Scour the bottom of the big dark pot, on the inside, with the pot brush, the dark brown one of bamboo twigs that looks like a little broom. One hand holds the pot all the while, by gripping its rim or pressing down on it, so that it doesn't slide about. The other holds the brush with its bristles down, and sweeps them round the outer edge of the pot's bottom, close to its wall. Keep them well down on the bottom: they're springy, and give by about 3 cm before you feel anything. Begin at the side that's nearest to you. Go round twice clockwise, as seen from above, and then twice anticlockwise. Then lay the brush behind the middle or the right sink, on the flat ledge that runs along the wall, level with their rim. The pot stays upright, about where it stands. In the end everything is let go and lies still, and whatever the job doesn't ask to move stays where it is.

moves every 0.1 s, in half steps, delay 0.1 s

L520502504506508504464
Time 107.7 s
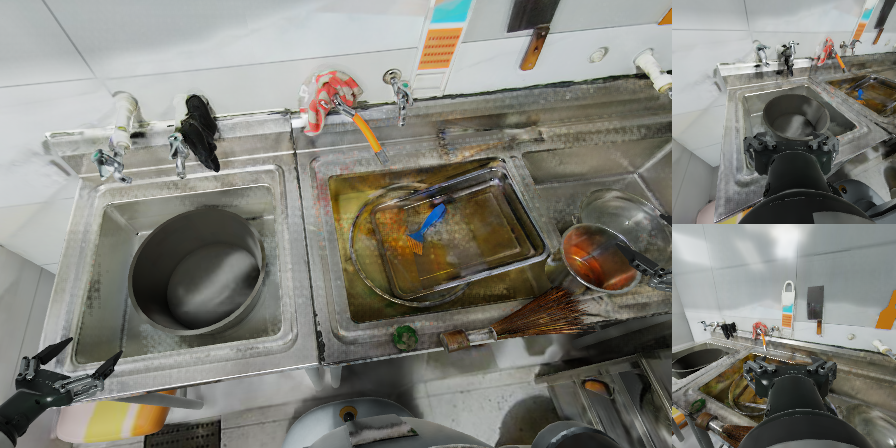C561 R623622323453523585587499549103e634644182 L394666287521559578597497476102e420632148

L537502509511516511464
L567506513521526518472e521490486
L587506519526532522491e525496486
L601512518528536524500
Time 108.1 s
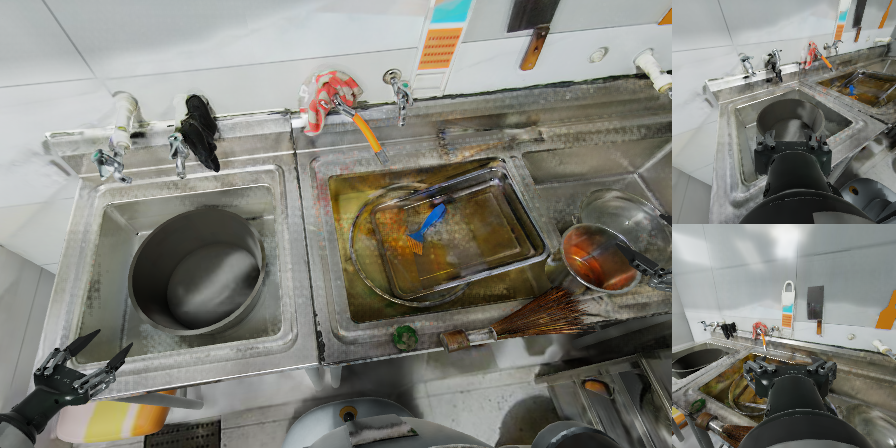C561 R623622323453523585587499549102e634644182 L403666289526552581593510464067e422632147

L609508522532540527500
L613508521532542527500
L613508521532542527500
L613506521534540527500
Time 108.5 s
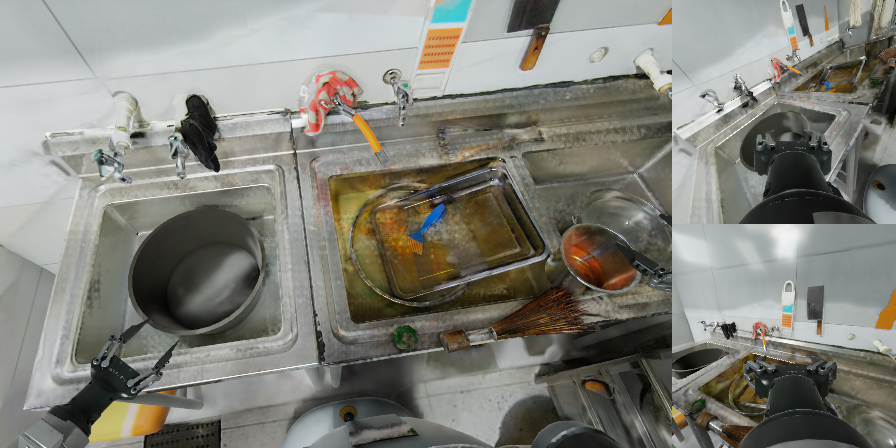C561 R623622323453523585587499549102e634644182 L427669294542539581571541443067e425637147

L613506521534540525500
L617504519534540525500
L615506519536540525500
L619504515536542525500
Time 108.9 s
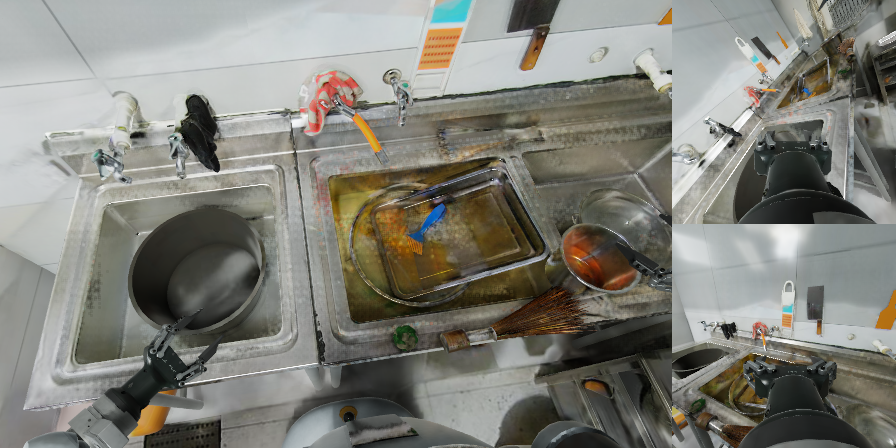C561 R623622323453523585587499549102e634644182 L447671297556531577547565440067e424644151

L617504513534540525500
L617500513536540525500
L618500511538540525500
L616500507538540523500
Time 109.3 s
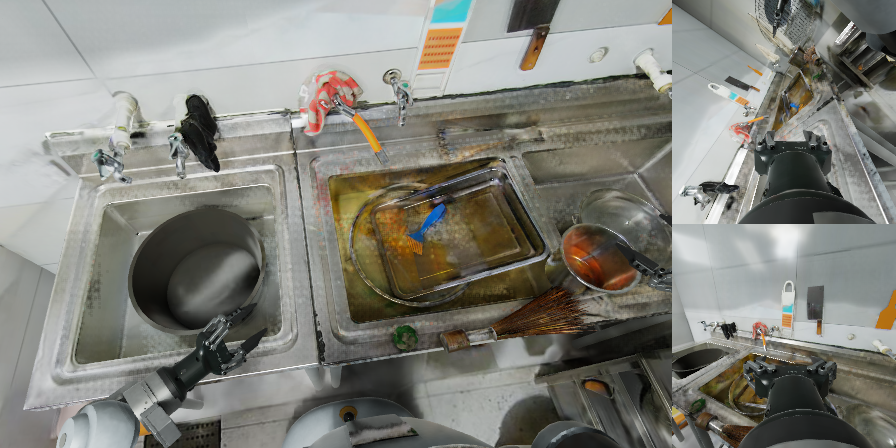C561 R623622323453523585587499549102e634644182 L473673300573525564511587453067e419656161

L614498505536540523500
L612498503536540523500e464546575
L612498501538540523500e458536583
L611500494538540525500
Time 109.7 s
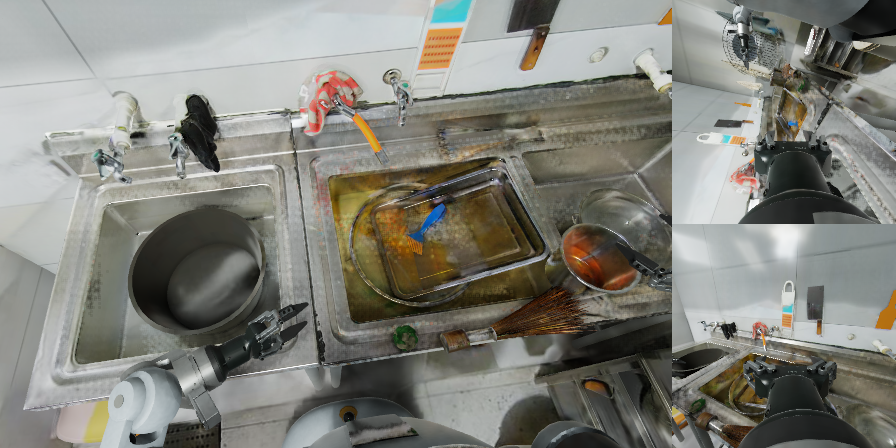C561 R623622323453523585587499549102e634644182 L492674301583524550488596474067e415666174

L607498494538540525500
L605496492540538525500e437506614
L601500490538538525500
L601496486538538525500
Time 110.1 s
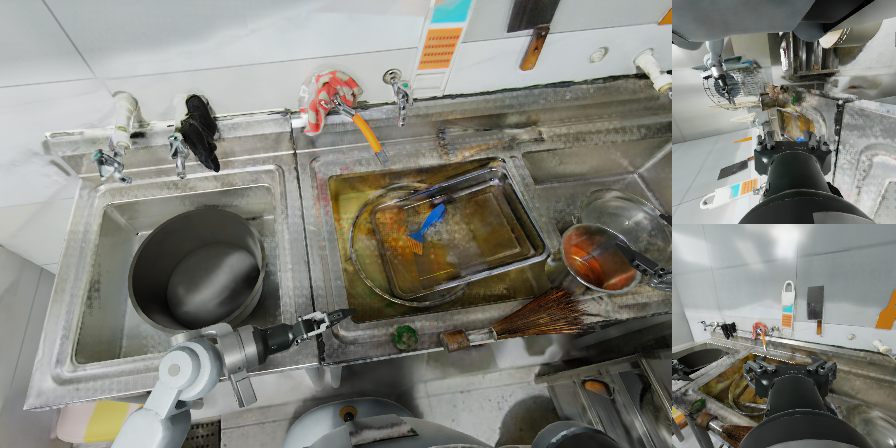C561 R623622323453523585587499549102e634644182 L514675300589529534466594508067e406671195

L597496489538538525500e469504646
L595498485538540527500e470488658
L589502487540538529500
L587500485540536527500
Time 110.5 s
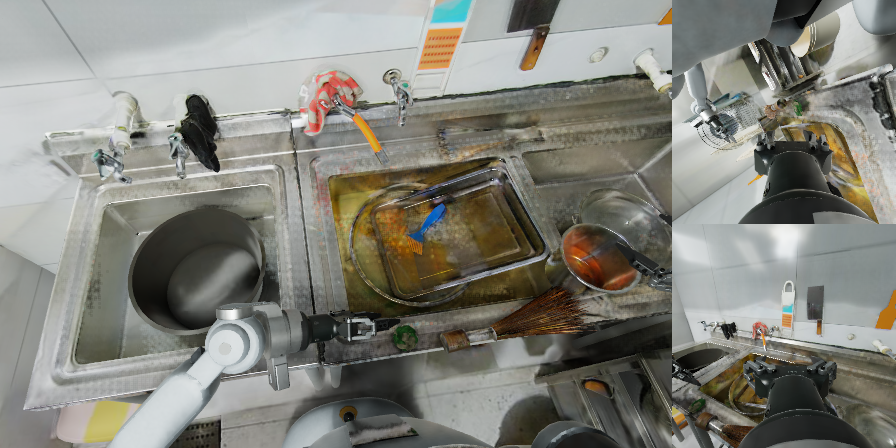C561 R623622323453523585587499549102e634644182 L533674298590539519456579543067e401671224

L588500483538536527500e513460673
L585502484538538529500e522438684
L583502488540538529500
L581506488540536529500
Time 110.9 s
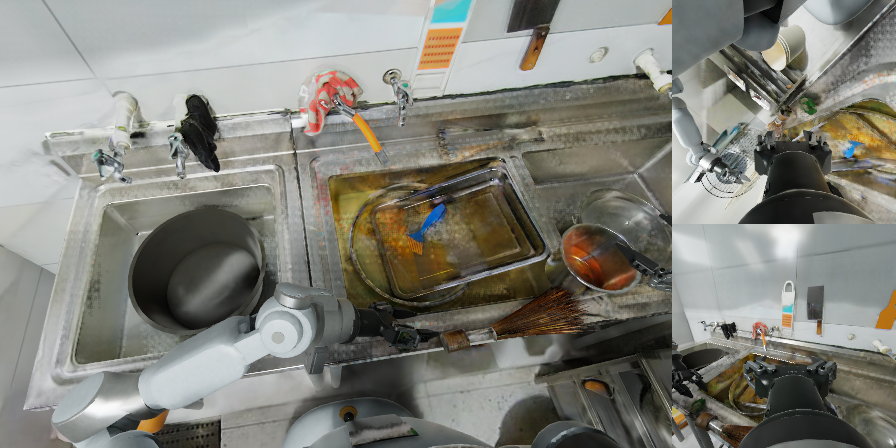C561 R623622323453523585587499549102e634644182 L551674294585553509459554573067e406663259

L579508486540534529500e573390666
L573508488536532529500e581380647
L567510493534530527500
L554514498525522520500
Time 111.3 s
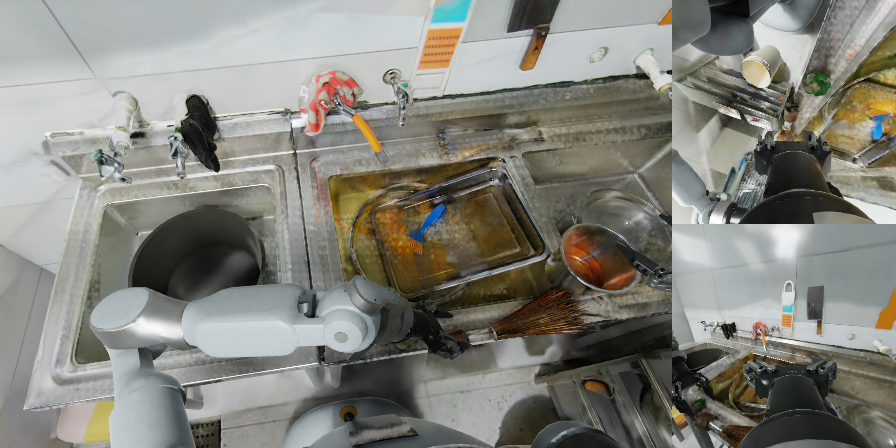C561 R623622323453523585587499549102e634644182 L567675291574567505471525592067e420645289

L542518501517514513500e562432555
L522514504508506507500e532456529
L506504502
hold
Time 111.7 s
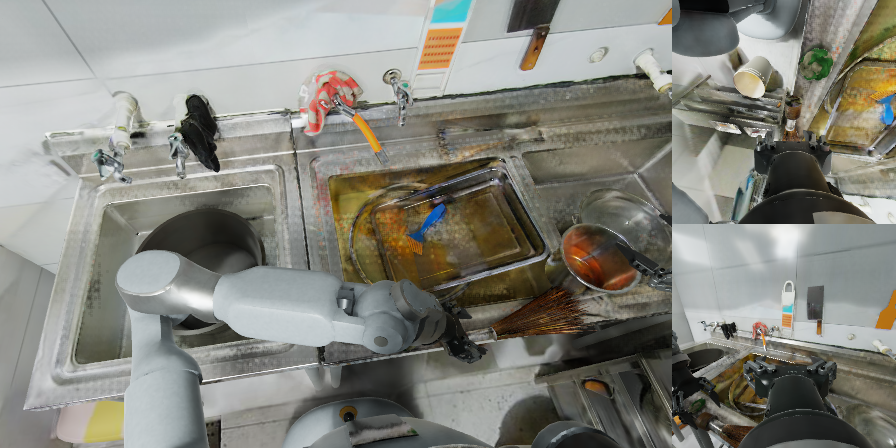C561 R623622323453523585587499549102e634644182 L574678291569572506478514597067e431634299

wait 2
L514514503
L528528504502500498500
L542546501e535490517
L546552502500502498500e540478521
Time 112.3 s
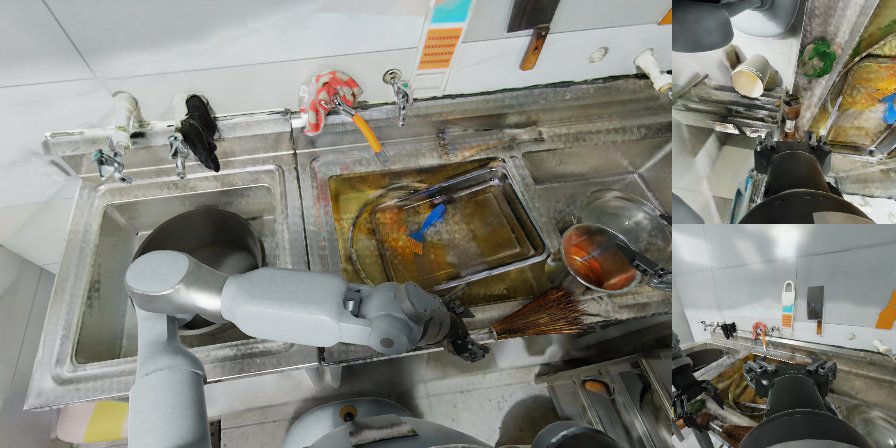C561 R623622323453523585587499549102e634644182 L578681291570571506478513597067e434635300

L539546509
L529540508
L524528504e527476514
L518520501e523462514
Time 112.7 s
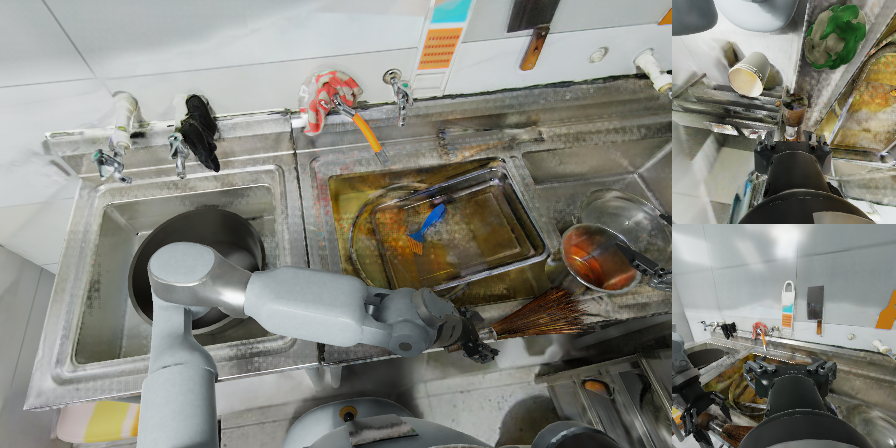C561 R623622323453523585587499549102e634644182 L585689292571570506479513597067e441633303

L508510505502500500460
L502506500500500500460
L502502500500500500460
L502502500500500500462
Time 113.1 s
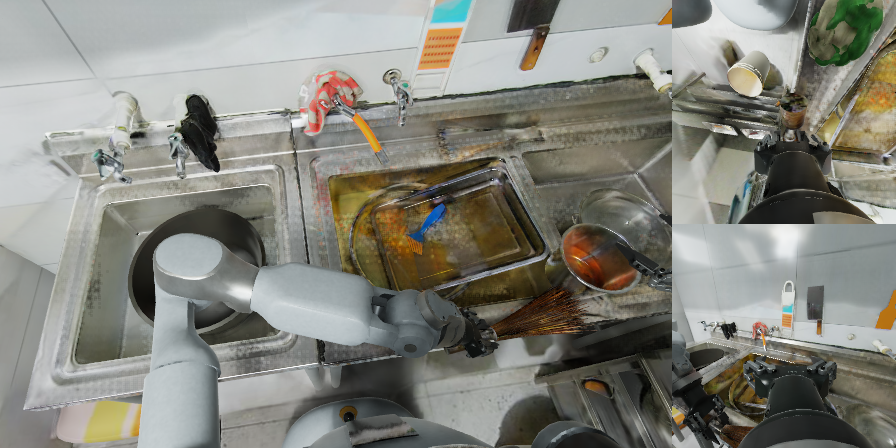C561 R623622323453523585587499549102e634644182 L587691292571570506479513597035e443629304

L500502500500500500467
L500500500500500500467
L500500500500500500467
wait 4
R500500500500500500460 L488482495494498504490
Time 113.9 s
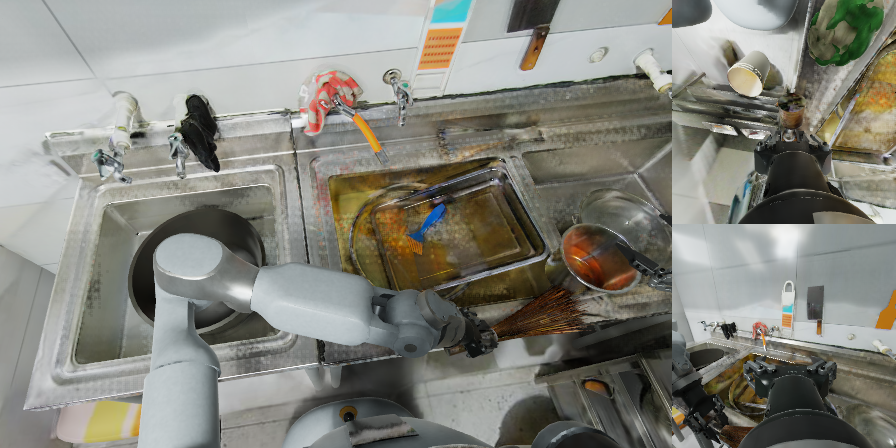C561 R623622323453523585587499549102e634643182 L587691292571570506479513597033e443628304

R500500500500500500460 L477462490489494509490
R480506498500494498460e501460482 L450438496481486519490e487416507
R460514499502488494476e504448478 L430424495474480524490e480382504
R434530497501480490489 L414412521476470526490
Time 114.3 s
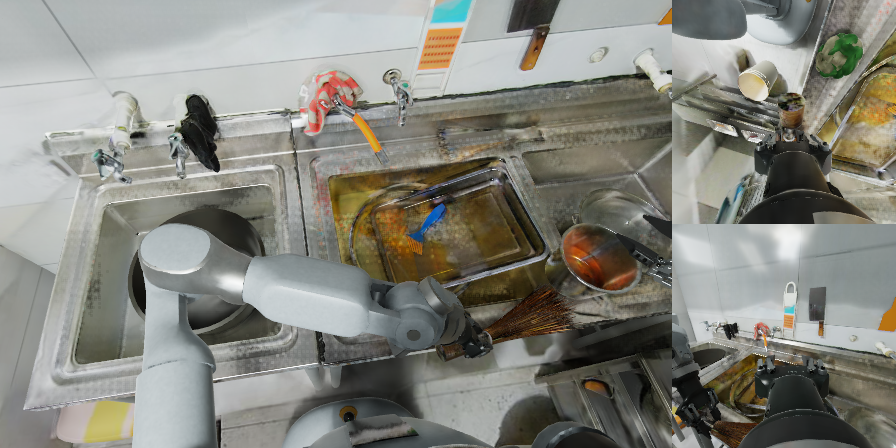C561 R620623323450522584585497552056e634640181 L576682290561580500467525591033e440616304

R414536495503476488500 L410412529474462526490
R398538494505470488500 L410414549478456522490
R388540493505468488500e519486515 L415414562485454519490
R386540493505466486500e526484522 L416420574487452515490
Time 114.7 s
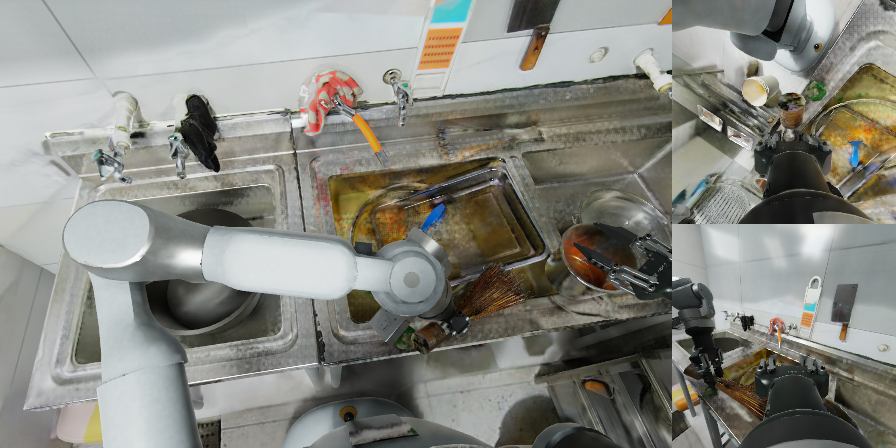C561 R604629322439524575575489565053e636637181 L560667295547588499441532574033e433596301

R388542493505468486500 L418422578487448513490
R388542491505468486500 L415428586489444511490
R388540491505468486500 L417430586489442509490
R386540491505468488500 L417438586490440505490e461474465
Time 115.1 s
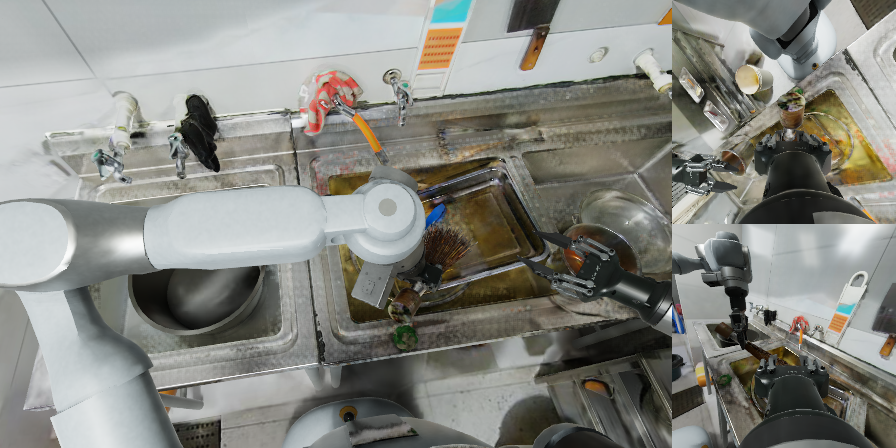C561 R583638321426529561558479579053e642634188 L542653309537593505415531543033e425581292

R388540491505468488500 L417444588492440503490e464482467
R388540489505468486500 L418452580490440501490
R388540489505468486500 L420458578490438499490
R387540487505470488500 L420470572490438499490
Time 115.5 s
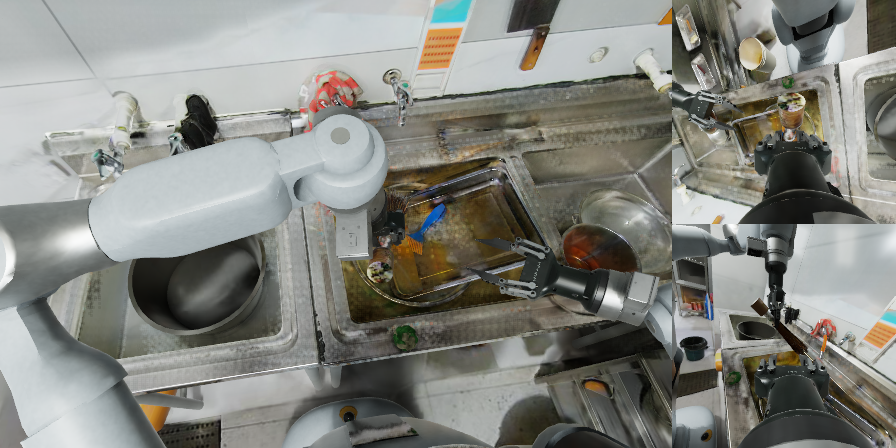C561 R561646320418534546537471588053e651630201 L526643325531594512405531501033e418576285

R389542487505470488500 L419476568490440497490e479474466
R389542483505470488500 L419484560488440495490e477476466
R391542484505470488500 L417488558488438495490
R391544484503470488500 L420500548487440493490
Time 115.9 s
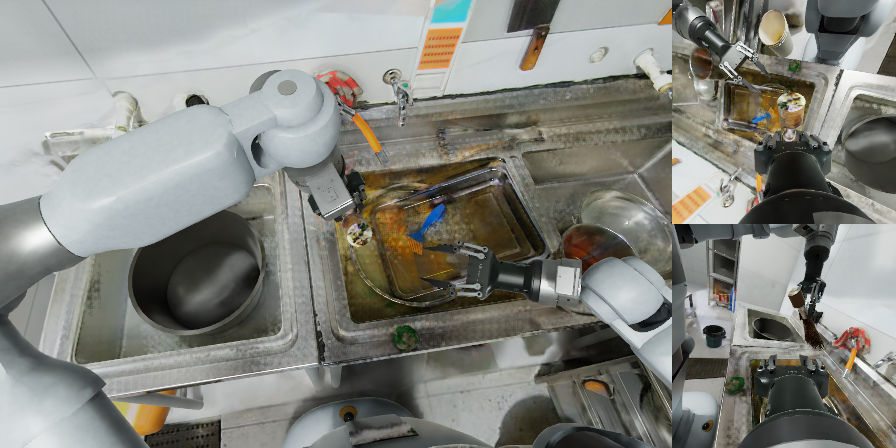C561 R540654318413539531517465592053e658622224 L509639338526595517415531458033e412573279

R391544484503472486500 L421504542487442491490
R393544486503474486500 L417514536485442491490
R395546484503474486500 L419520530483442491490e474502472
R397546486503474486500 L420530522481442488490e470504470
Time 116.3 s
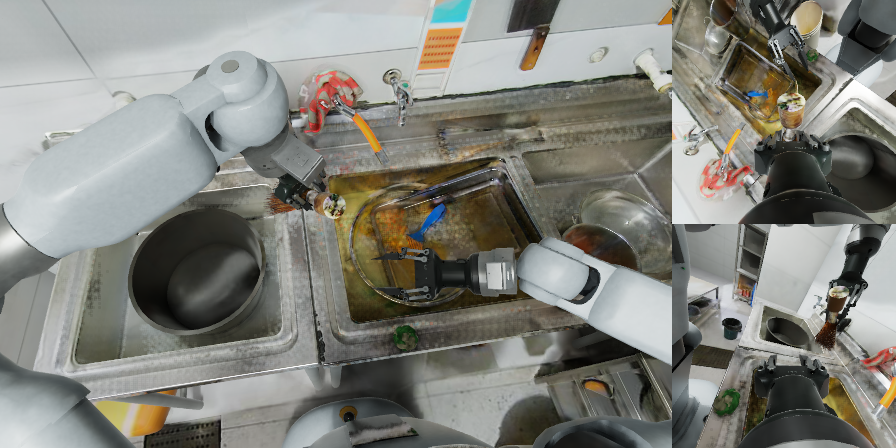C561 R515663316413547515494461592053e656610260 L491642346525596516446527420033e405575274

R395544486505474486500 L418532520483442489490
R395542488505476486500 L415542510483442487490
R395540488505476484500 L419548504481442487490
R395540488505478484500 L418556494479444484490
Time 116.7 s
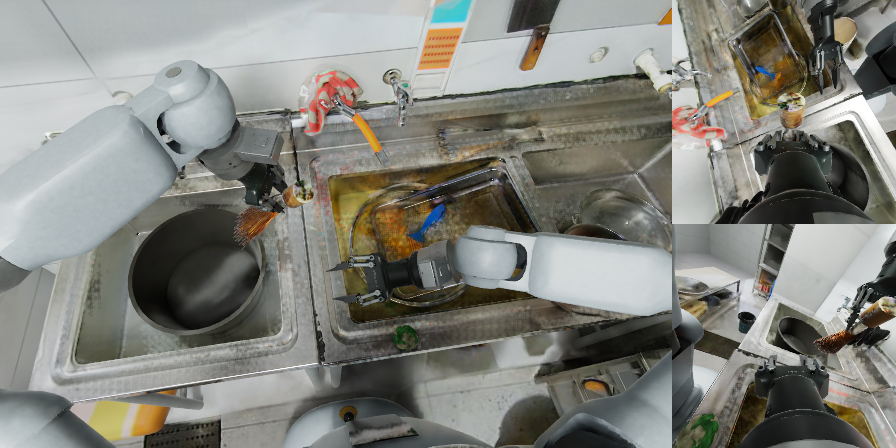C561 R495671313417556501474460588053e640602290 L474650348527595515487519403033e398579267

R392536490505478486500 L421560490479446484490
R393536488503478484500 L415570481477446484490e459530453
R392536490505478484500 L420576476477446482490e464528451
R390536490505480484500 L420574474479450484490
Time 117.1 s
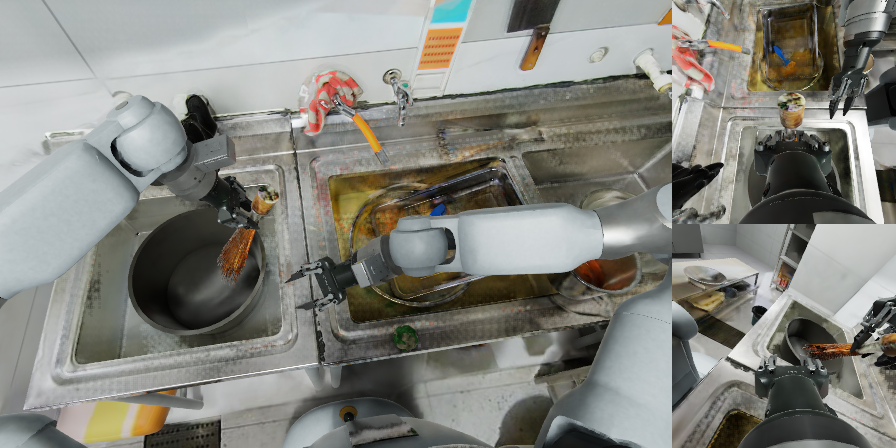C561 R476678311423563492459460582053e618599310 L460662346533594512522505403033e391585260

R391538488505480482500 L430574469479456486490
R401534488505482484500 L448564472483468489490e490490467
R410532491505486486500 L454554478488474493490
R434532497503492490500 L471538486492484495490
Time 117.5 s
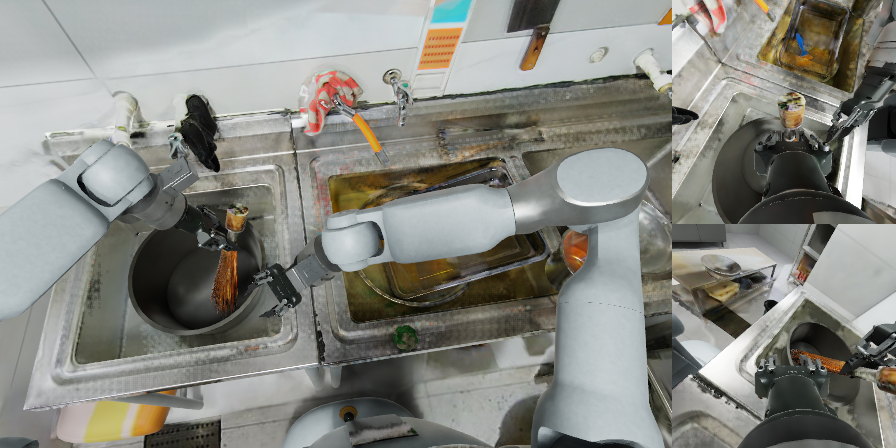C561 R456685308432572485444463574053e592599321 L447676340539592510548489413033e386587252

R452528496502494494500 L483532487494490498490
R478518500 L494516496e502488498
R494508500e494516504 L498506498e504486498
R502504502e504514502 L502496502
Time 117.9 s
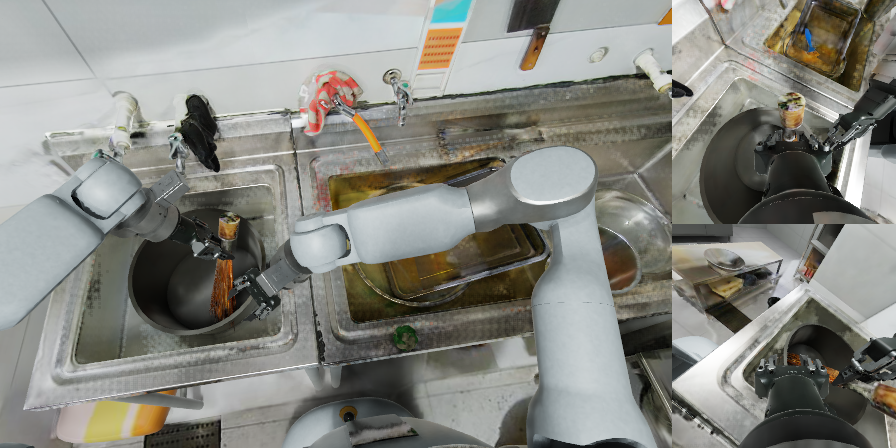C561 R448690307436575483440464571053e580600323 L444682338539591509554485417033e386588250

hold
hold
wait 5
R494514500
R488530497
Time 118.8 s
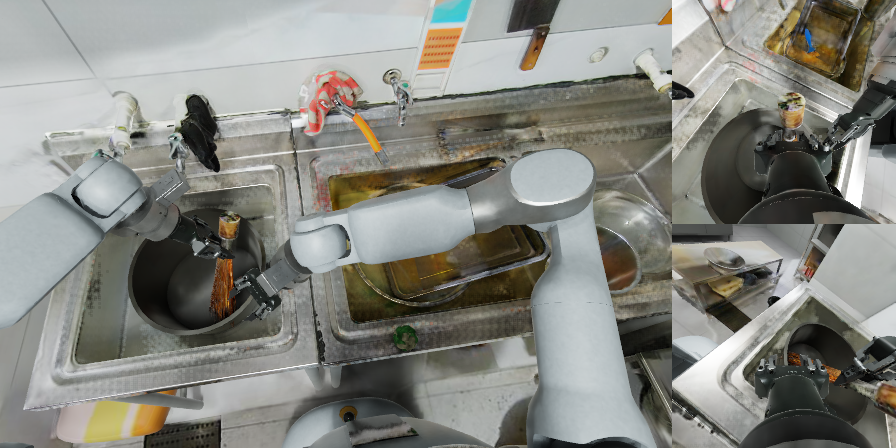C561 R448690307436575483440464572053e580602323 L444681339539591509554485417033e386587250

R483546493
R481554490 Le514466503
R483548493 Le518458505
R485540493 L494500502
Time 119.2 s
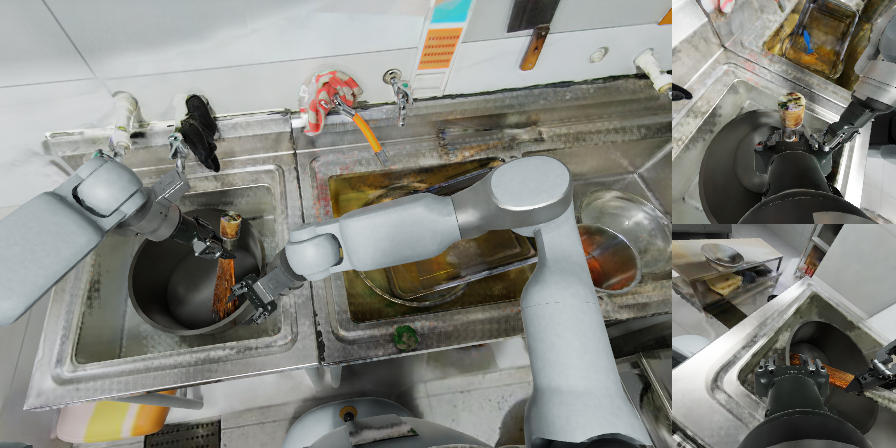C561 R445699306436575483440464572053e576607324 L445681339540591509553485417033e387584251

R488528495e486526501 L494504500
R492522495
R494510498498500500460 Le514472505
R496502498498500500460 Le514472503
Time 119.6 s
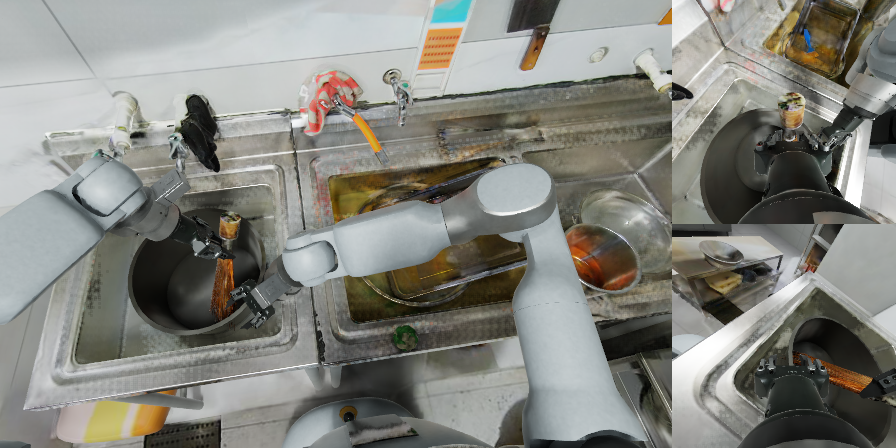C561 R443704306436575483440465572048e574611324 L445681338540591509554485417033e388582251

R498498496500500500463 L494500502
R498498496500500500481 L496502500
R498500494500498500493
R498500494500498500495
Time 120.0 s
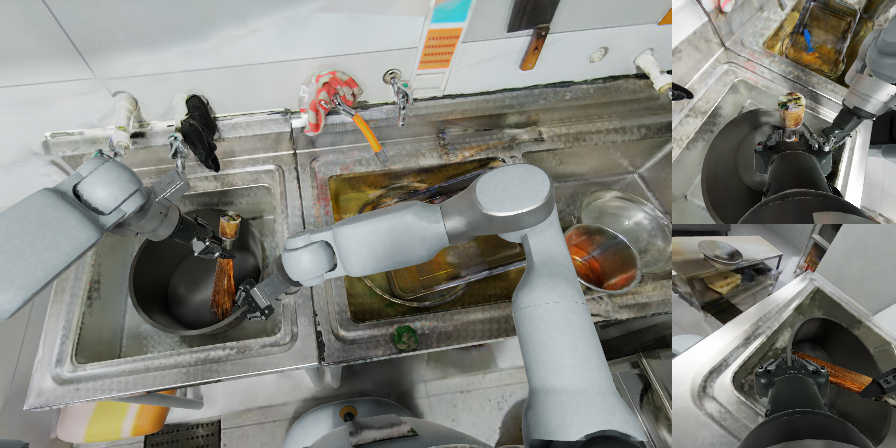C561 R443704306436575484440465572012e574611324 L444681338540591509554485417033e390579252

R498500494500498500495
R498500494500500500495
R498500496 L498522500502502500490
R498500496 L498542500
R498500496 L500552494
R498500496 L500548494500502500490e512494521
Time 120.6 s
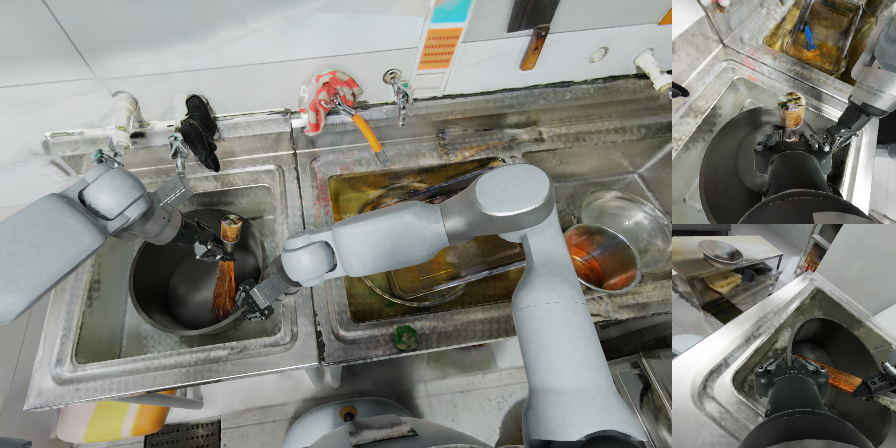C561 R443704306436575484440465572012e573611324 L444686339539591510553486416033e390580253

R498500496 L502536496e516486521
L498524498
L500510500
L500506500
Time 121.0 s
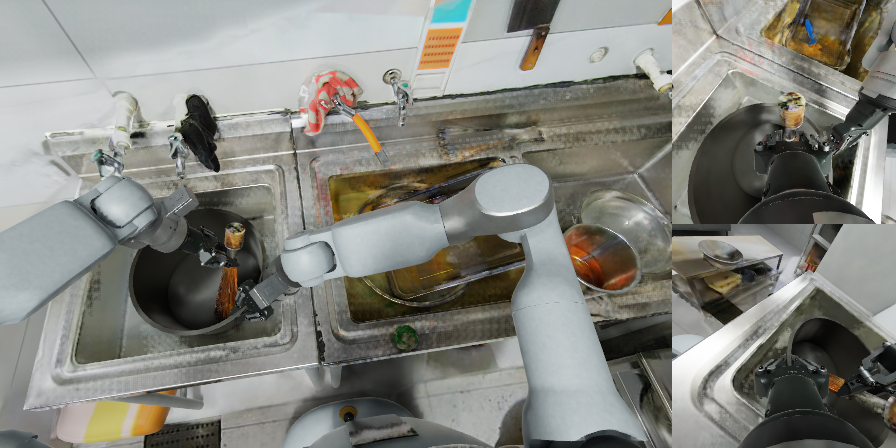C561 R443704306436575484440465572012e573611324 L444692338540591510552486416033e391579256

hold
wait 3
L502502498
L504504496
L507504492
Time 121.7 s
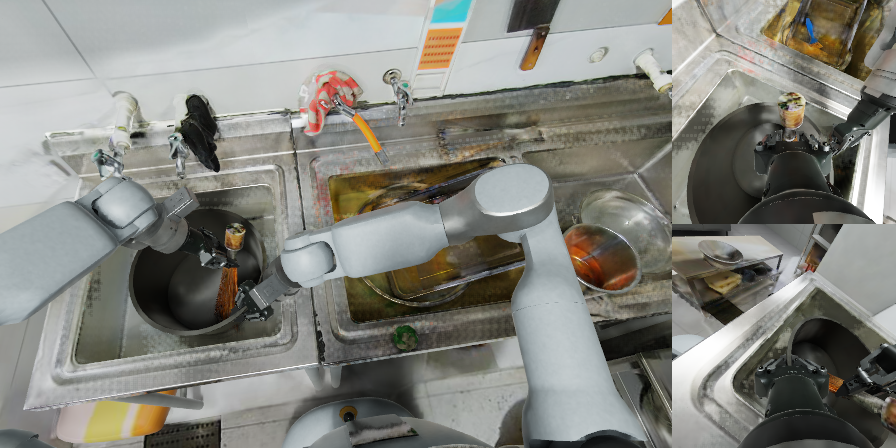C561 R443704306436575484440465572011e573611324 L444693338539591510552487416033e392578256

L505504492e513480509
L505504492e517476509
L502504494
L505506492
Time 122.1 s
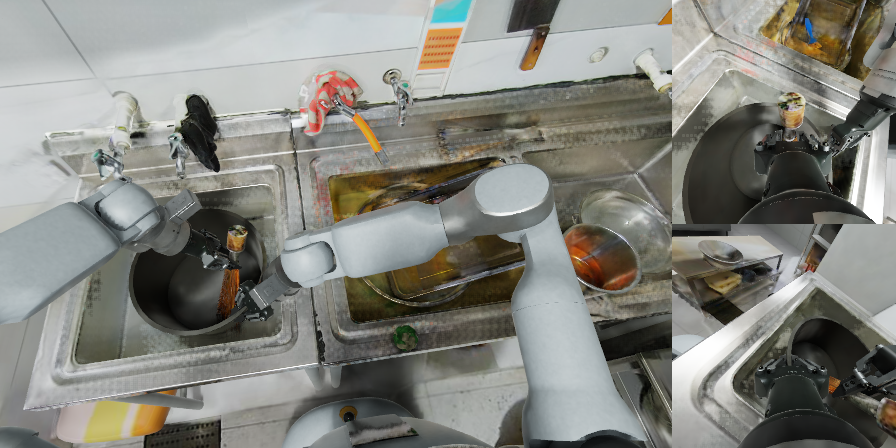C561 R443704306436575484440465572011e573611324 L445694337540591510552486416033e393576257

L504504494
L502504494e511486509
L502506494e513484509
L500506496
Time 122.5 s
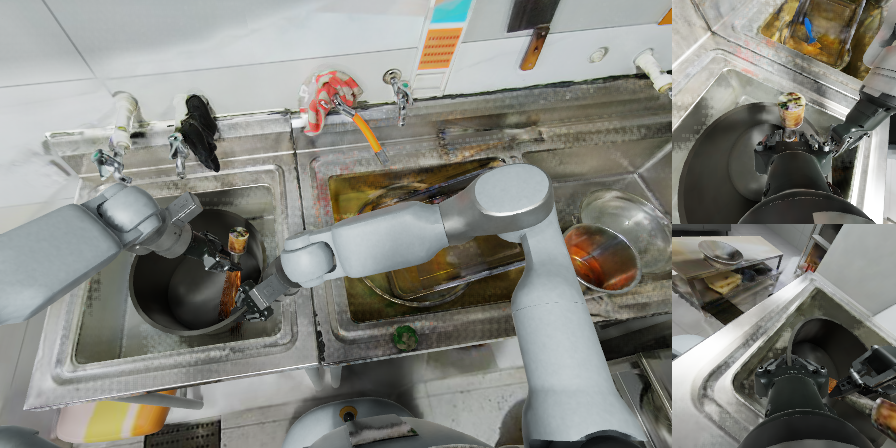C561 R443704306436575484440465572011e573611324 L446695336540591510552486416033e394575258

L500506498
L500506498
L500508498
L500508500e511492511
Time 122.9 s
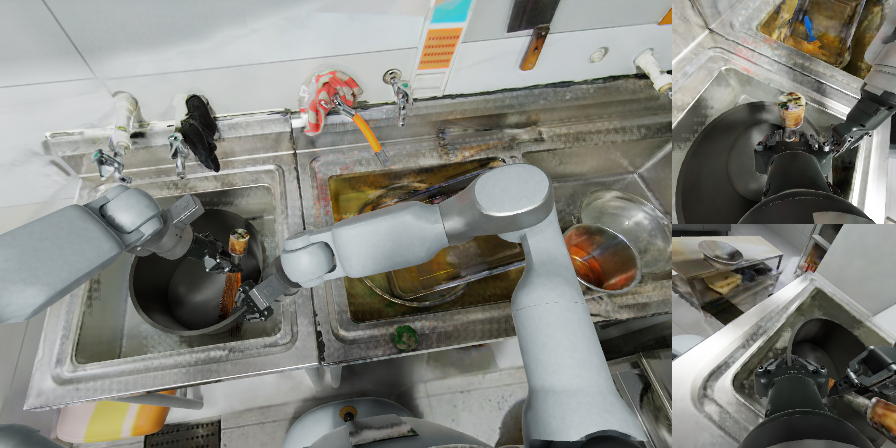C561 R443704306436575484440465572011e573611324 L446696336540591510552486416033e395574258

L500500500
L500500500
hold
hold
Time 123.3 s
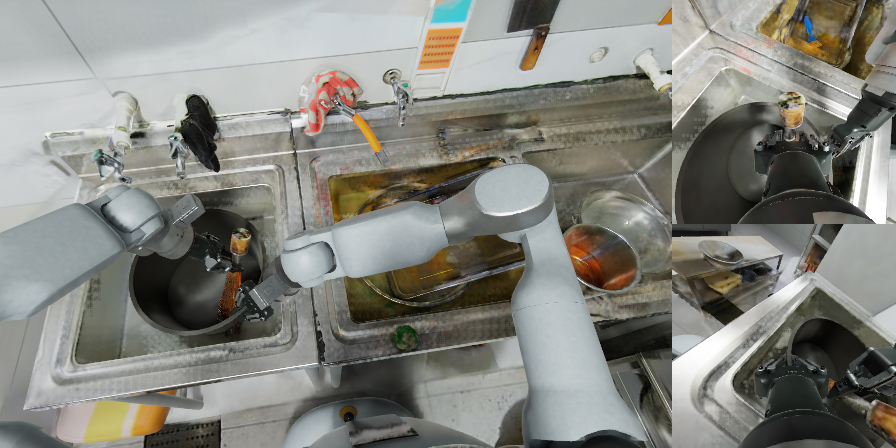C561 R443704306436575484440465572011e573611324 L446696337540591510552486416033e396573259

hold
Le492508495
L479502482
L459504465
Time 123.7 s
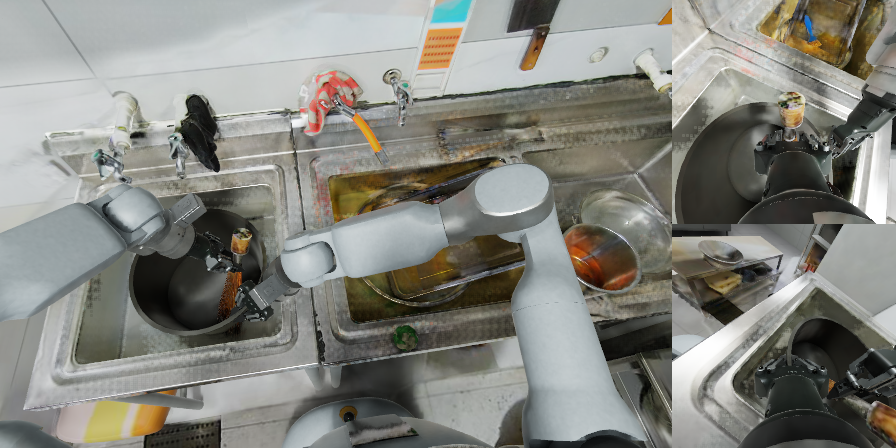C561 R443704306436575484440465572011e573611324 L445696336539591510552487416033e395574257

L435504463504500500490
L422502468506502504490
L417502482506500506490
L420502494508500507490
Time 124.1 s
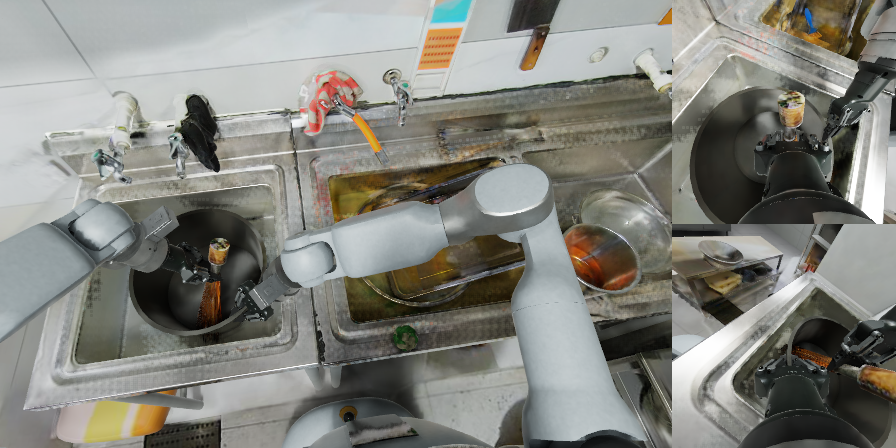C561 R443704306436575484440465572011e573611324 L433696331538592513552490415033e390575249

L425500514513498509490
L430498527513498509490
L444498544515500509490
L454496557517498509490e488524497
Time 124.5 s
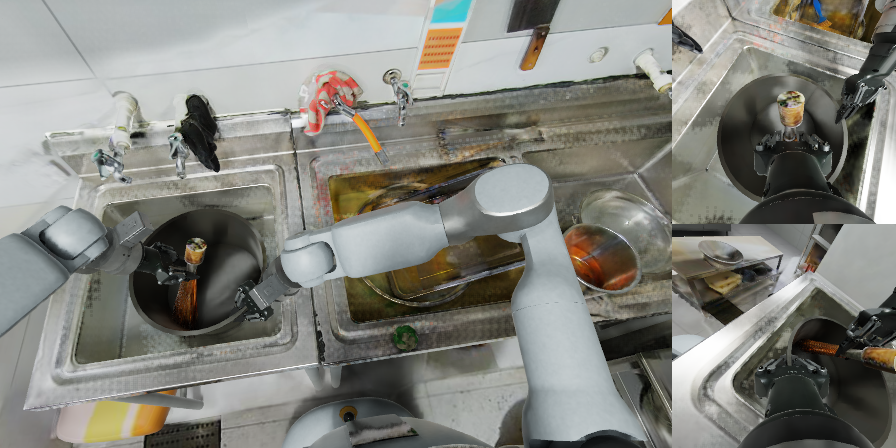C561 R443704306436575484440465572011e573611324 L419696334532593520552501415033e388576244

L477496566517498507490e491526507
L490496571516498503490
L512496577516500503490
L524496578516500501490
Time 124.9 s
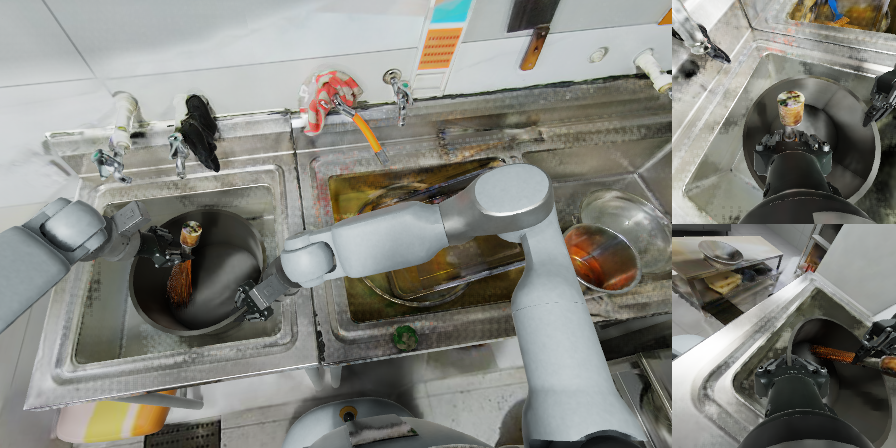C561 R443704306436575484440465572011e573611324 L415695349527590533553514416033e388580248

L545498572512502499490e511516543
L553498566508502501490e512518547
L564498557506502498490
L570496550504502494490
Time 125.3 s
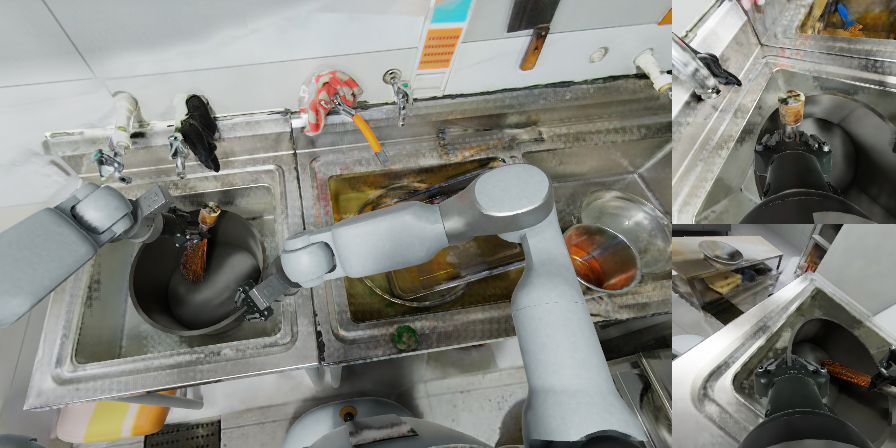C561 R443704306436575484440465572011e573611324 L424695361528588538552519417033e390582255

L568496533503500490490
L564492523503502486490
L560492503502502480490e486530497
L557492492502502478490e479536486
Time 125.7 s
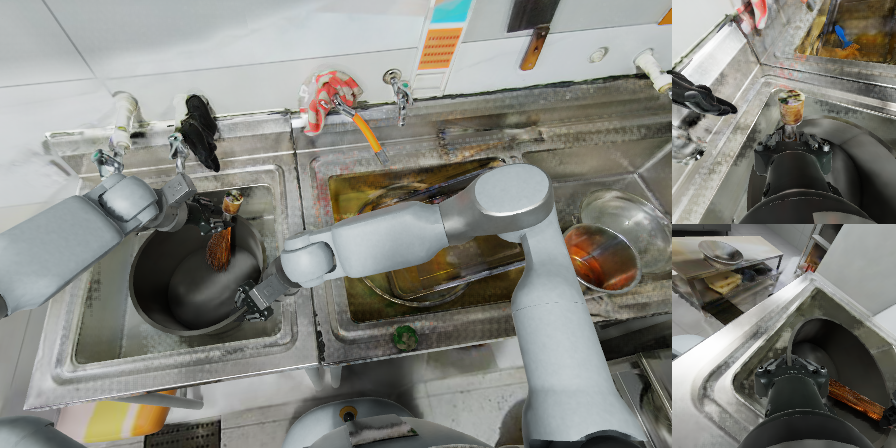C561 R443704306436575484440465572011e573611324 L438693368536584540553517417033e392584261

L550494476498502478490
L555496464496502478490
L548500456491500483490
L544504449487500487490
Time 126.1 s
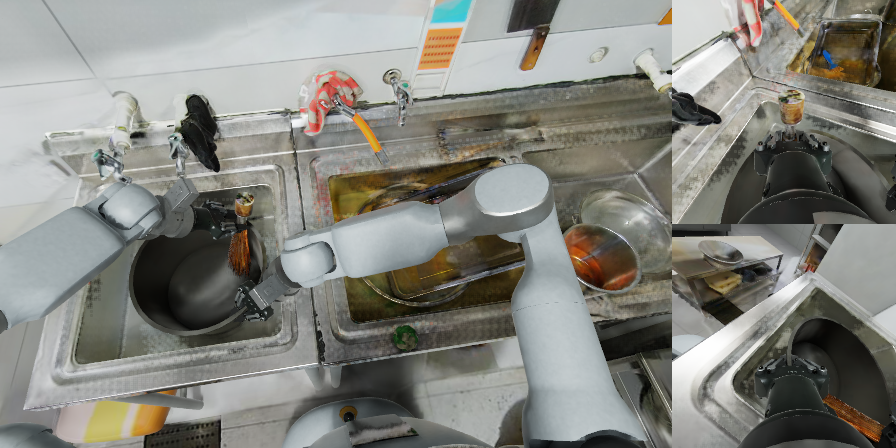C561 R443704306436575484440465572011e573611324 L448692363548579539554508416033e389589258

L537506439482502495490
L527510436480502498490e491508487
L513512433478502502490e491508487
L503512436478502502490
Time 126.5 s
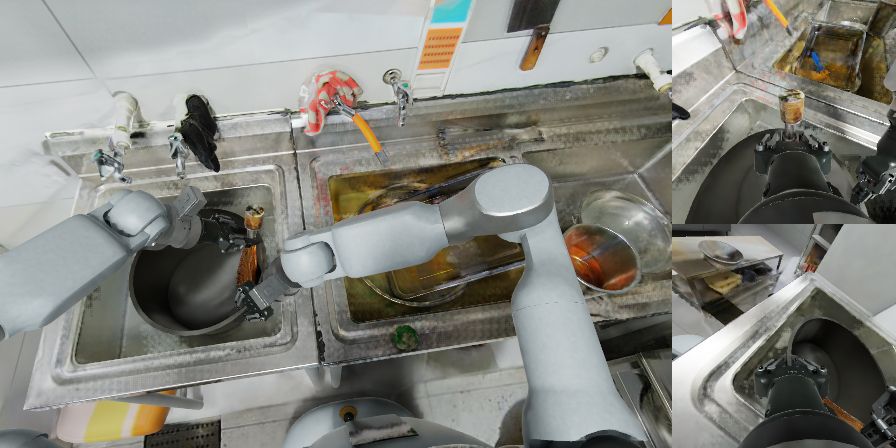C561 R443704306436575484440465572011e573611324 L454693352551581528554496416033e388589256

L483510436482504505490
L467510439486502505490
L448506442492500503490
L438502441
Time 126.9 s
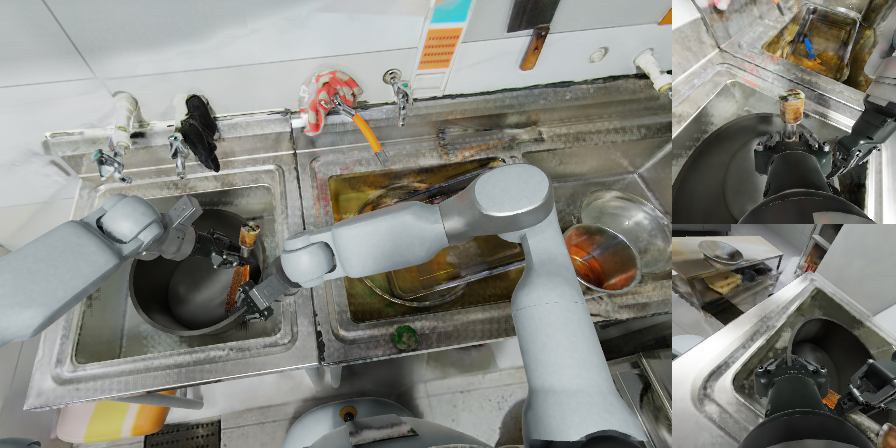C561 R443704306436575484440465572011e573611324 L450696340548586518553487416033e386589251

L427500452502500502490
L425498462504500502490
L424498476508500505490
L421498490510500505490
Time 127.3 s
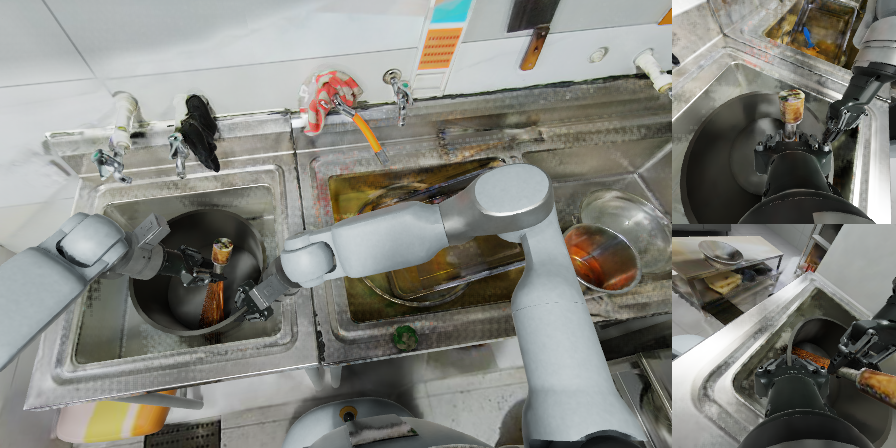C561 R443704305436575484440465572011e573611324 L435696331546587519553490416033e381593238

L425496508512500507490
L426498522511498509490
L439498537513498509490
L448498548515500509490e498514504
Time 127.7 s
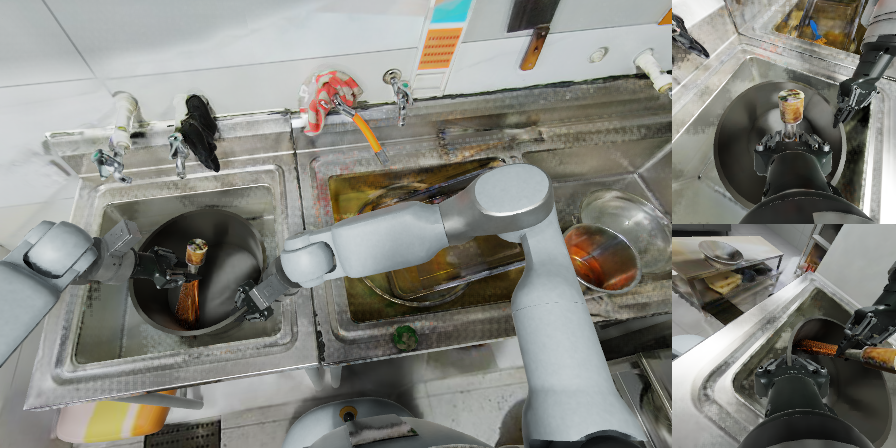C561 R443704305436575484440465572011e573611324 L419695334541587527554501416033e379596232

L467498562515500509490e500510520
L481496571515498507490
L502496574515500507490
L516498575514500505490
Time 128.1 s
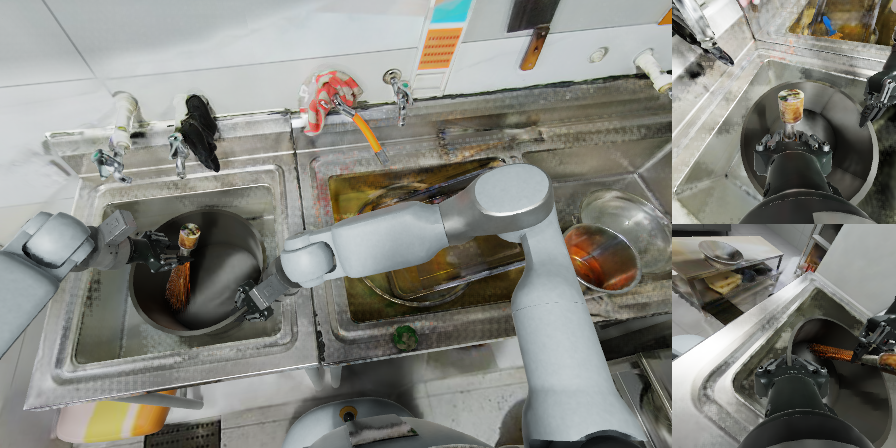C561 R443704305436575484440465572011e573611324 L415695348535586537554514417033e380596237

L527500562510502503490
L528500552508500503490
L516500527e503508518
L505500508e498510504
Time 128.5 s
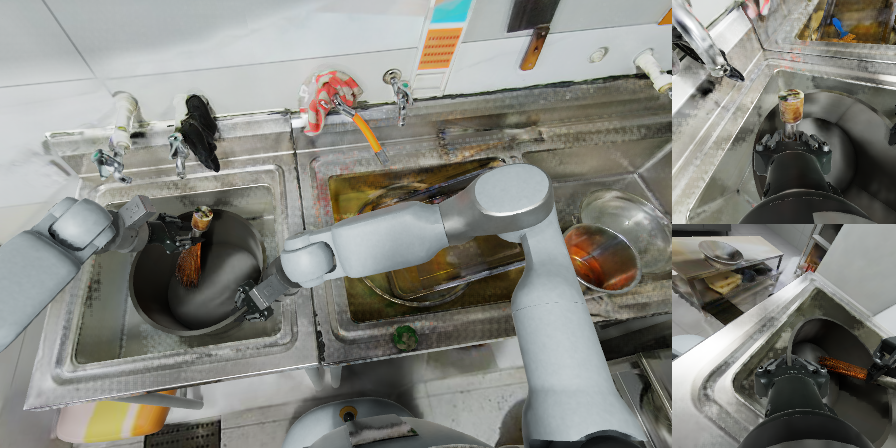C561 R443704305436575484440465572011e573611324 L420695358534584541553519417033e382594244

hold
hold
hold
L517498515
L534498531502500500490
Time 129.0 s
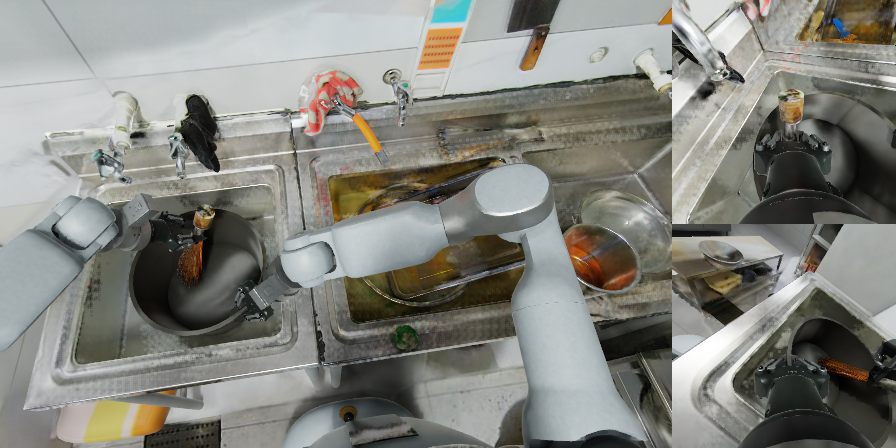C561 R443704305436575484440465572011e573611324 L421695359534584542553519418032e382595246

L559498541504502498490
L567498541504502494490
L570496529503502488490e508518531
L567492521503502484490e501526516
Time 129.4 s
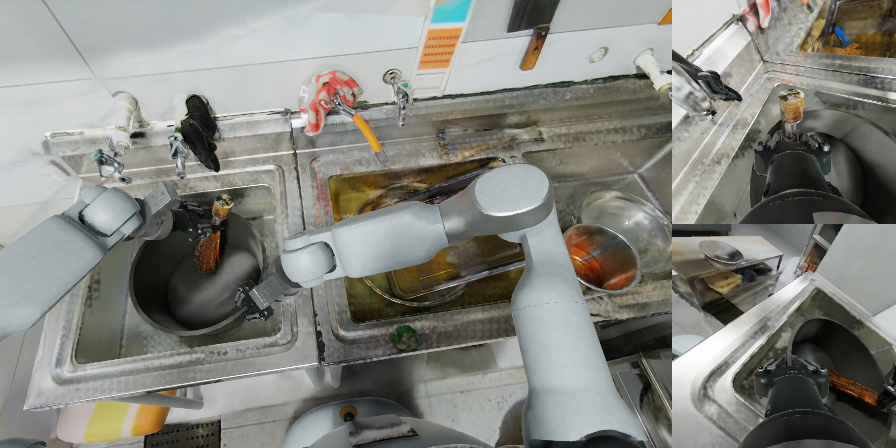C561 R443704305436575484440465572011e573611324 L432694366537582543553519417032e385595253

L558492502502502480490
L557492490502502478490
L554494476498502478490
L553496466496502480490
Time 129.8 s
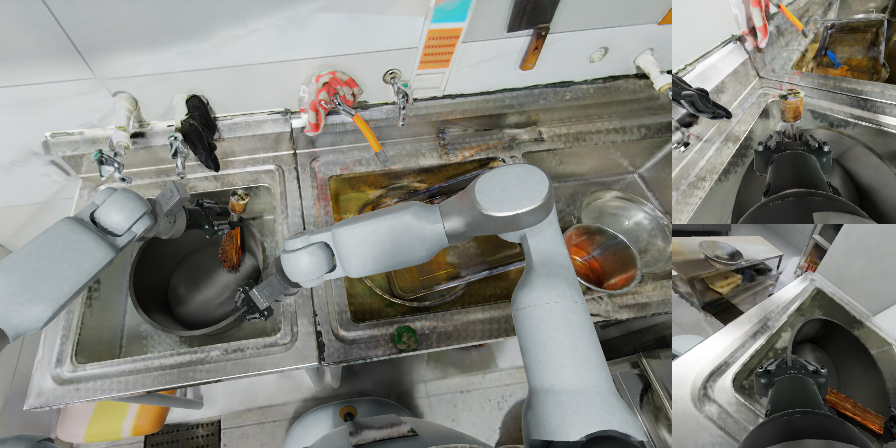C561 R443704305436575484440465572011e573611324 L444692366549576544555513417032e384599253

L548500454491502485490
L544504445487502489490
L539508439482502495490e491516483
L529510436478502498490e493516483
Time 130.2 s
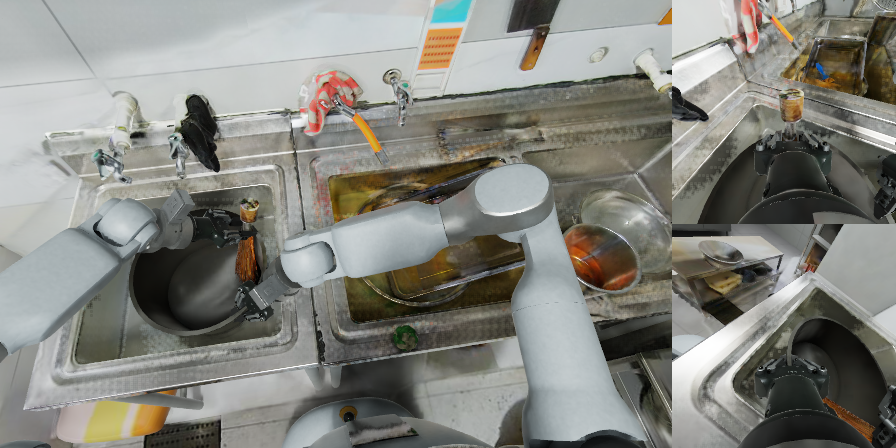C561 R443704305436575484440465572011e573611324 L453692358556574538555502417032e383600251

L515512435478502500490
L503514434480502504490
L481514434484502505490
L469512435486504505490
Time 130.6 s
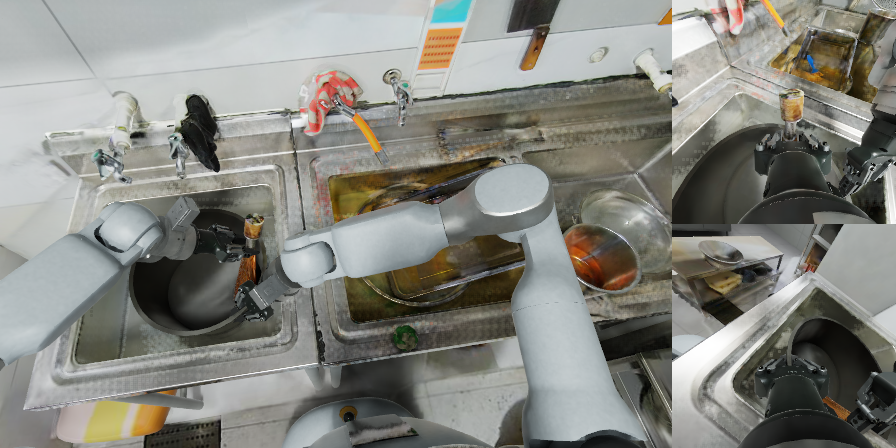C561 R443704305436575484440465572011e573611324 L454694344555580526554490416032e381602245

L446508440492502503490
L438504443
L427500454502498502490
L425500462504500504490
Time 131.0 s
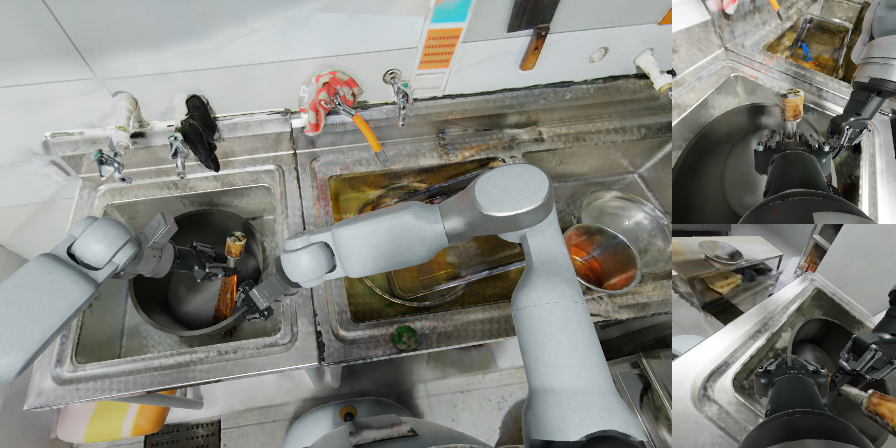C561 R443704305436575484440465572011e573611324 L443695334553582523554488416032e379603236

L438498477
L449498490504500502490
L490498501502500500490
L530498502498498496490
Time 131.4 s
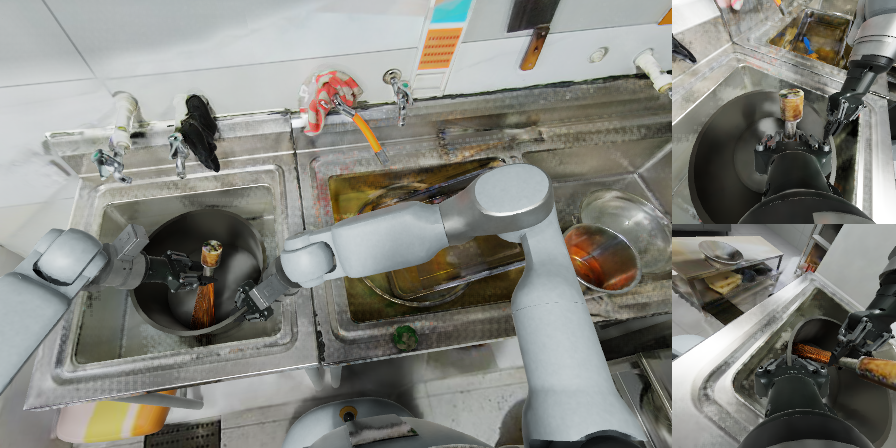C561 R443704305436575484440465572011e573611324 L432695330552582524554491416032e378606228

L565498513496500494490
L582498524497502492490
L583498540500502494490e509498561
L575500548502500496490e511504561
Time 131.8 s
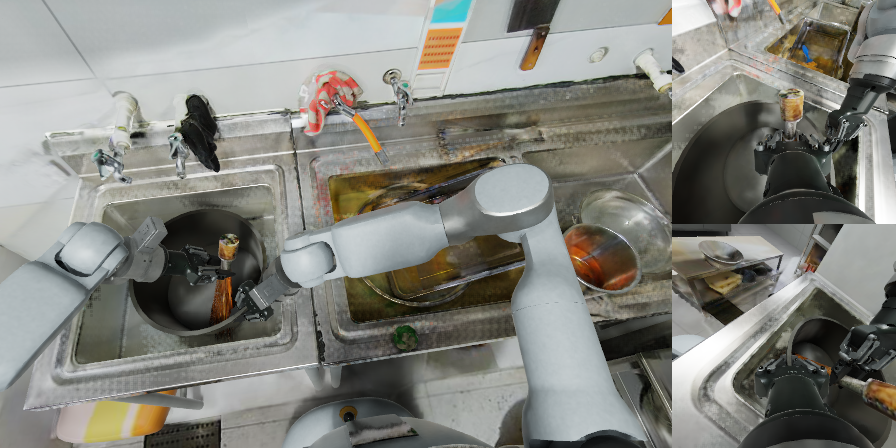C561 R443704305436575484440465572011e573611324 L444694335555580524554487417032e378604235

L560496555508498495490
L546492560513498493490
L524492558517498491490
L509492561521498492490
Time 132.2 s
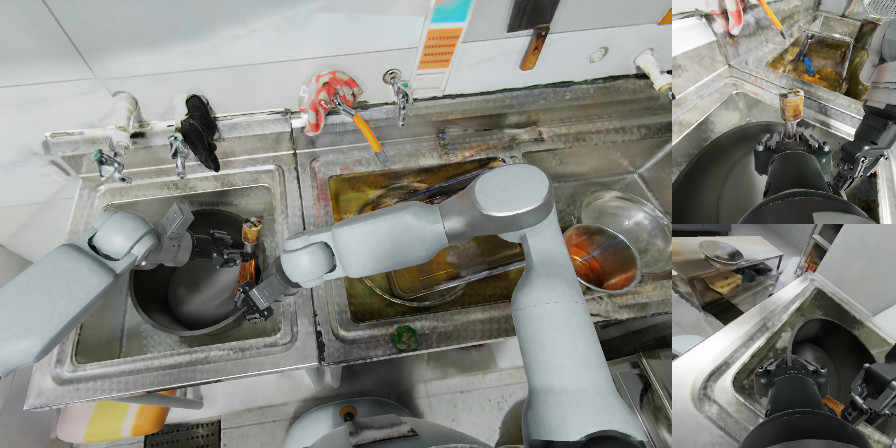C561 R443704305436575484440465572011e573611324 L455693346558576530554491417032e380605244

L491494562522498496490
L481496561522498500490
L465500558518498505490
L458502553515500509490e503516512
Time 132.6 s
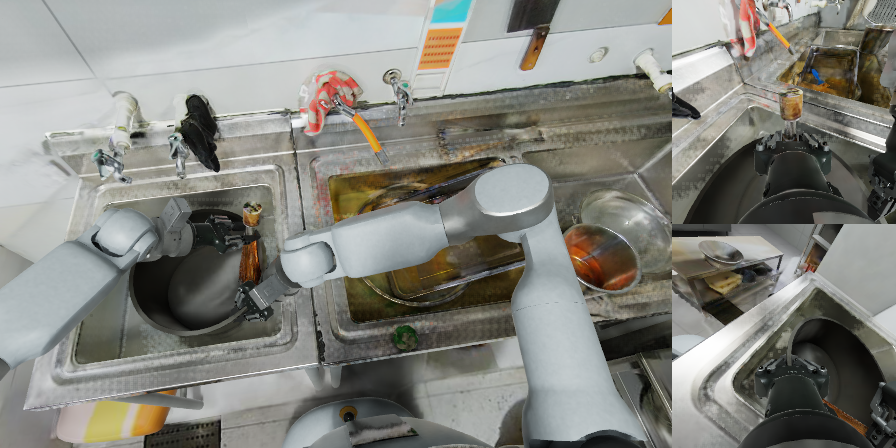C561 R443704305436575484440465572011e573611324 L454692358560569541555502416032e381606247

L448506548511500515490e503514510
L447508540507498517490
L442512526502498520490
L439514515502498522490
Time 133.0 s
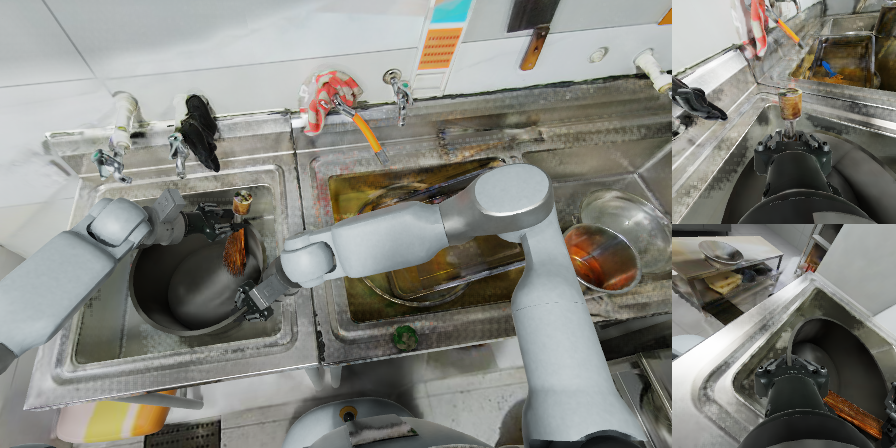C561 R443704305436575484440465572011e573611324 L444692367553571546554513417033e382608249

L436514499500496520490
L433512487499496516490
L426508468497498508490
L427504456e484520443
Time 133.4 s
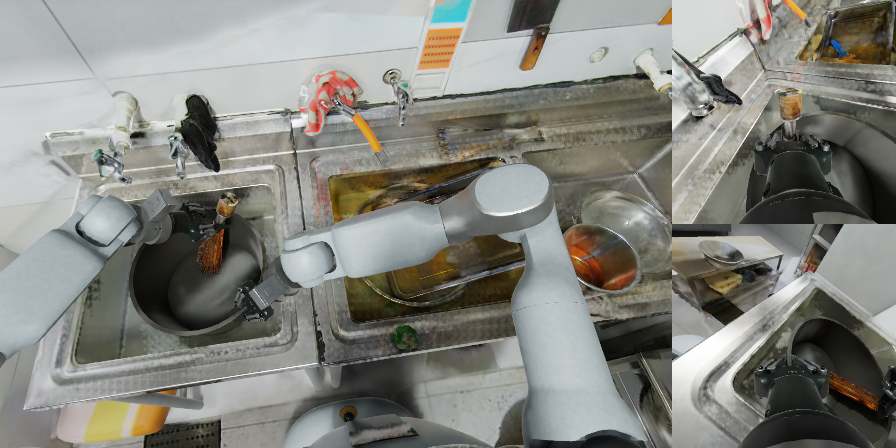C561 R443704305436575484440465572011e573611324 L430694365543577546553520418032e381607245

L433504455e484522443
L451502456498498498490
L480500474
L495500492
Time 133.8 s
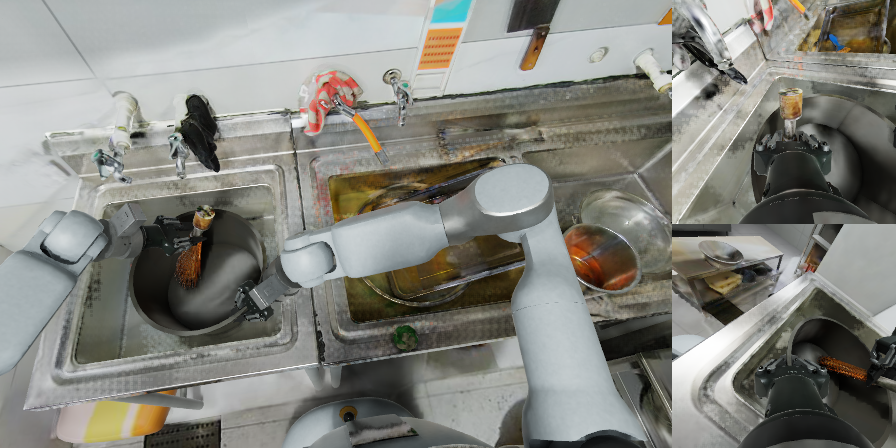C561 R443704305436575484440465572011e573611324 L419695357543578546554519418032e378609237

hold
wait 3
L492500479498502500490
L479500460494502498490
L471500440492498493490
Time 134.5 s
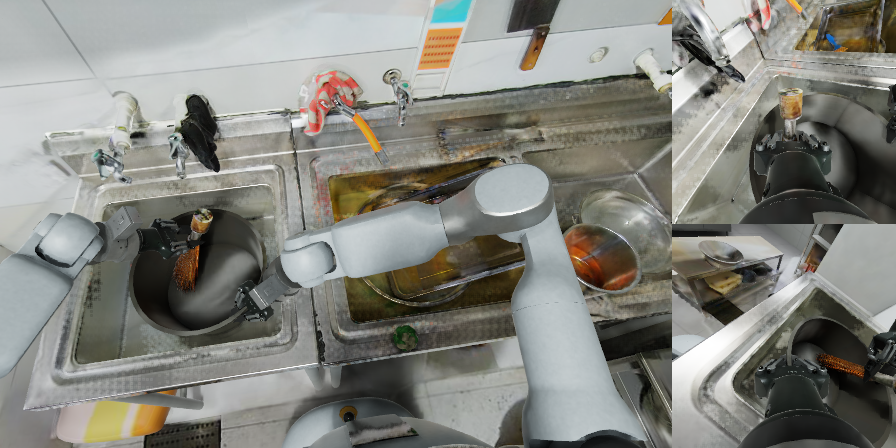C561 R443704305436575484440465572011e573611324 L419695354544578544553518417032e378610234

L475498428490498493490
L496500423487500491490
L513498429485500489490
L535498440487500489490
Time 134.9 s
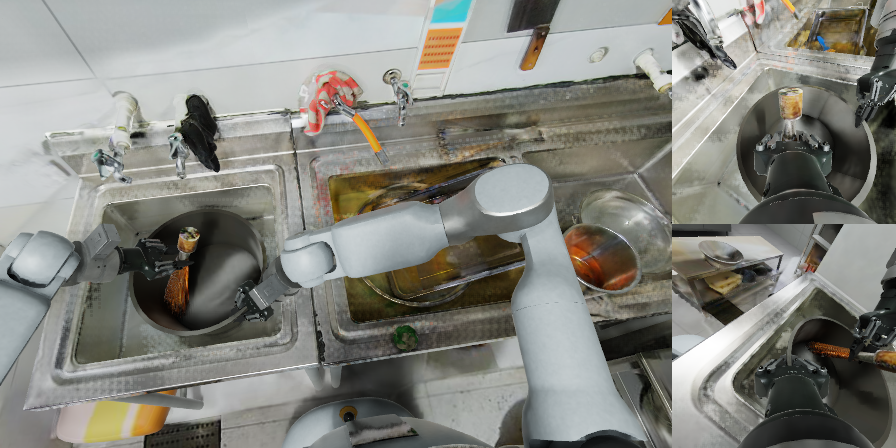C561 R443704305436575484440465572011e573611324 L416695340548579538554508416032e377611225

L546498449487498487490
L565498463487500487490
L570500475489500487490
L581500492491500489490
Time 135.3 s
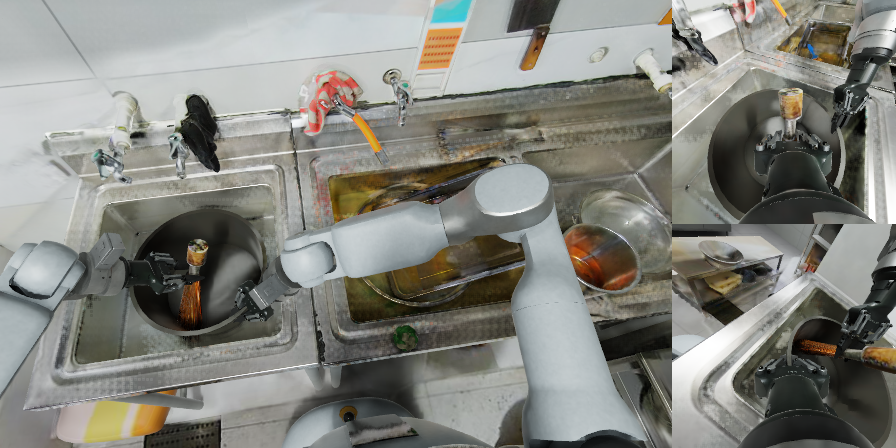C561 R443704305436575484440465572011e573611324 L428694331556577531555494416032e377612222

L586502503493500489490
L587502521495500492490e503512544
L582504532496500494490e504518552
L579498546502500494490
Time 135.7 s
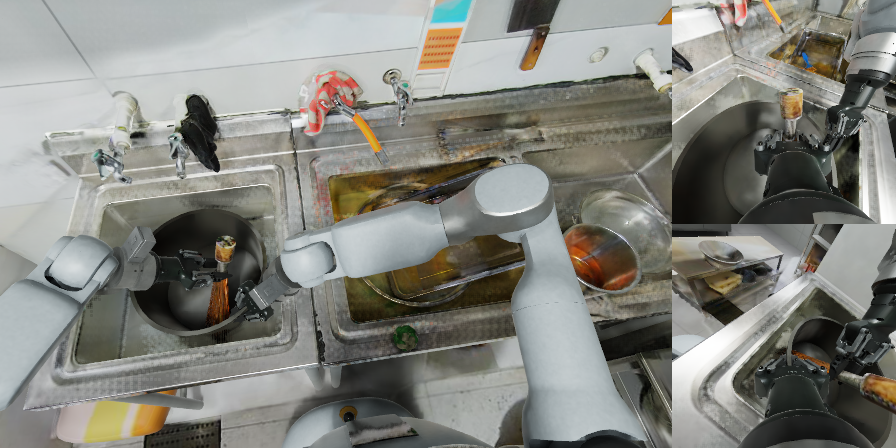C561 R443704305436575484440465572011e573611324 L442695334559575528555488417032e377612228

L568496553504500494490
L546494558511498493490
L531492561515496491490
L509492561519496491490
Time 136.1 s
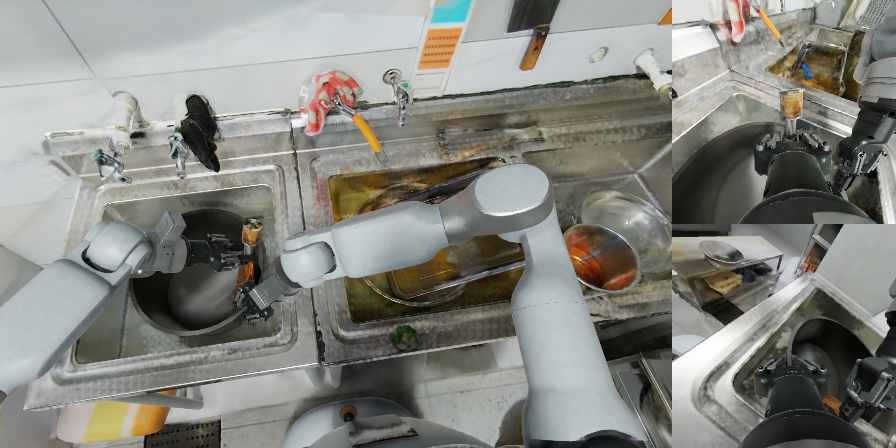C561 R443704305436575484440465572011e573611324 L455693345563570533554490416032e379614238

L499490564523496494490
L477494562520496498490
L469498558520498502490
L456502555515498507490e503518512
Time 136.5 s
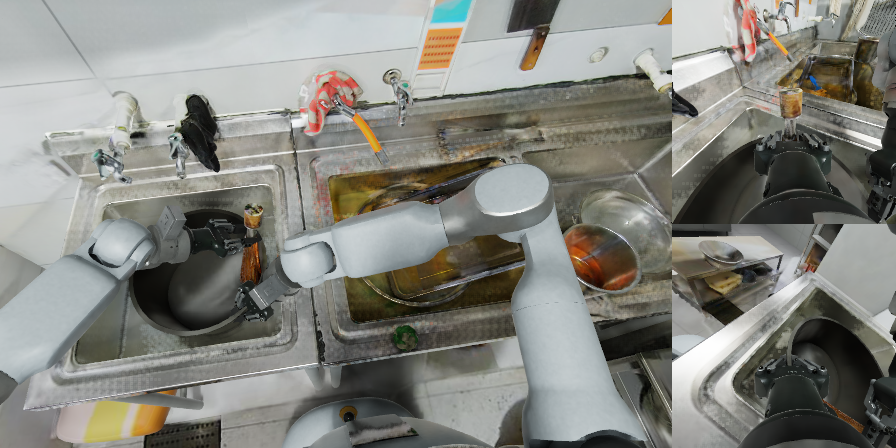C561 R443704305436575484440465572011e573611324 L455691357565562543555501416032e380616242

L450506550511498513490e505518512
L444508544507496517490
L441512534504496520490
L436514519502496522490
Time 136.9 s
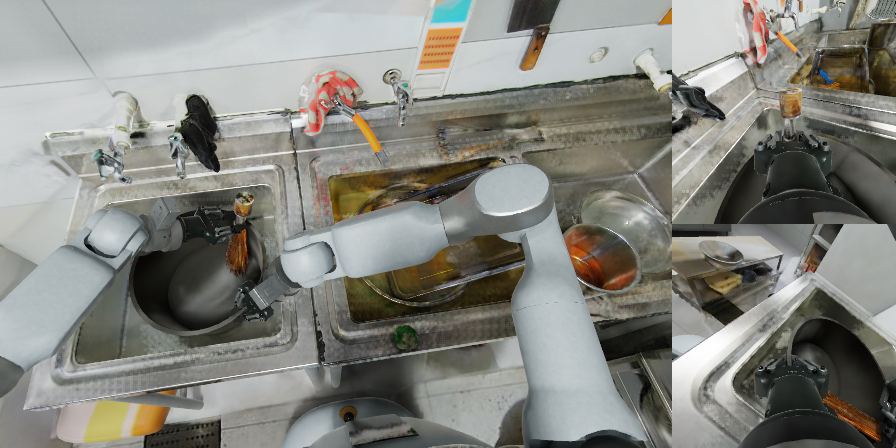C561 R443704305436575484440465572011e573611324 L445692367558565549554514417032e380617244

L433516509500496520490
L429512490499496514490
L420512476497496512490
L417508460498496506490
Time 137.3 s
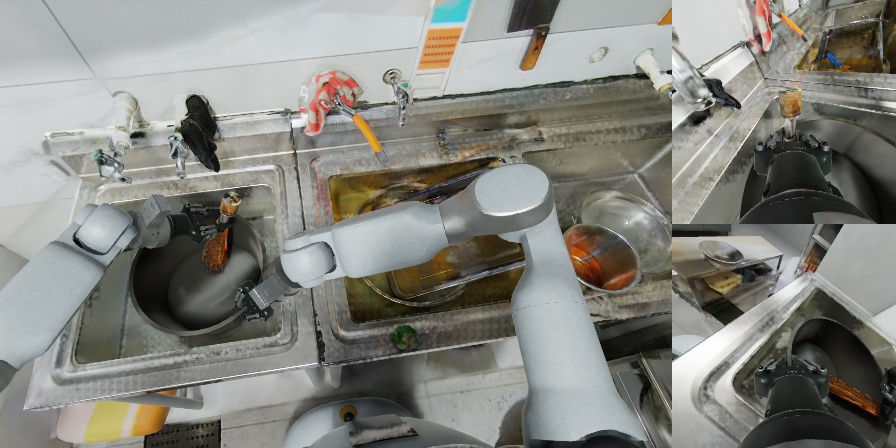C561 R443704305436575484440465572011e573611324 L434694366550571550553520418032e380616243

L422506450e488506443
L431504438496498498490e489506437
L443502431492498495490
L460502425488498495490
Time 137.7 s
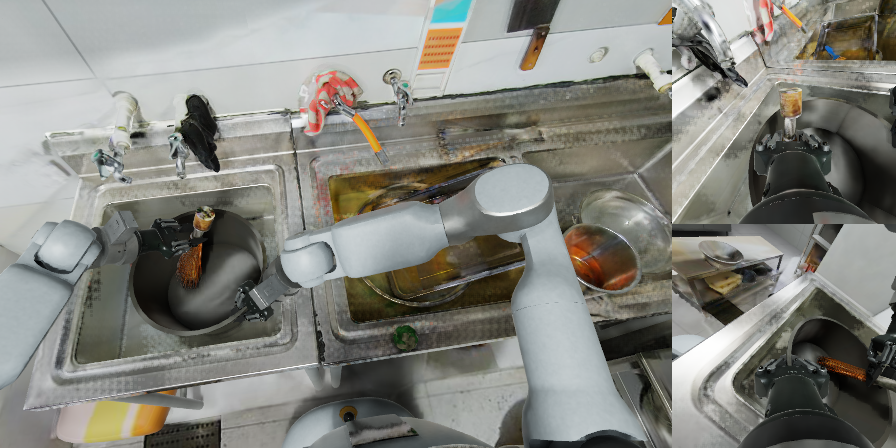C561 R443704305436575484440465572011e573611324 L420694356549572549554519418032e378616232

L474502422488500493490
L498500426487500491490
L511500429487500489490
L537498439485500487490
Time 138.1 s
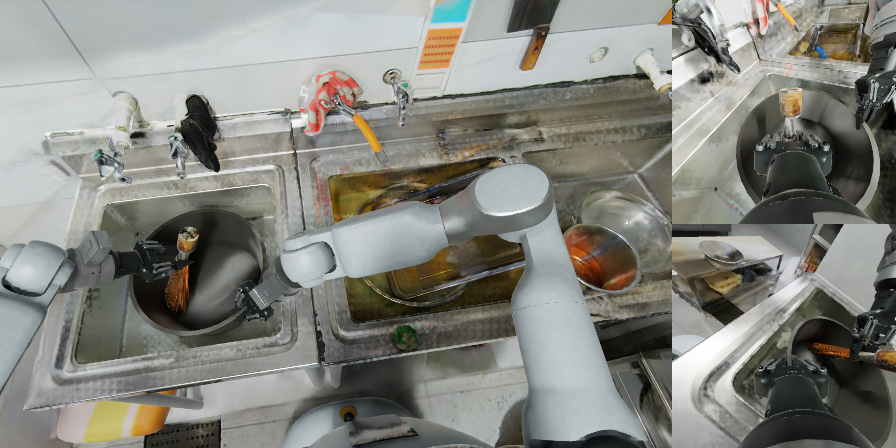C561 R443704305436575484440465572011e573611324 L416694341553573542555509417032e377615222

L546500445485500487490
L565500463487500487490
L570502473489500489490
L581502492491500489490
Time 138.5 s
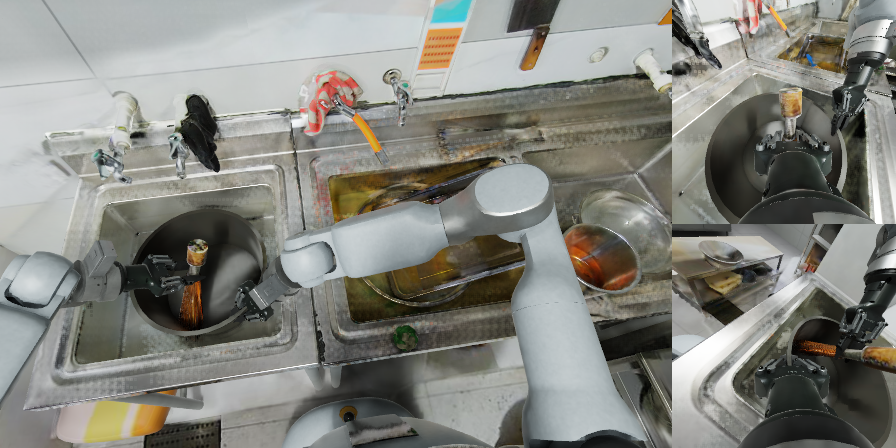C561 R443704305436575484440465572011e573611324 L428694331560572535555494417032e377614219

L586500505493500489490
L581500518495500492490
L572502526496500494490
L548490530e504524532
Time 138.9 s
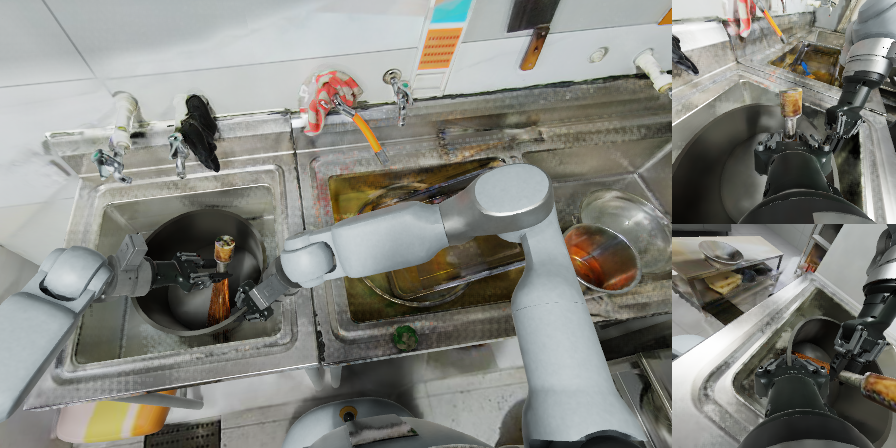C561 R443704305436575484440465572011e573611324 L444694335564569533555488417032e377616225

L526478530e502522526
L506482523
L497494508
L496500500
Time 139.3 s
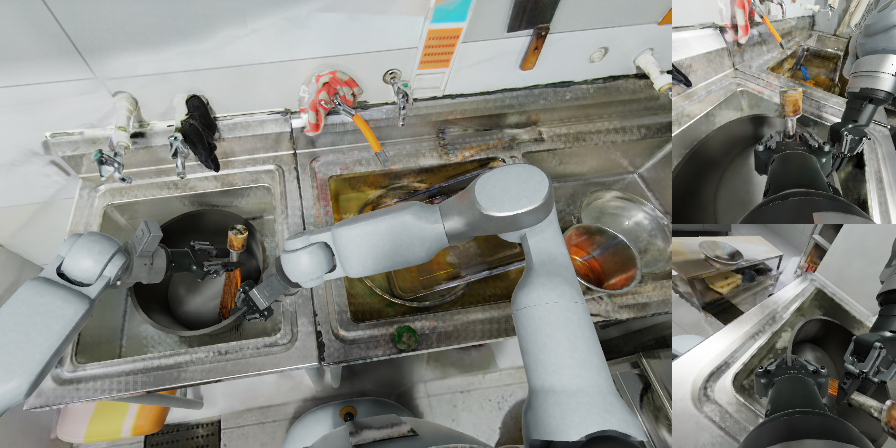C561 R443704305436575484440465572011e573611324 L447691338565569532554488417032e378618229

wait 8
L498494502
L500486502
R500500500500500500540 L500474504
R500500500500500500540 L502468506502502498490
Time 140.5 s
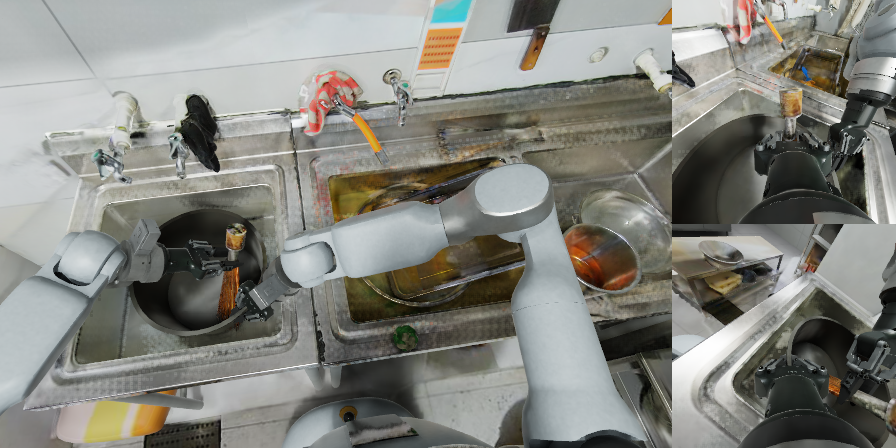C561 R443704305436575484440465572014e573611324 L447690339565569532555487417032e377618229

R502500500500498500534 L505464510506502496490
R502500500500498500515 L503464512506500496490
R512480503498500500500 L505462516506502494490
R520462506496502502500 L507464519506502494490
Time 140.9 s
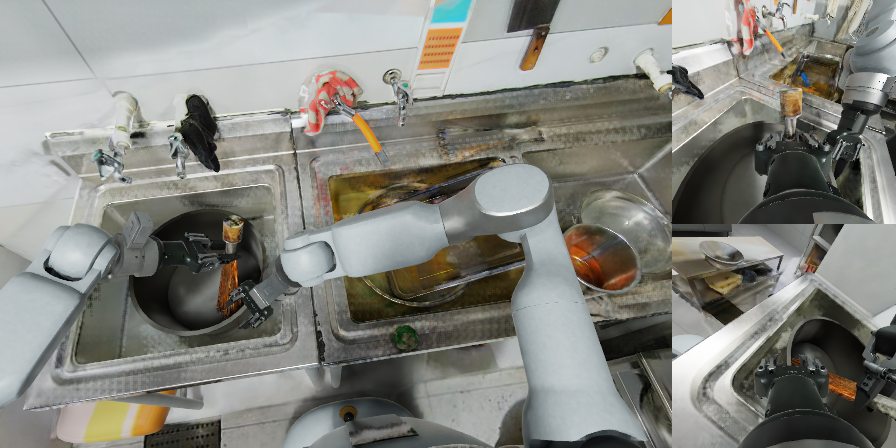C561 R443703306436575483440465572051e576611324 L447682341567566534554489417032e377617228

R533432519487506511500 L504466522508502495490
R544418527479510518500 L506466523508502495490
R548412550468516526506 L506466525508502495490
R544412556462518531506 L508466525508504495490
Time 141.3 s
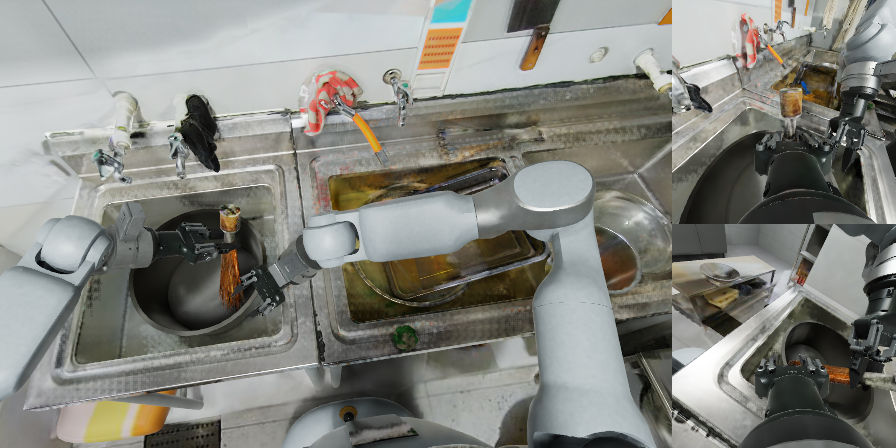C561 R450690310428566478447469579052e587610323 L448677345569562537553491416032e378617229

R537418573459520535507 L506466523508502495490
R528420580459520535500e562520481 L506464523508502495490
R521422590459520535505e535512487 L504468520506502494490
R519424596461518533500 L507470519506502494490
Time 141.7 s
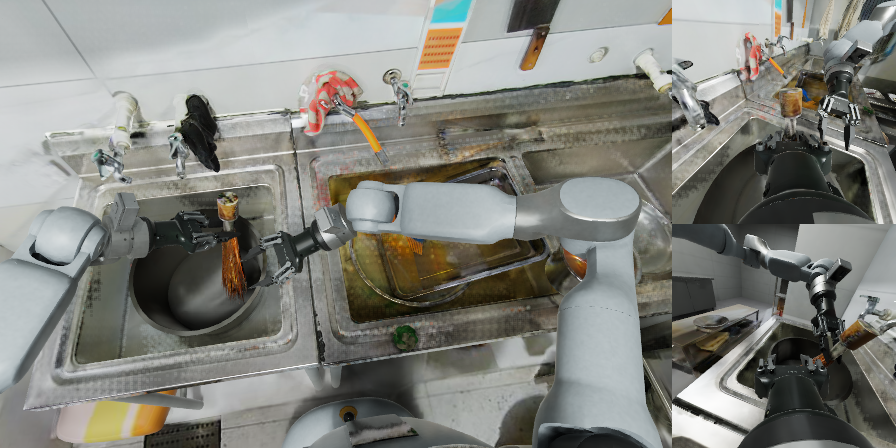C561 R456669325410535473466486593059e604616319 L449669349572557539552493415032e378618231

R516426600462516531505 L505478514506500496490
R512422601463516531500e494520502 L505482512
R513430597465514531505e488512503 L504490506
R516444583470512528500 L504494504
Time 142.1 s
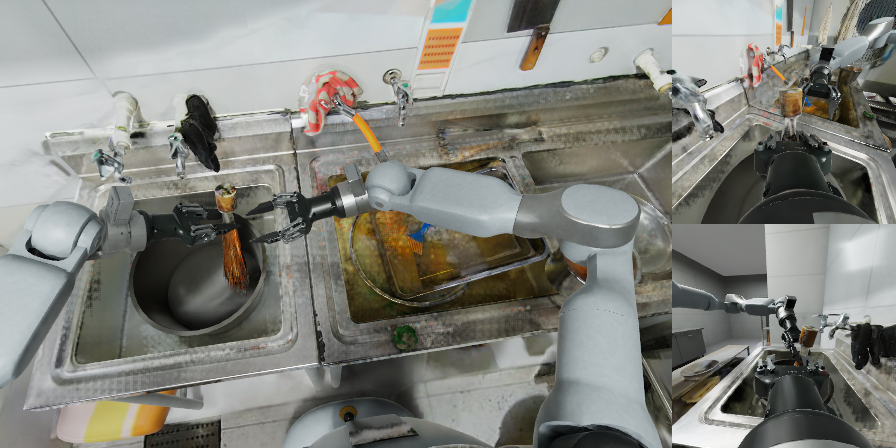C561 R458654342403509476477504597064e605620318 L449666351573555541552495415032e378618232

R511466561474508520505
R509472543481506517500e486502505
R502486520491502507500e490488505
hold
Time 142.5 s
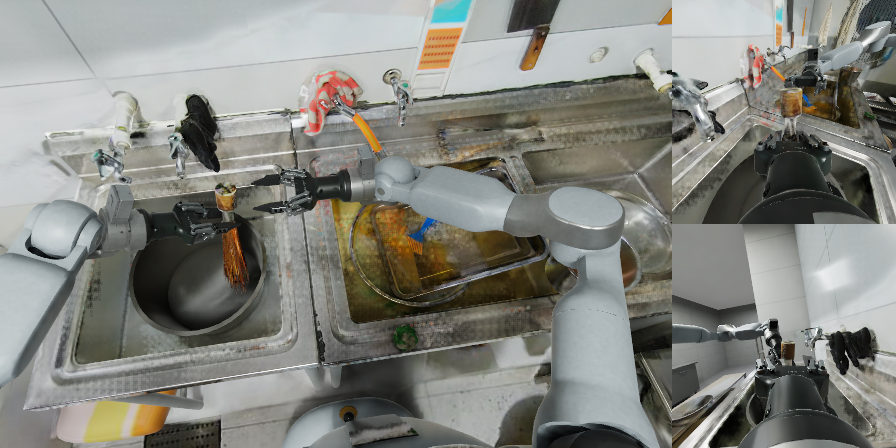C561 R461647354402491482481517597069e603623319 L449666352573555541552495415032e378618232

R498502496
R498500494
R498500496
R498500496
R500500496
R500500496
R500500496
R500500496
R500500496
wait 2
R482498495
R467496491
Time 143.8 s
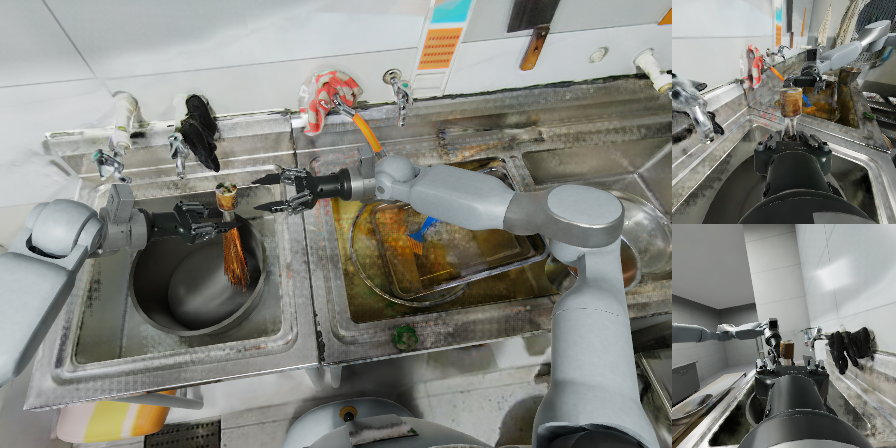C561 R460647354402492482481517597069e602622319 L449666352573555541552495415032e378618233

R449492488
R443490490e450468518
R449488490502498500500e449462516
R459498491
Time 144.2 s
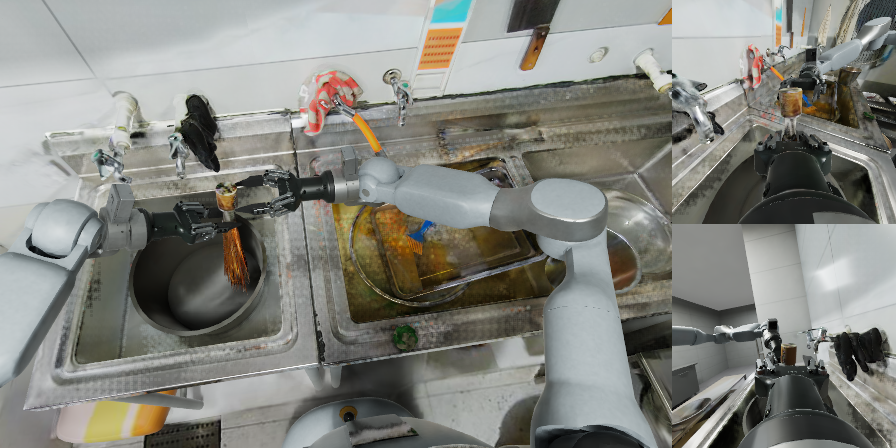C561 R451645351402491481480517596069e596619321 L449666352573555541552495415032e378618233

R472498500
R478496500
R488496503500500500460e486484503
R494498504500500500460e490484503
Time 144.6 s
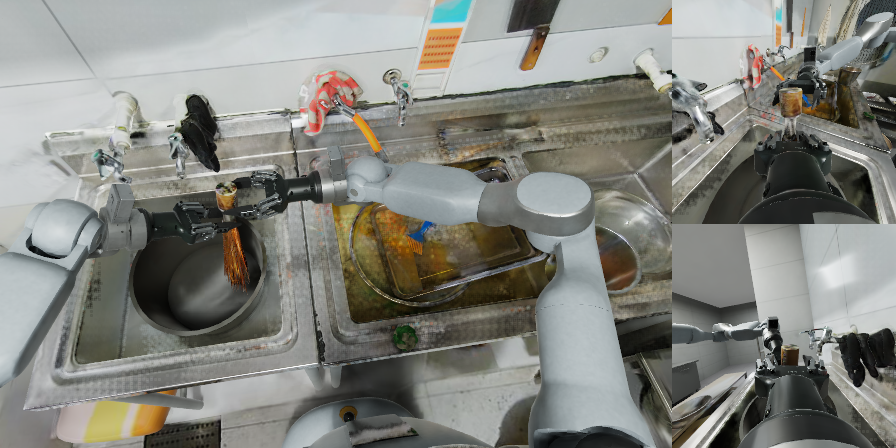C561 R446645350402492480479516596065e590617323 L449666352573555541552495415032e378618233

R500500502500500500460
R500500502500502500460
R498500496500500500466
R498500496500500500466
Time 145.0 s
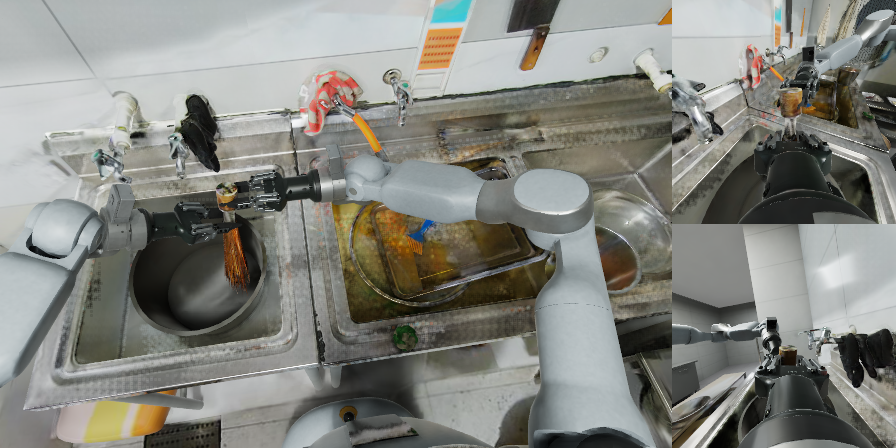C561 R445645351402493481480516597034e589615323 L450666351573555540551495414032e378618233

R500500496500500500466
R500500496
R498500496
hold
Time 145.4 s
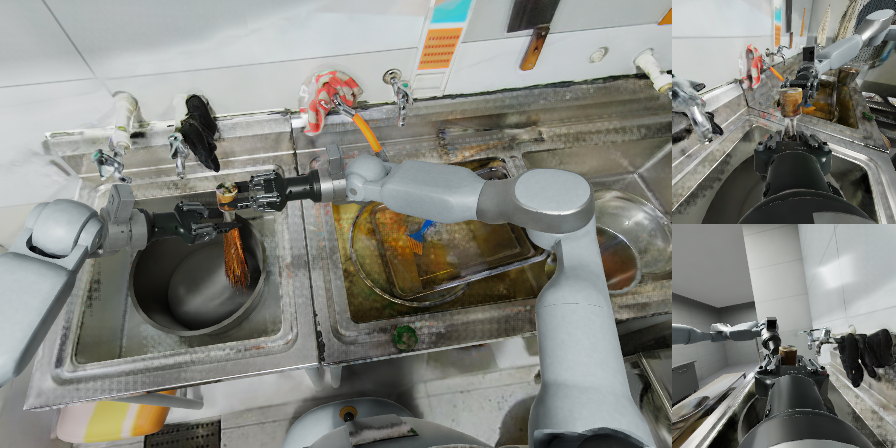C561 R445645351402493481480516597034e589615323 L450666352573555540551495414032e378618233

hold
hold
R498500496
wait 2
L498500500500500500538
L498500500500500500538
L500500498500502500534
L504502494500502500516
R502496504 L505500492
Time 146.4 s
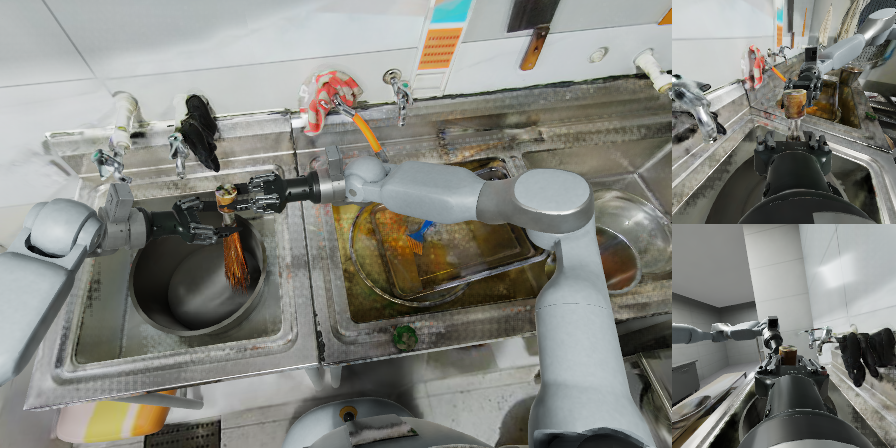C561 R445645350402493481480516597034e589615323 L449666353572555542552496415069e378618233

R502498504 L507500492
R502498502 L507502492
R500498504 L507502492
R500498504 L507502492
R502498504 L507502492
R502496504 L497494486
R500496504 L487488483
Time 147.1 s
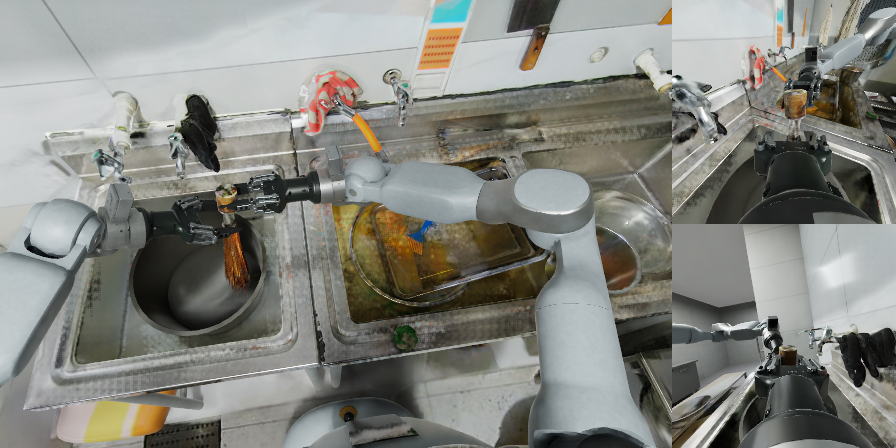C561 R445645350402493480480516597034e590615323 L449665352573555541552496415070e378617232

R511478511500504504490 L469476480
R521458518501508508490 L460470477
R526424528505516512490e535458491 L450464474
R526400532507522515490e541446489 L448462472
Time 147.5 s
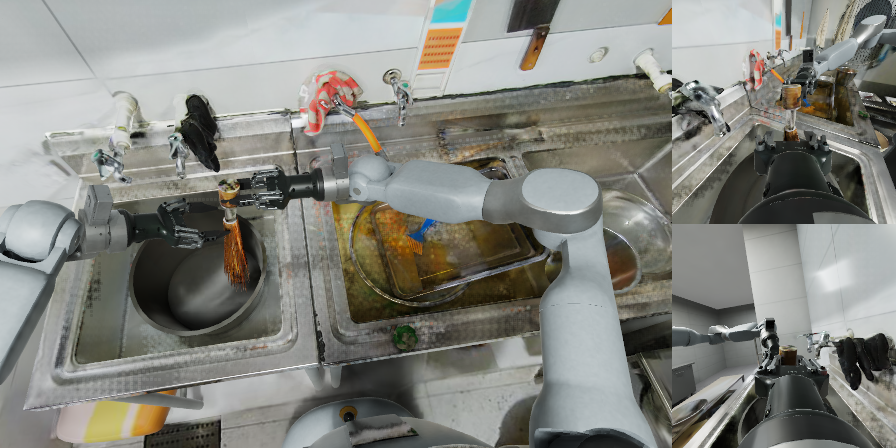C561 R447640352402490484483515597034e593613322 L443661348573555541551495414070e377616228

R540392529510524507490 L450464474
R554392530510528501490 L454468476
R580402528511526489490 L465476481
R597422521512522479490 L473480486
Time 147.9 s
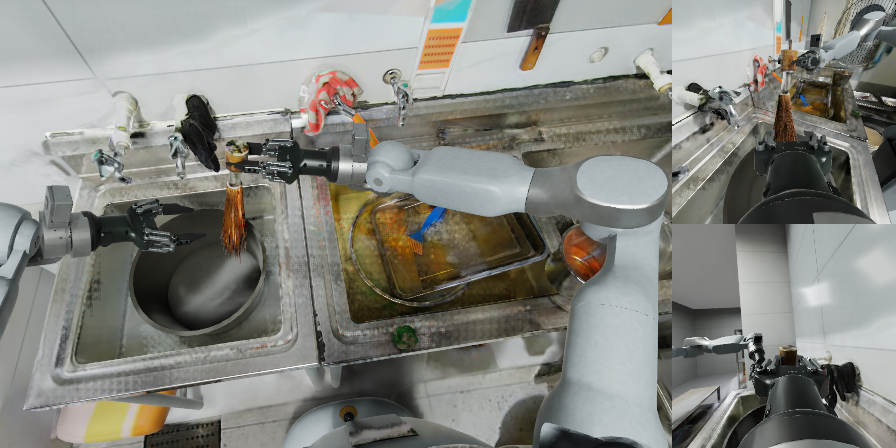C561 R458618360401489503503508600034e607597315 L433653343573555541551496414070e377615222

R614448525513520467490 L487490491
R623468523511516459490 L494496498
R626490526511512455490e580450420
R626502528510510453490e564462429
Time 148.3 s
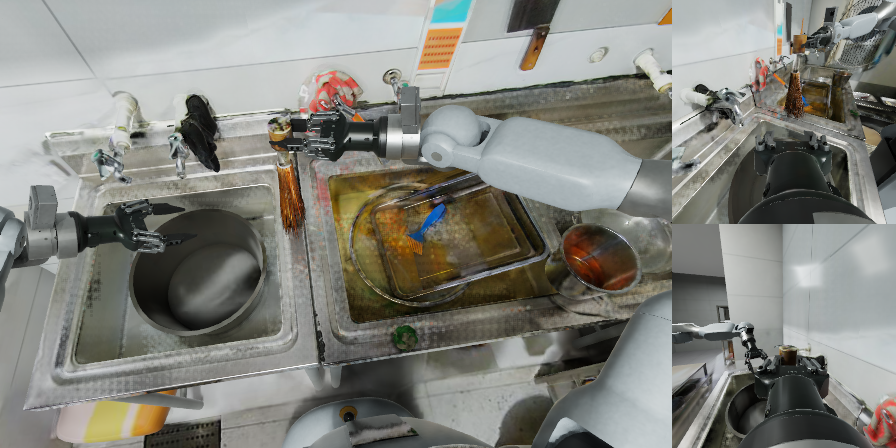C561 R478613364402513513513499599034e623583303 L431652342573555541552496414070e377614221

R624516532508510452490
R622520533510508453490
R621534539508506452490
R617538543508504452490
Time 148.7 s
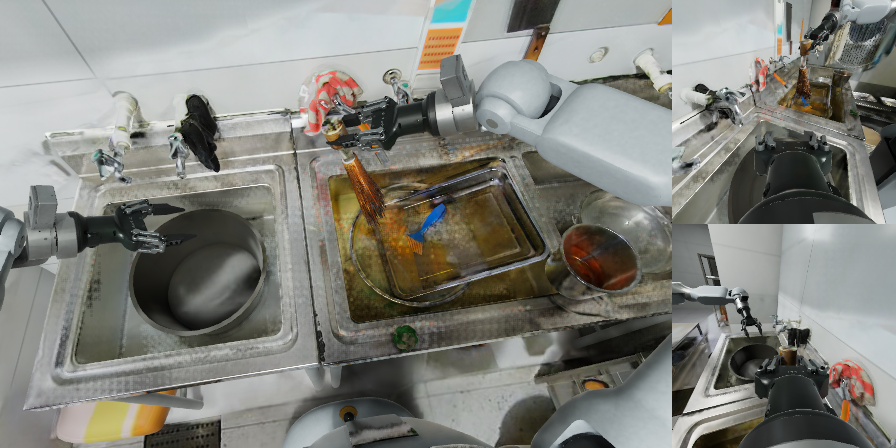C561 R503619368413546519515489598034e631576291 L431652342573555541552496414070e377614221

R615546547508504450490
R609550548508504450490
R602558552508504452490
R600562554508504454490e471476512
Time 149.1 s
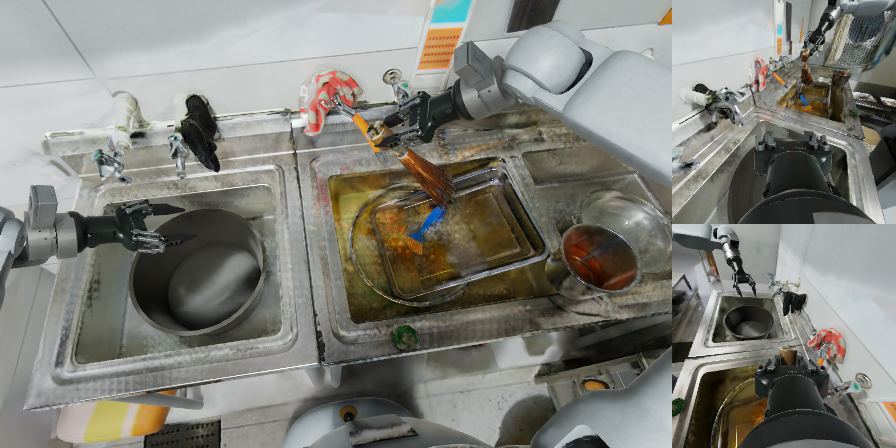C561 R525631376435572523510479597034e628568289 L431652342573555541551495414070e377614221

R596568556506504454490
R590570559505502456490
R583578565507502456490
R579580568507502458490
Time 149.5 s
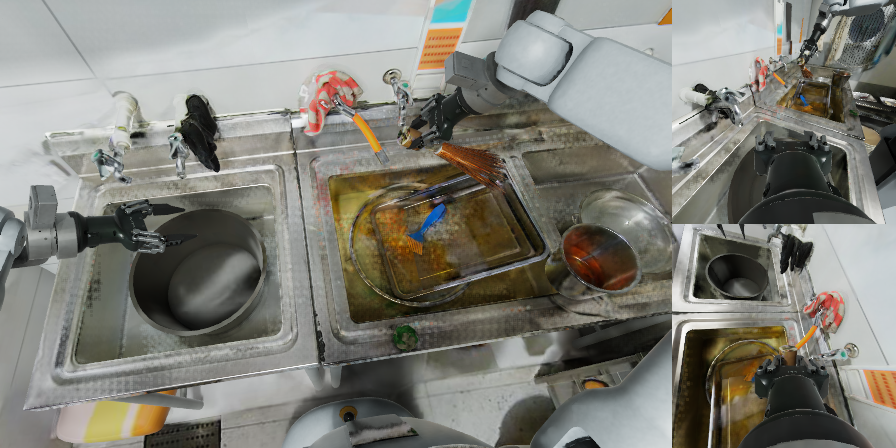C561 R544645387462588527503472596034e620565293 L431652342573555541551495414070e377614221

R569584571507500462490
R564584577509500465490
R556588581508500469490
R548590582508498473490
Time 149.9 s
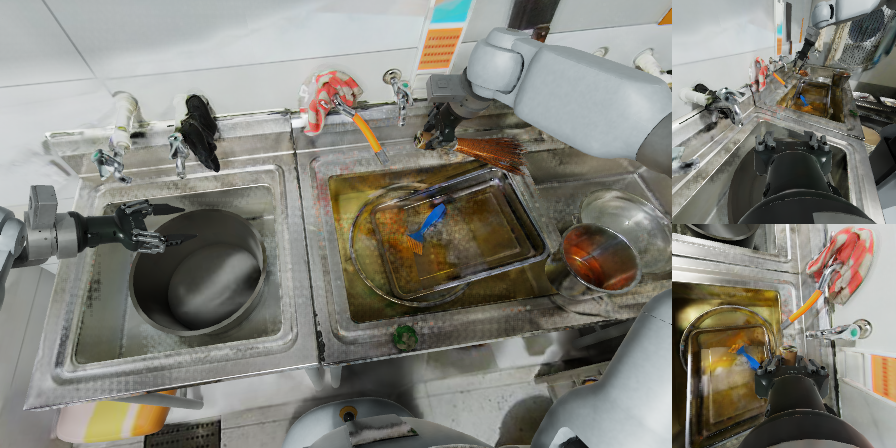C561 R559664403488594532493467594034e607568303 L431652342573555541551495414070e377614221

R536586577508498479490
R527582570507500485490
R516568555505500490490e469558540
R513558543503500492490
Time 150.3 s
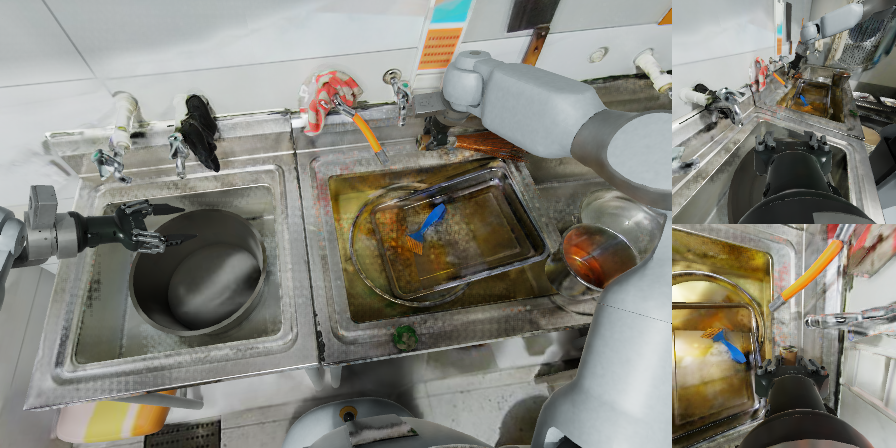C561 R563679415498594535488465593034e599575312 L431652342573555541551495414070e377614221

R504540532
R500530524
R501520516
R501514510
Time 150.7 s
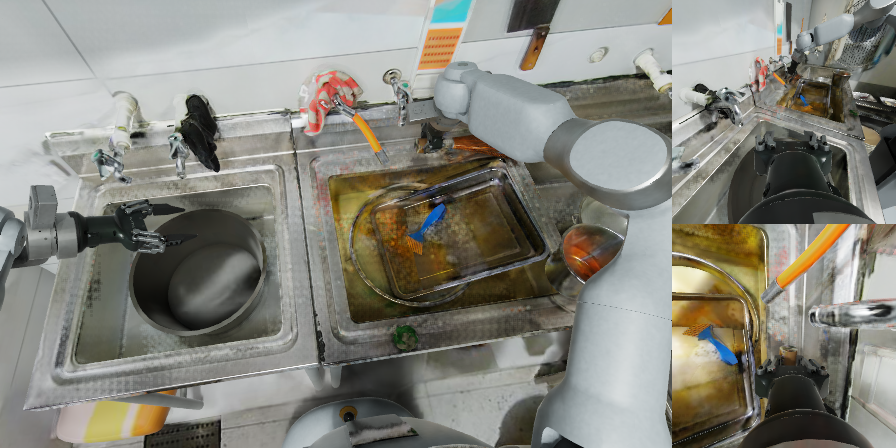C561 R564688420500593536487465593034e595583316 L431652342573555541551495414070e377614221

R500506506
R500502504
hold
hold
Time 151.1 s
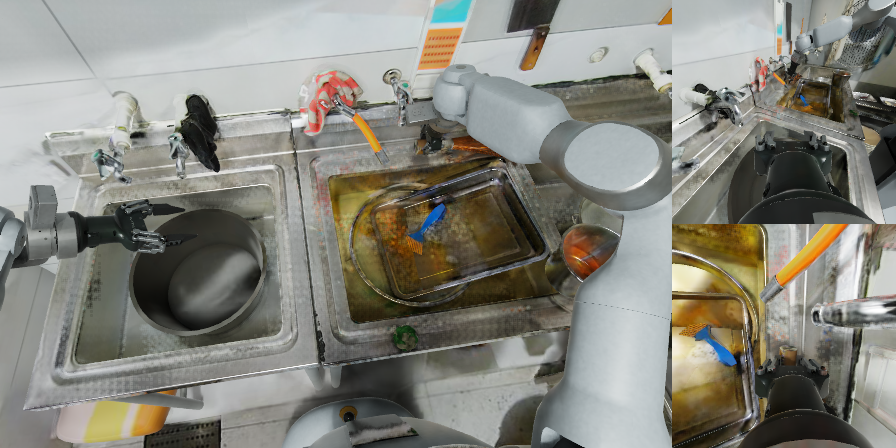C561 R564689420500593536487464593034e594584317 L431652342573555541551495414070e377614221

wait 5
R502498502502500500517
R502498500502500500517
R502500498500500500515
R502500498500500500506
hold
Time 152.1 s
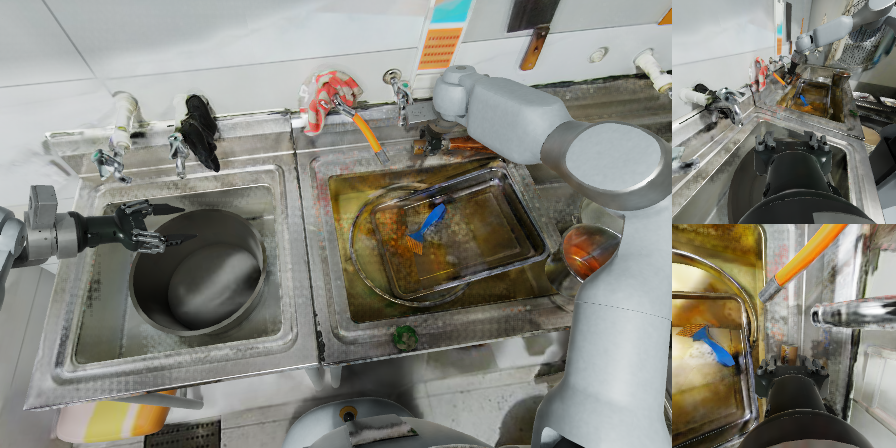C561 R564689421500593537487463592049e595584316 L431652342573555541551495414070e377614221

hold
hold
R501476488
R502452480
R502422470
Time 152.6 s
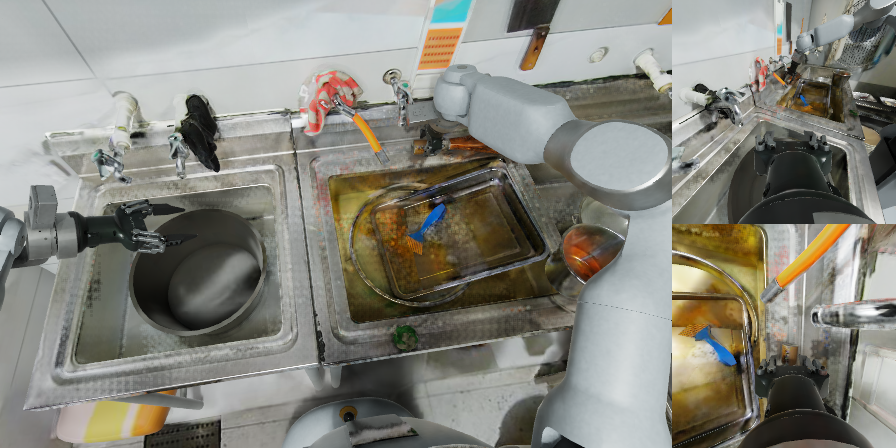C561 R564686420500593537487463592050e596581315 L431652342573555541551495414070e377614221

R503410460
R503414462
R505428466
R504464478
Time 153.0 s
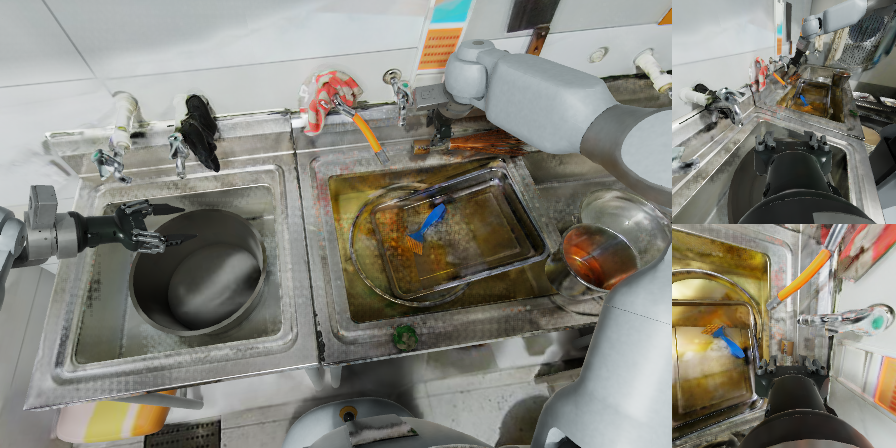C561 R564668412500593538487463592050e600571309 L431652342573555541551495414070e377614221

R505488490
R504504494
R504504496
R504504496
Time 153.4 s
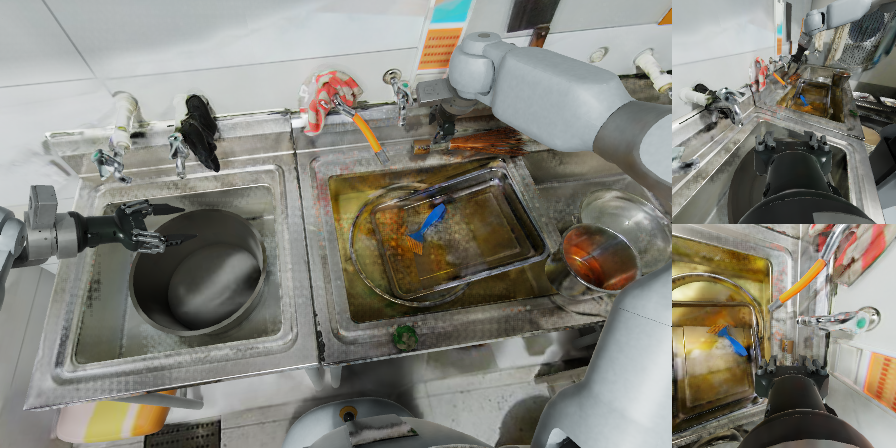C561 R564666412500593538487463592050e601568307 L431652342573555541551495414070e377614221

R504502498
R504502498
R504502498
R504502498
R504502498
R504502498
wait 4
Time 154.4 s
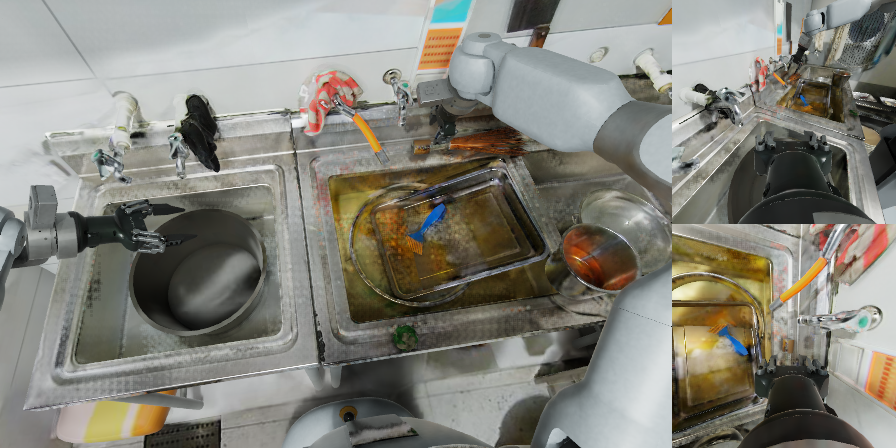C561 R565666411500593537487463592050e601568307 L431652342573555541551495414070e377614221

hold
hold
hold
hold
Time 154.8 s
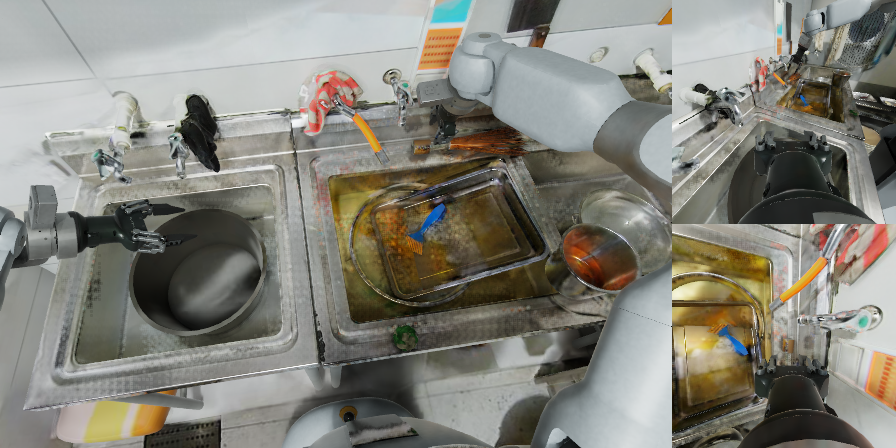C561 R565666411500593537487463592050e601568307 L431652342573555541551495414070e377614221

hold
hold
hold
hold
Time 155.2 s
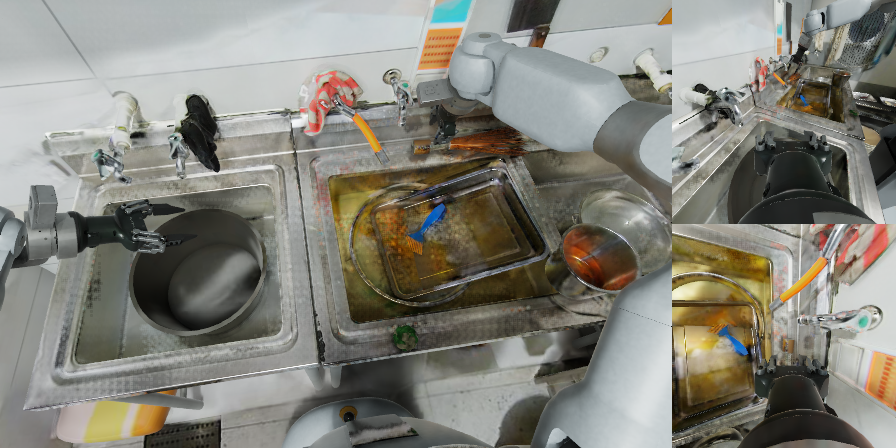C561 R565666411500593537487463592050e601568307 L431652342573555541551495414070e377614221

done
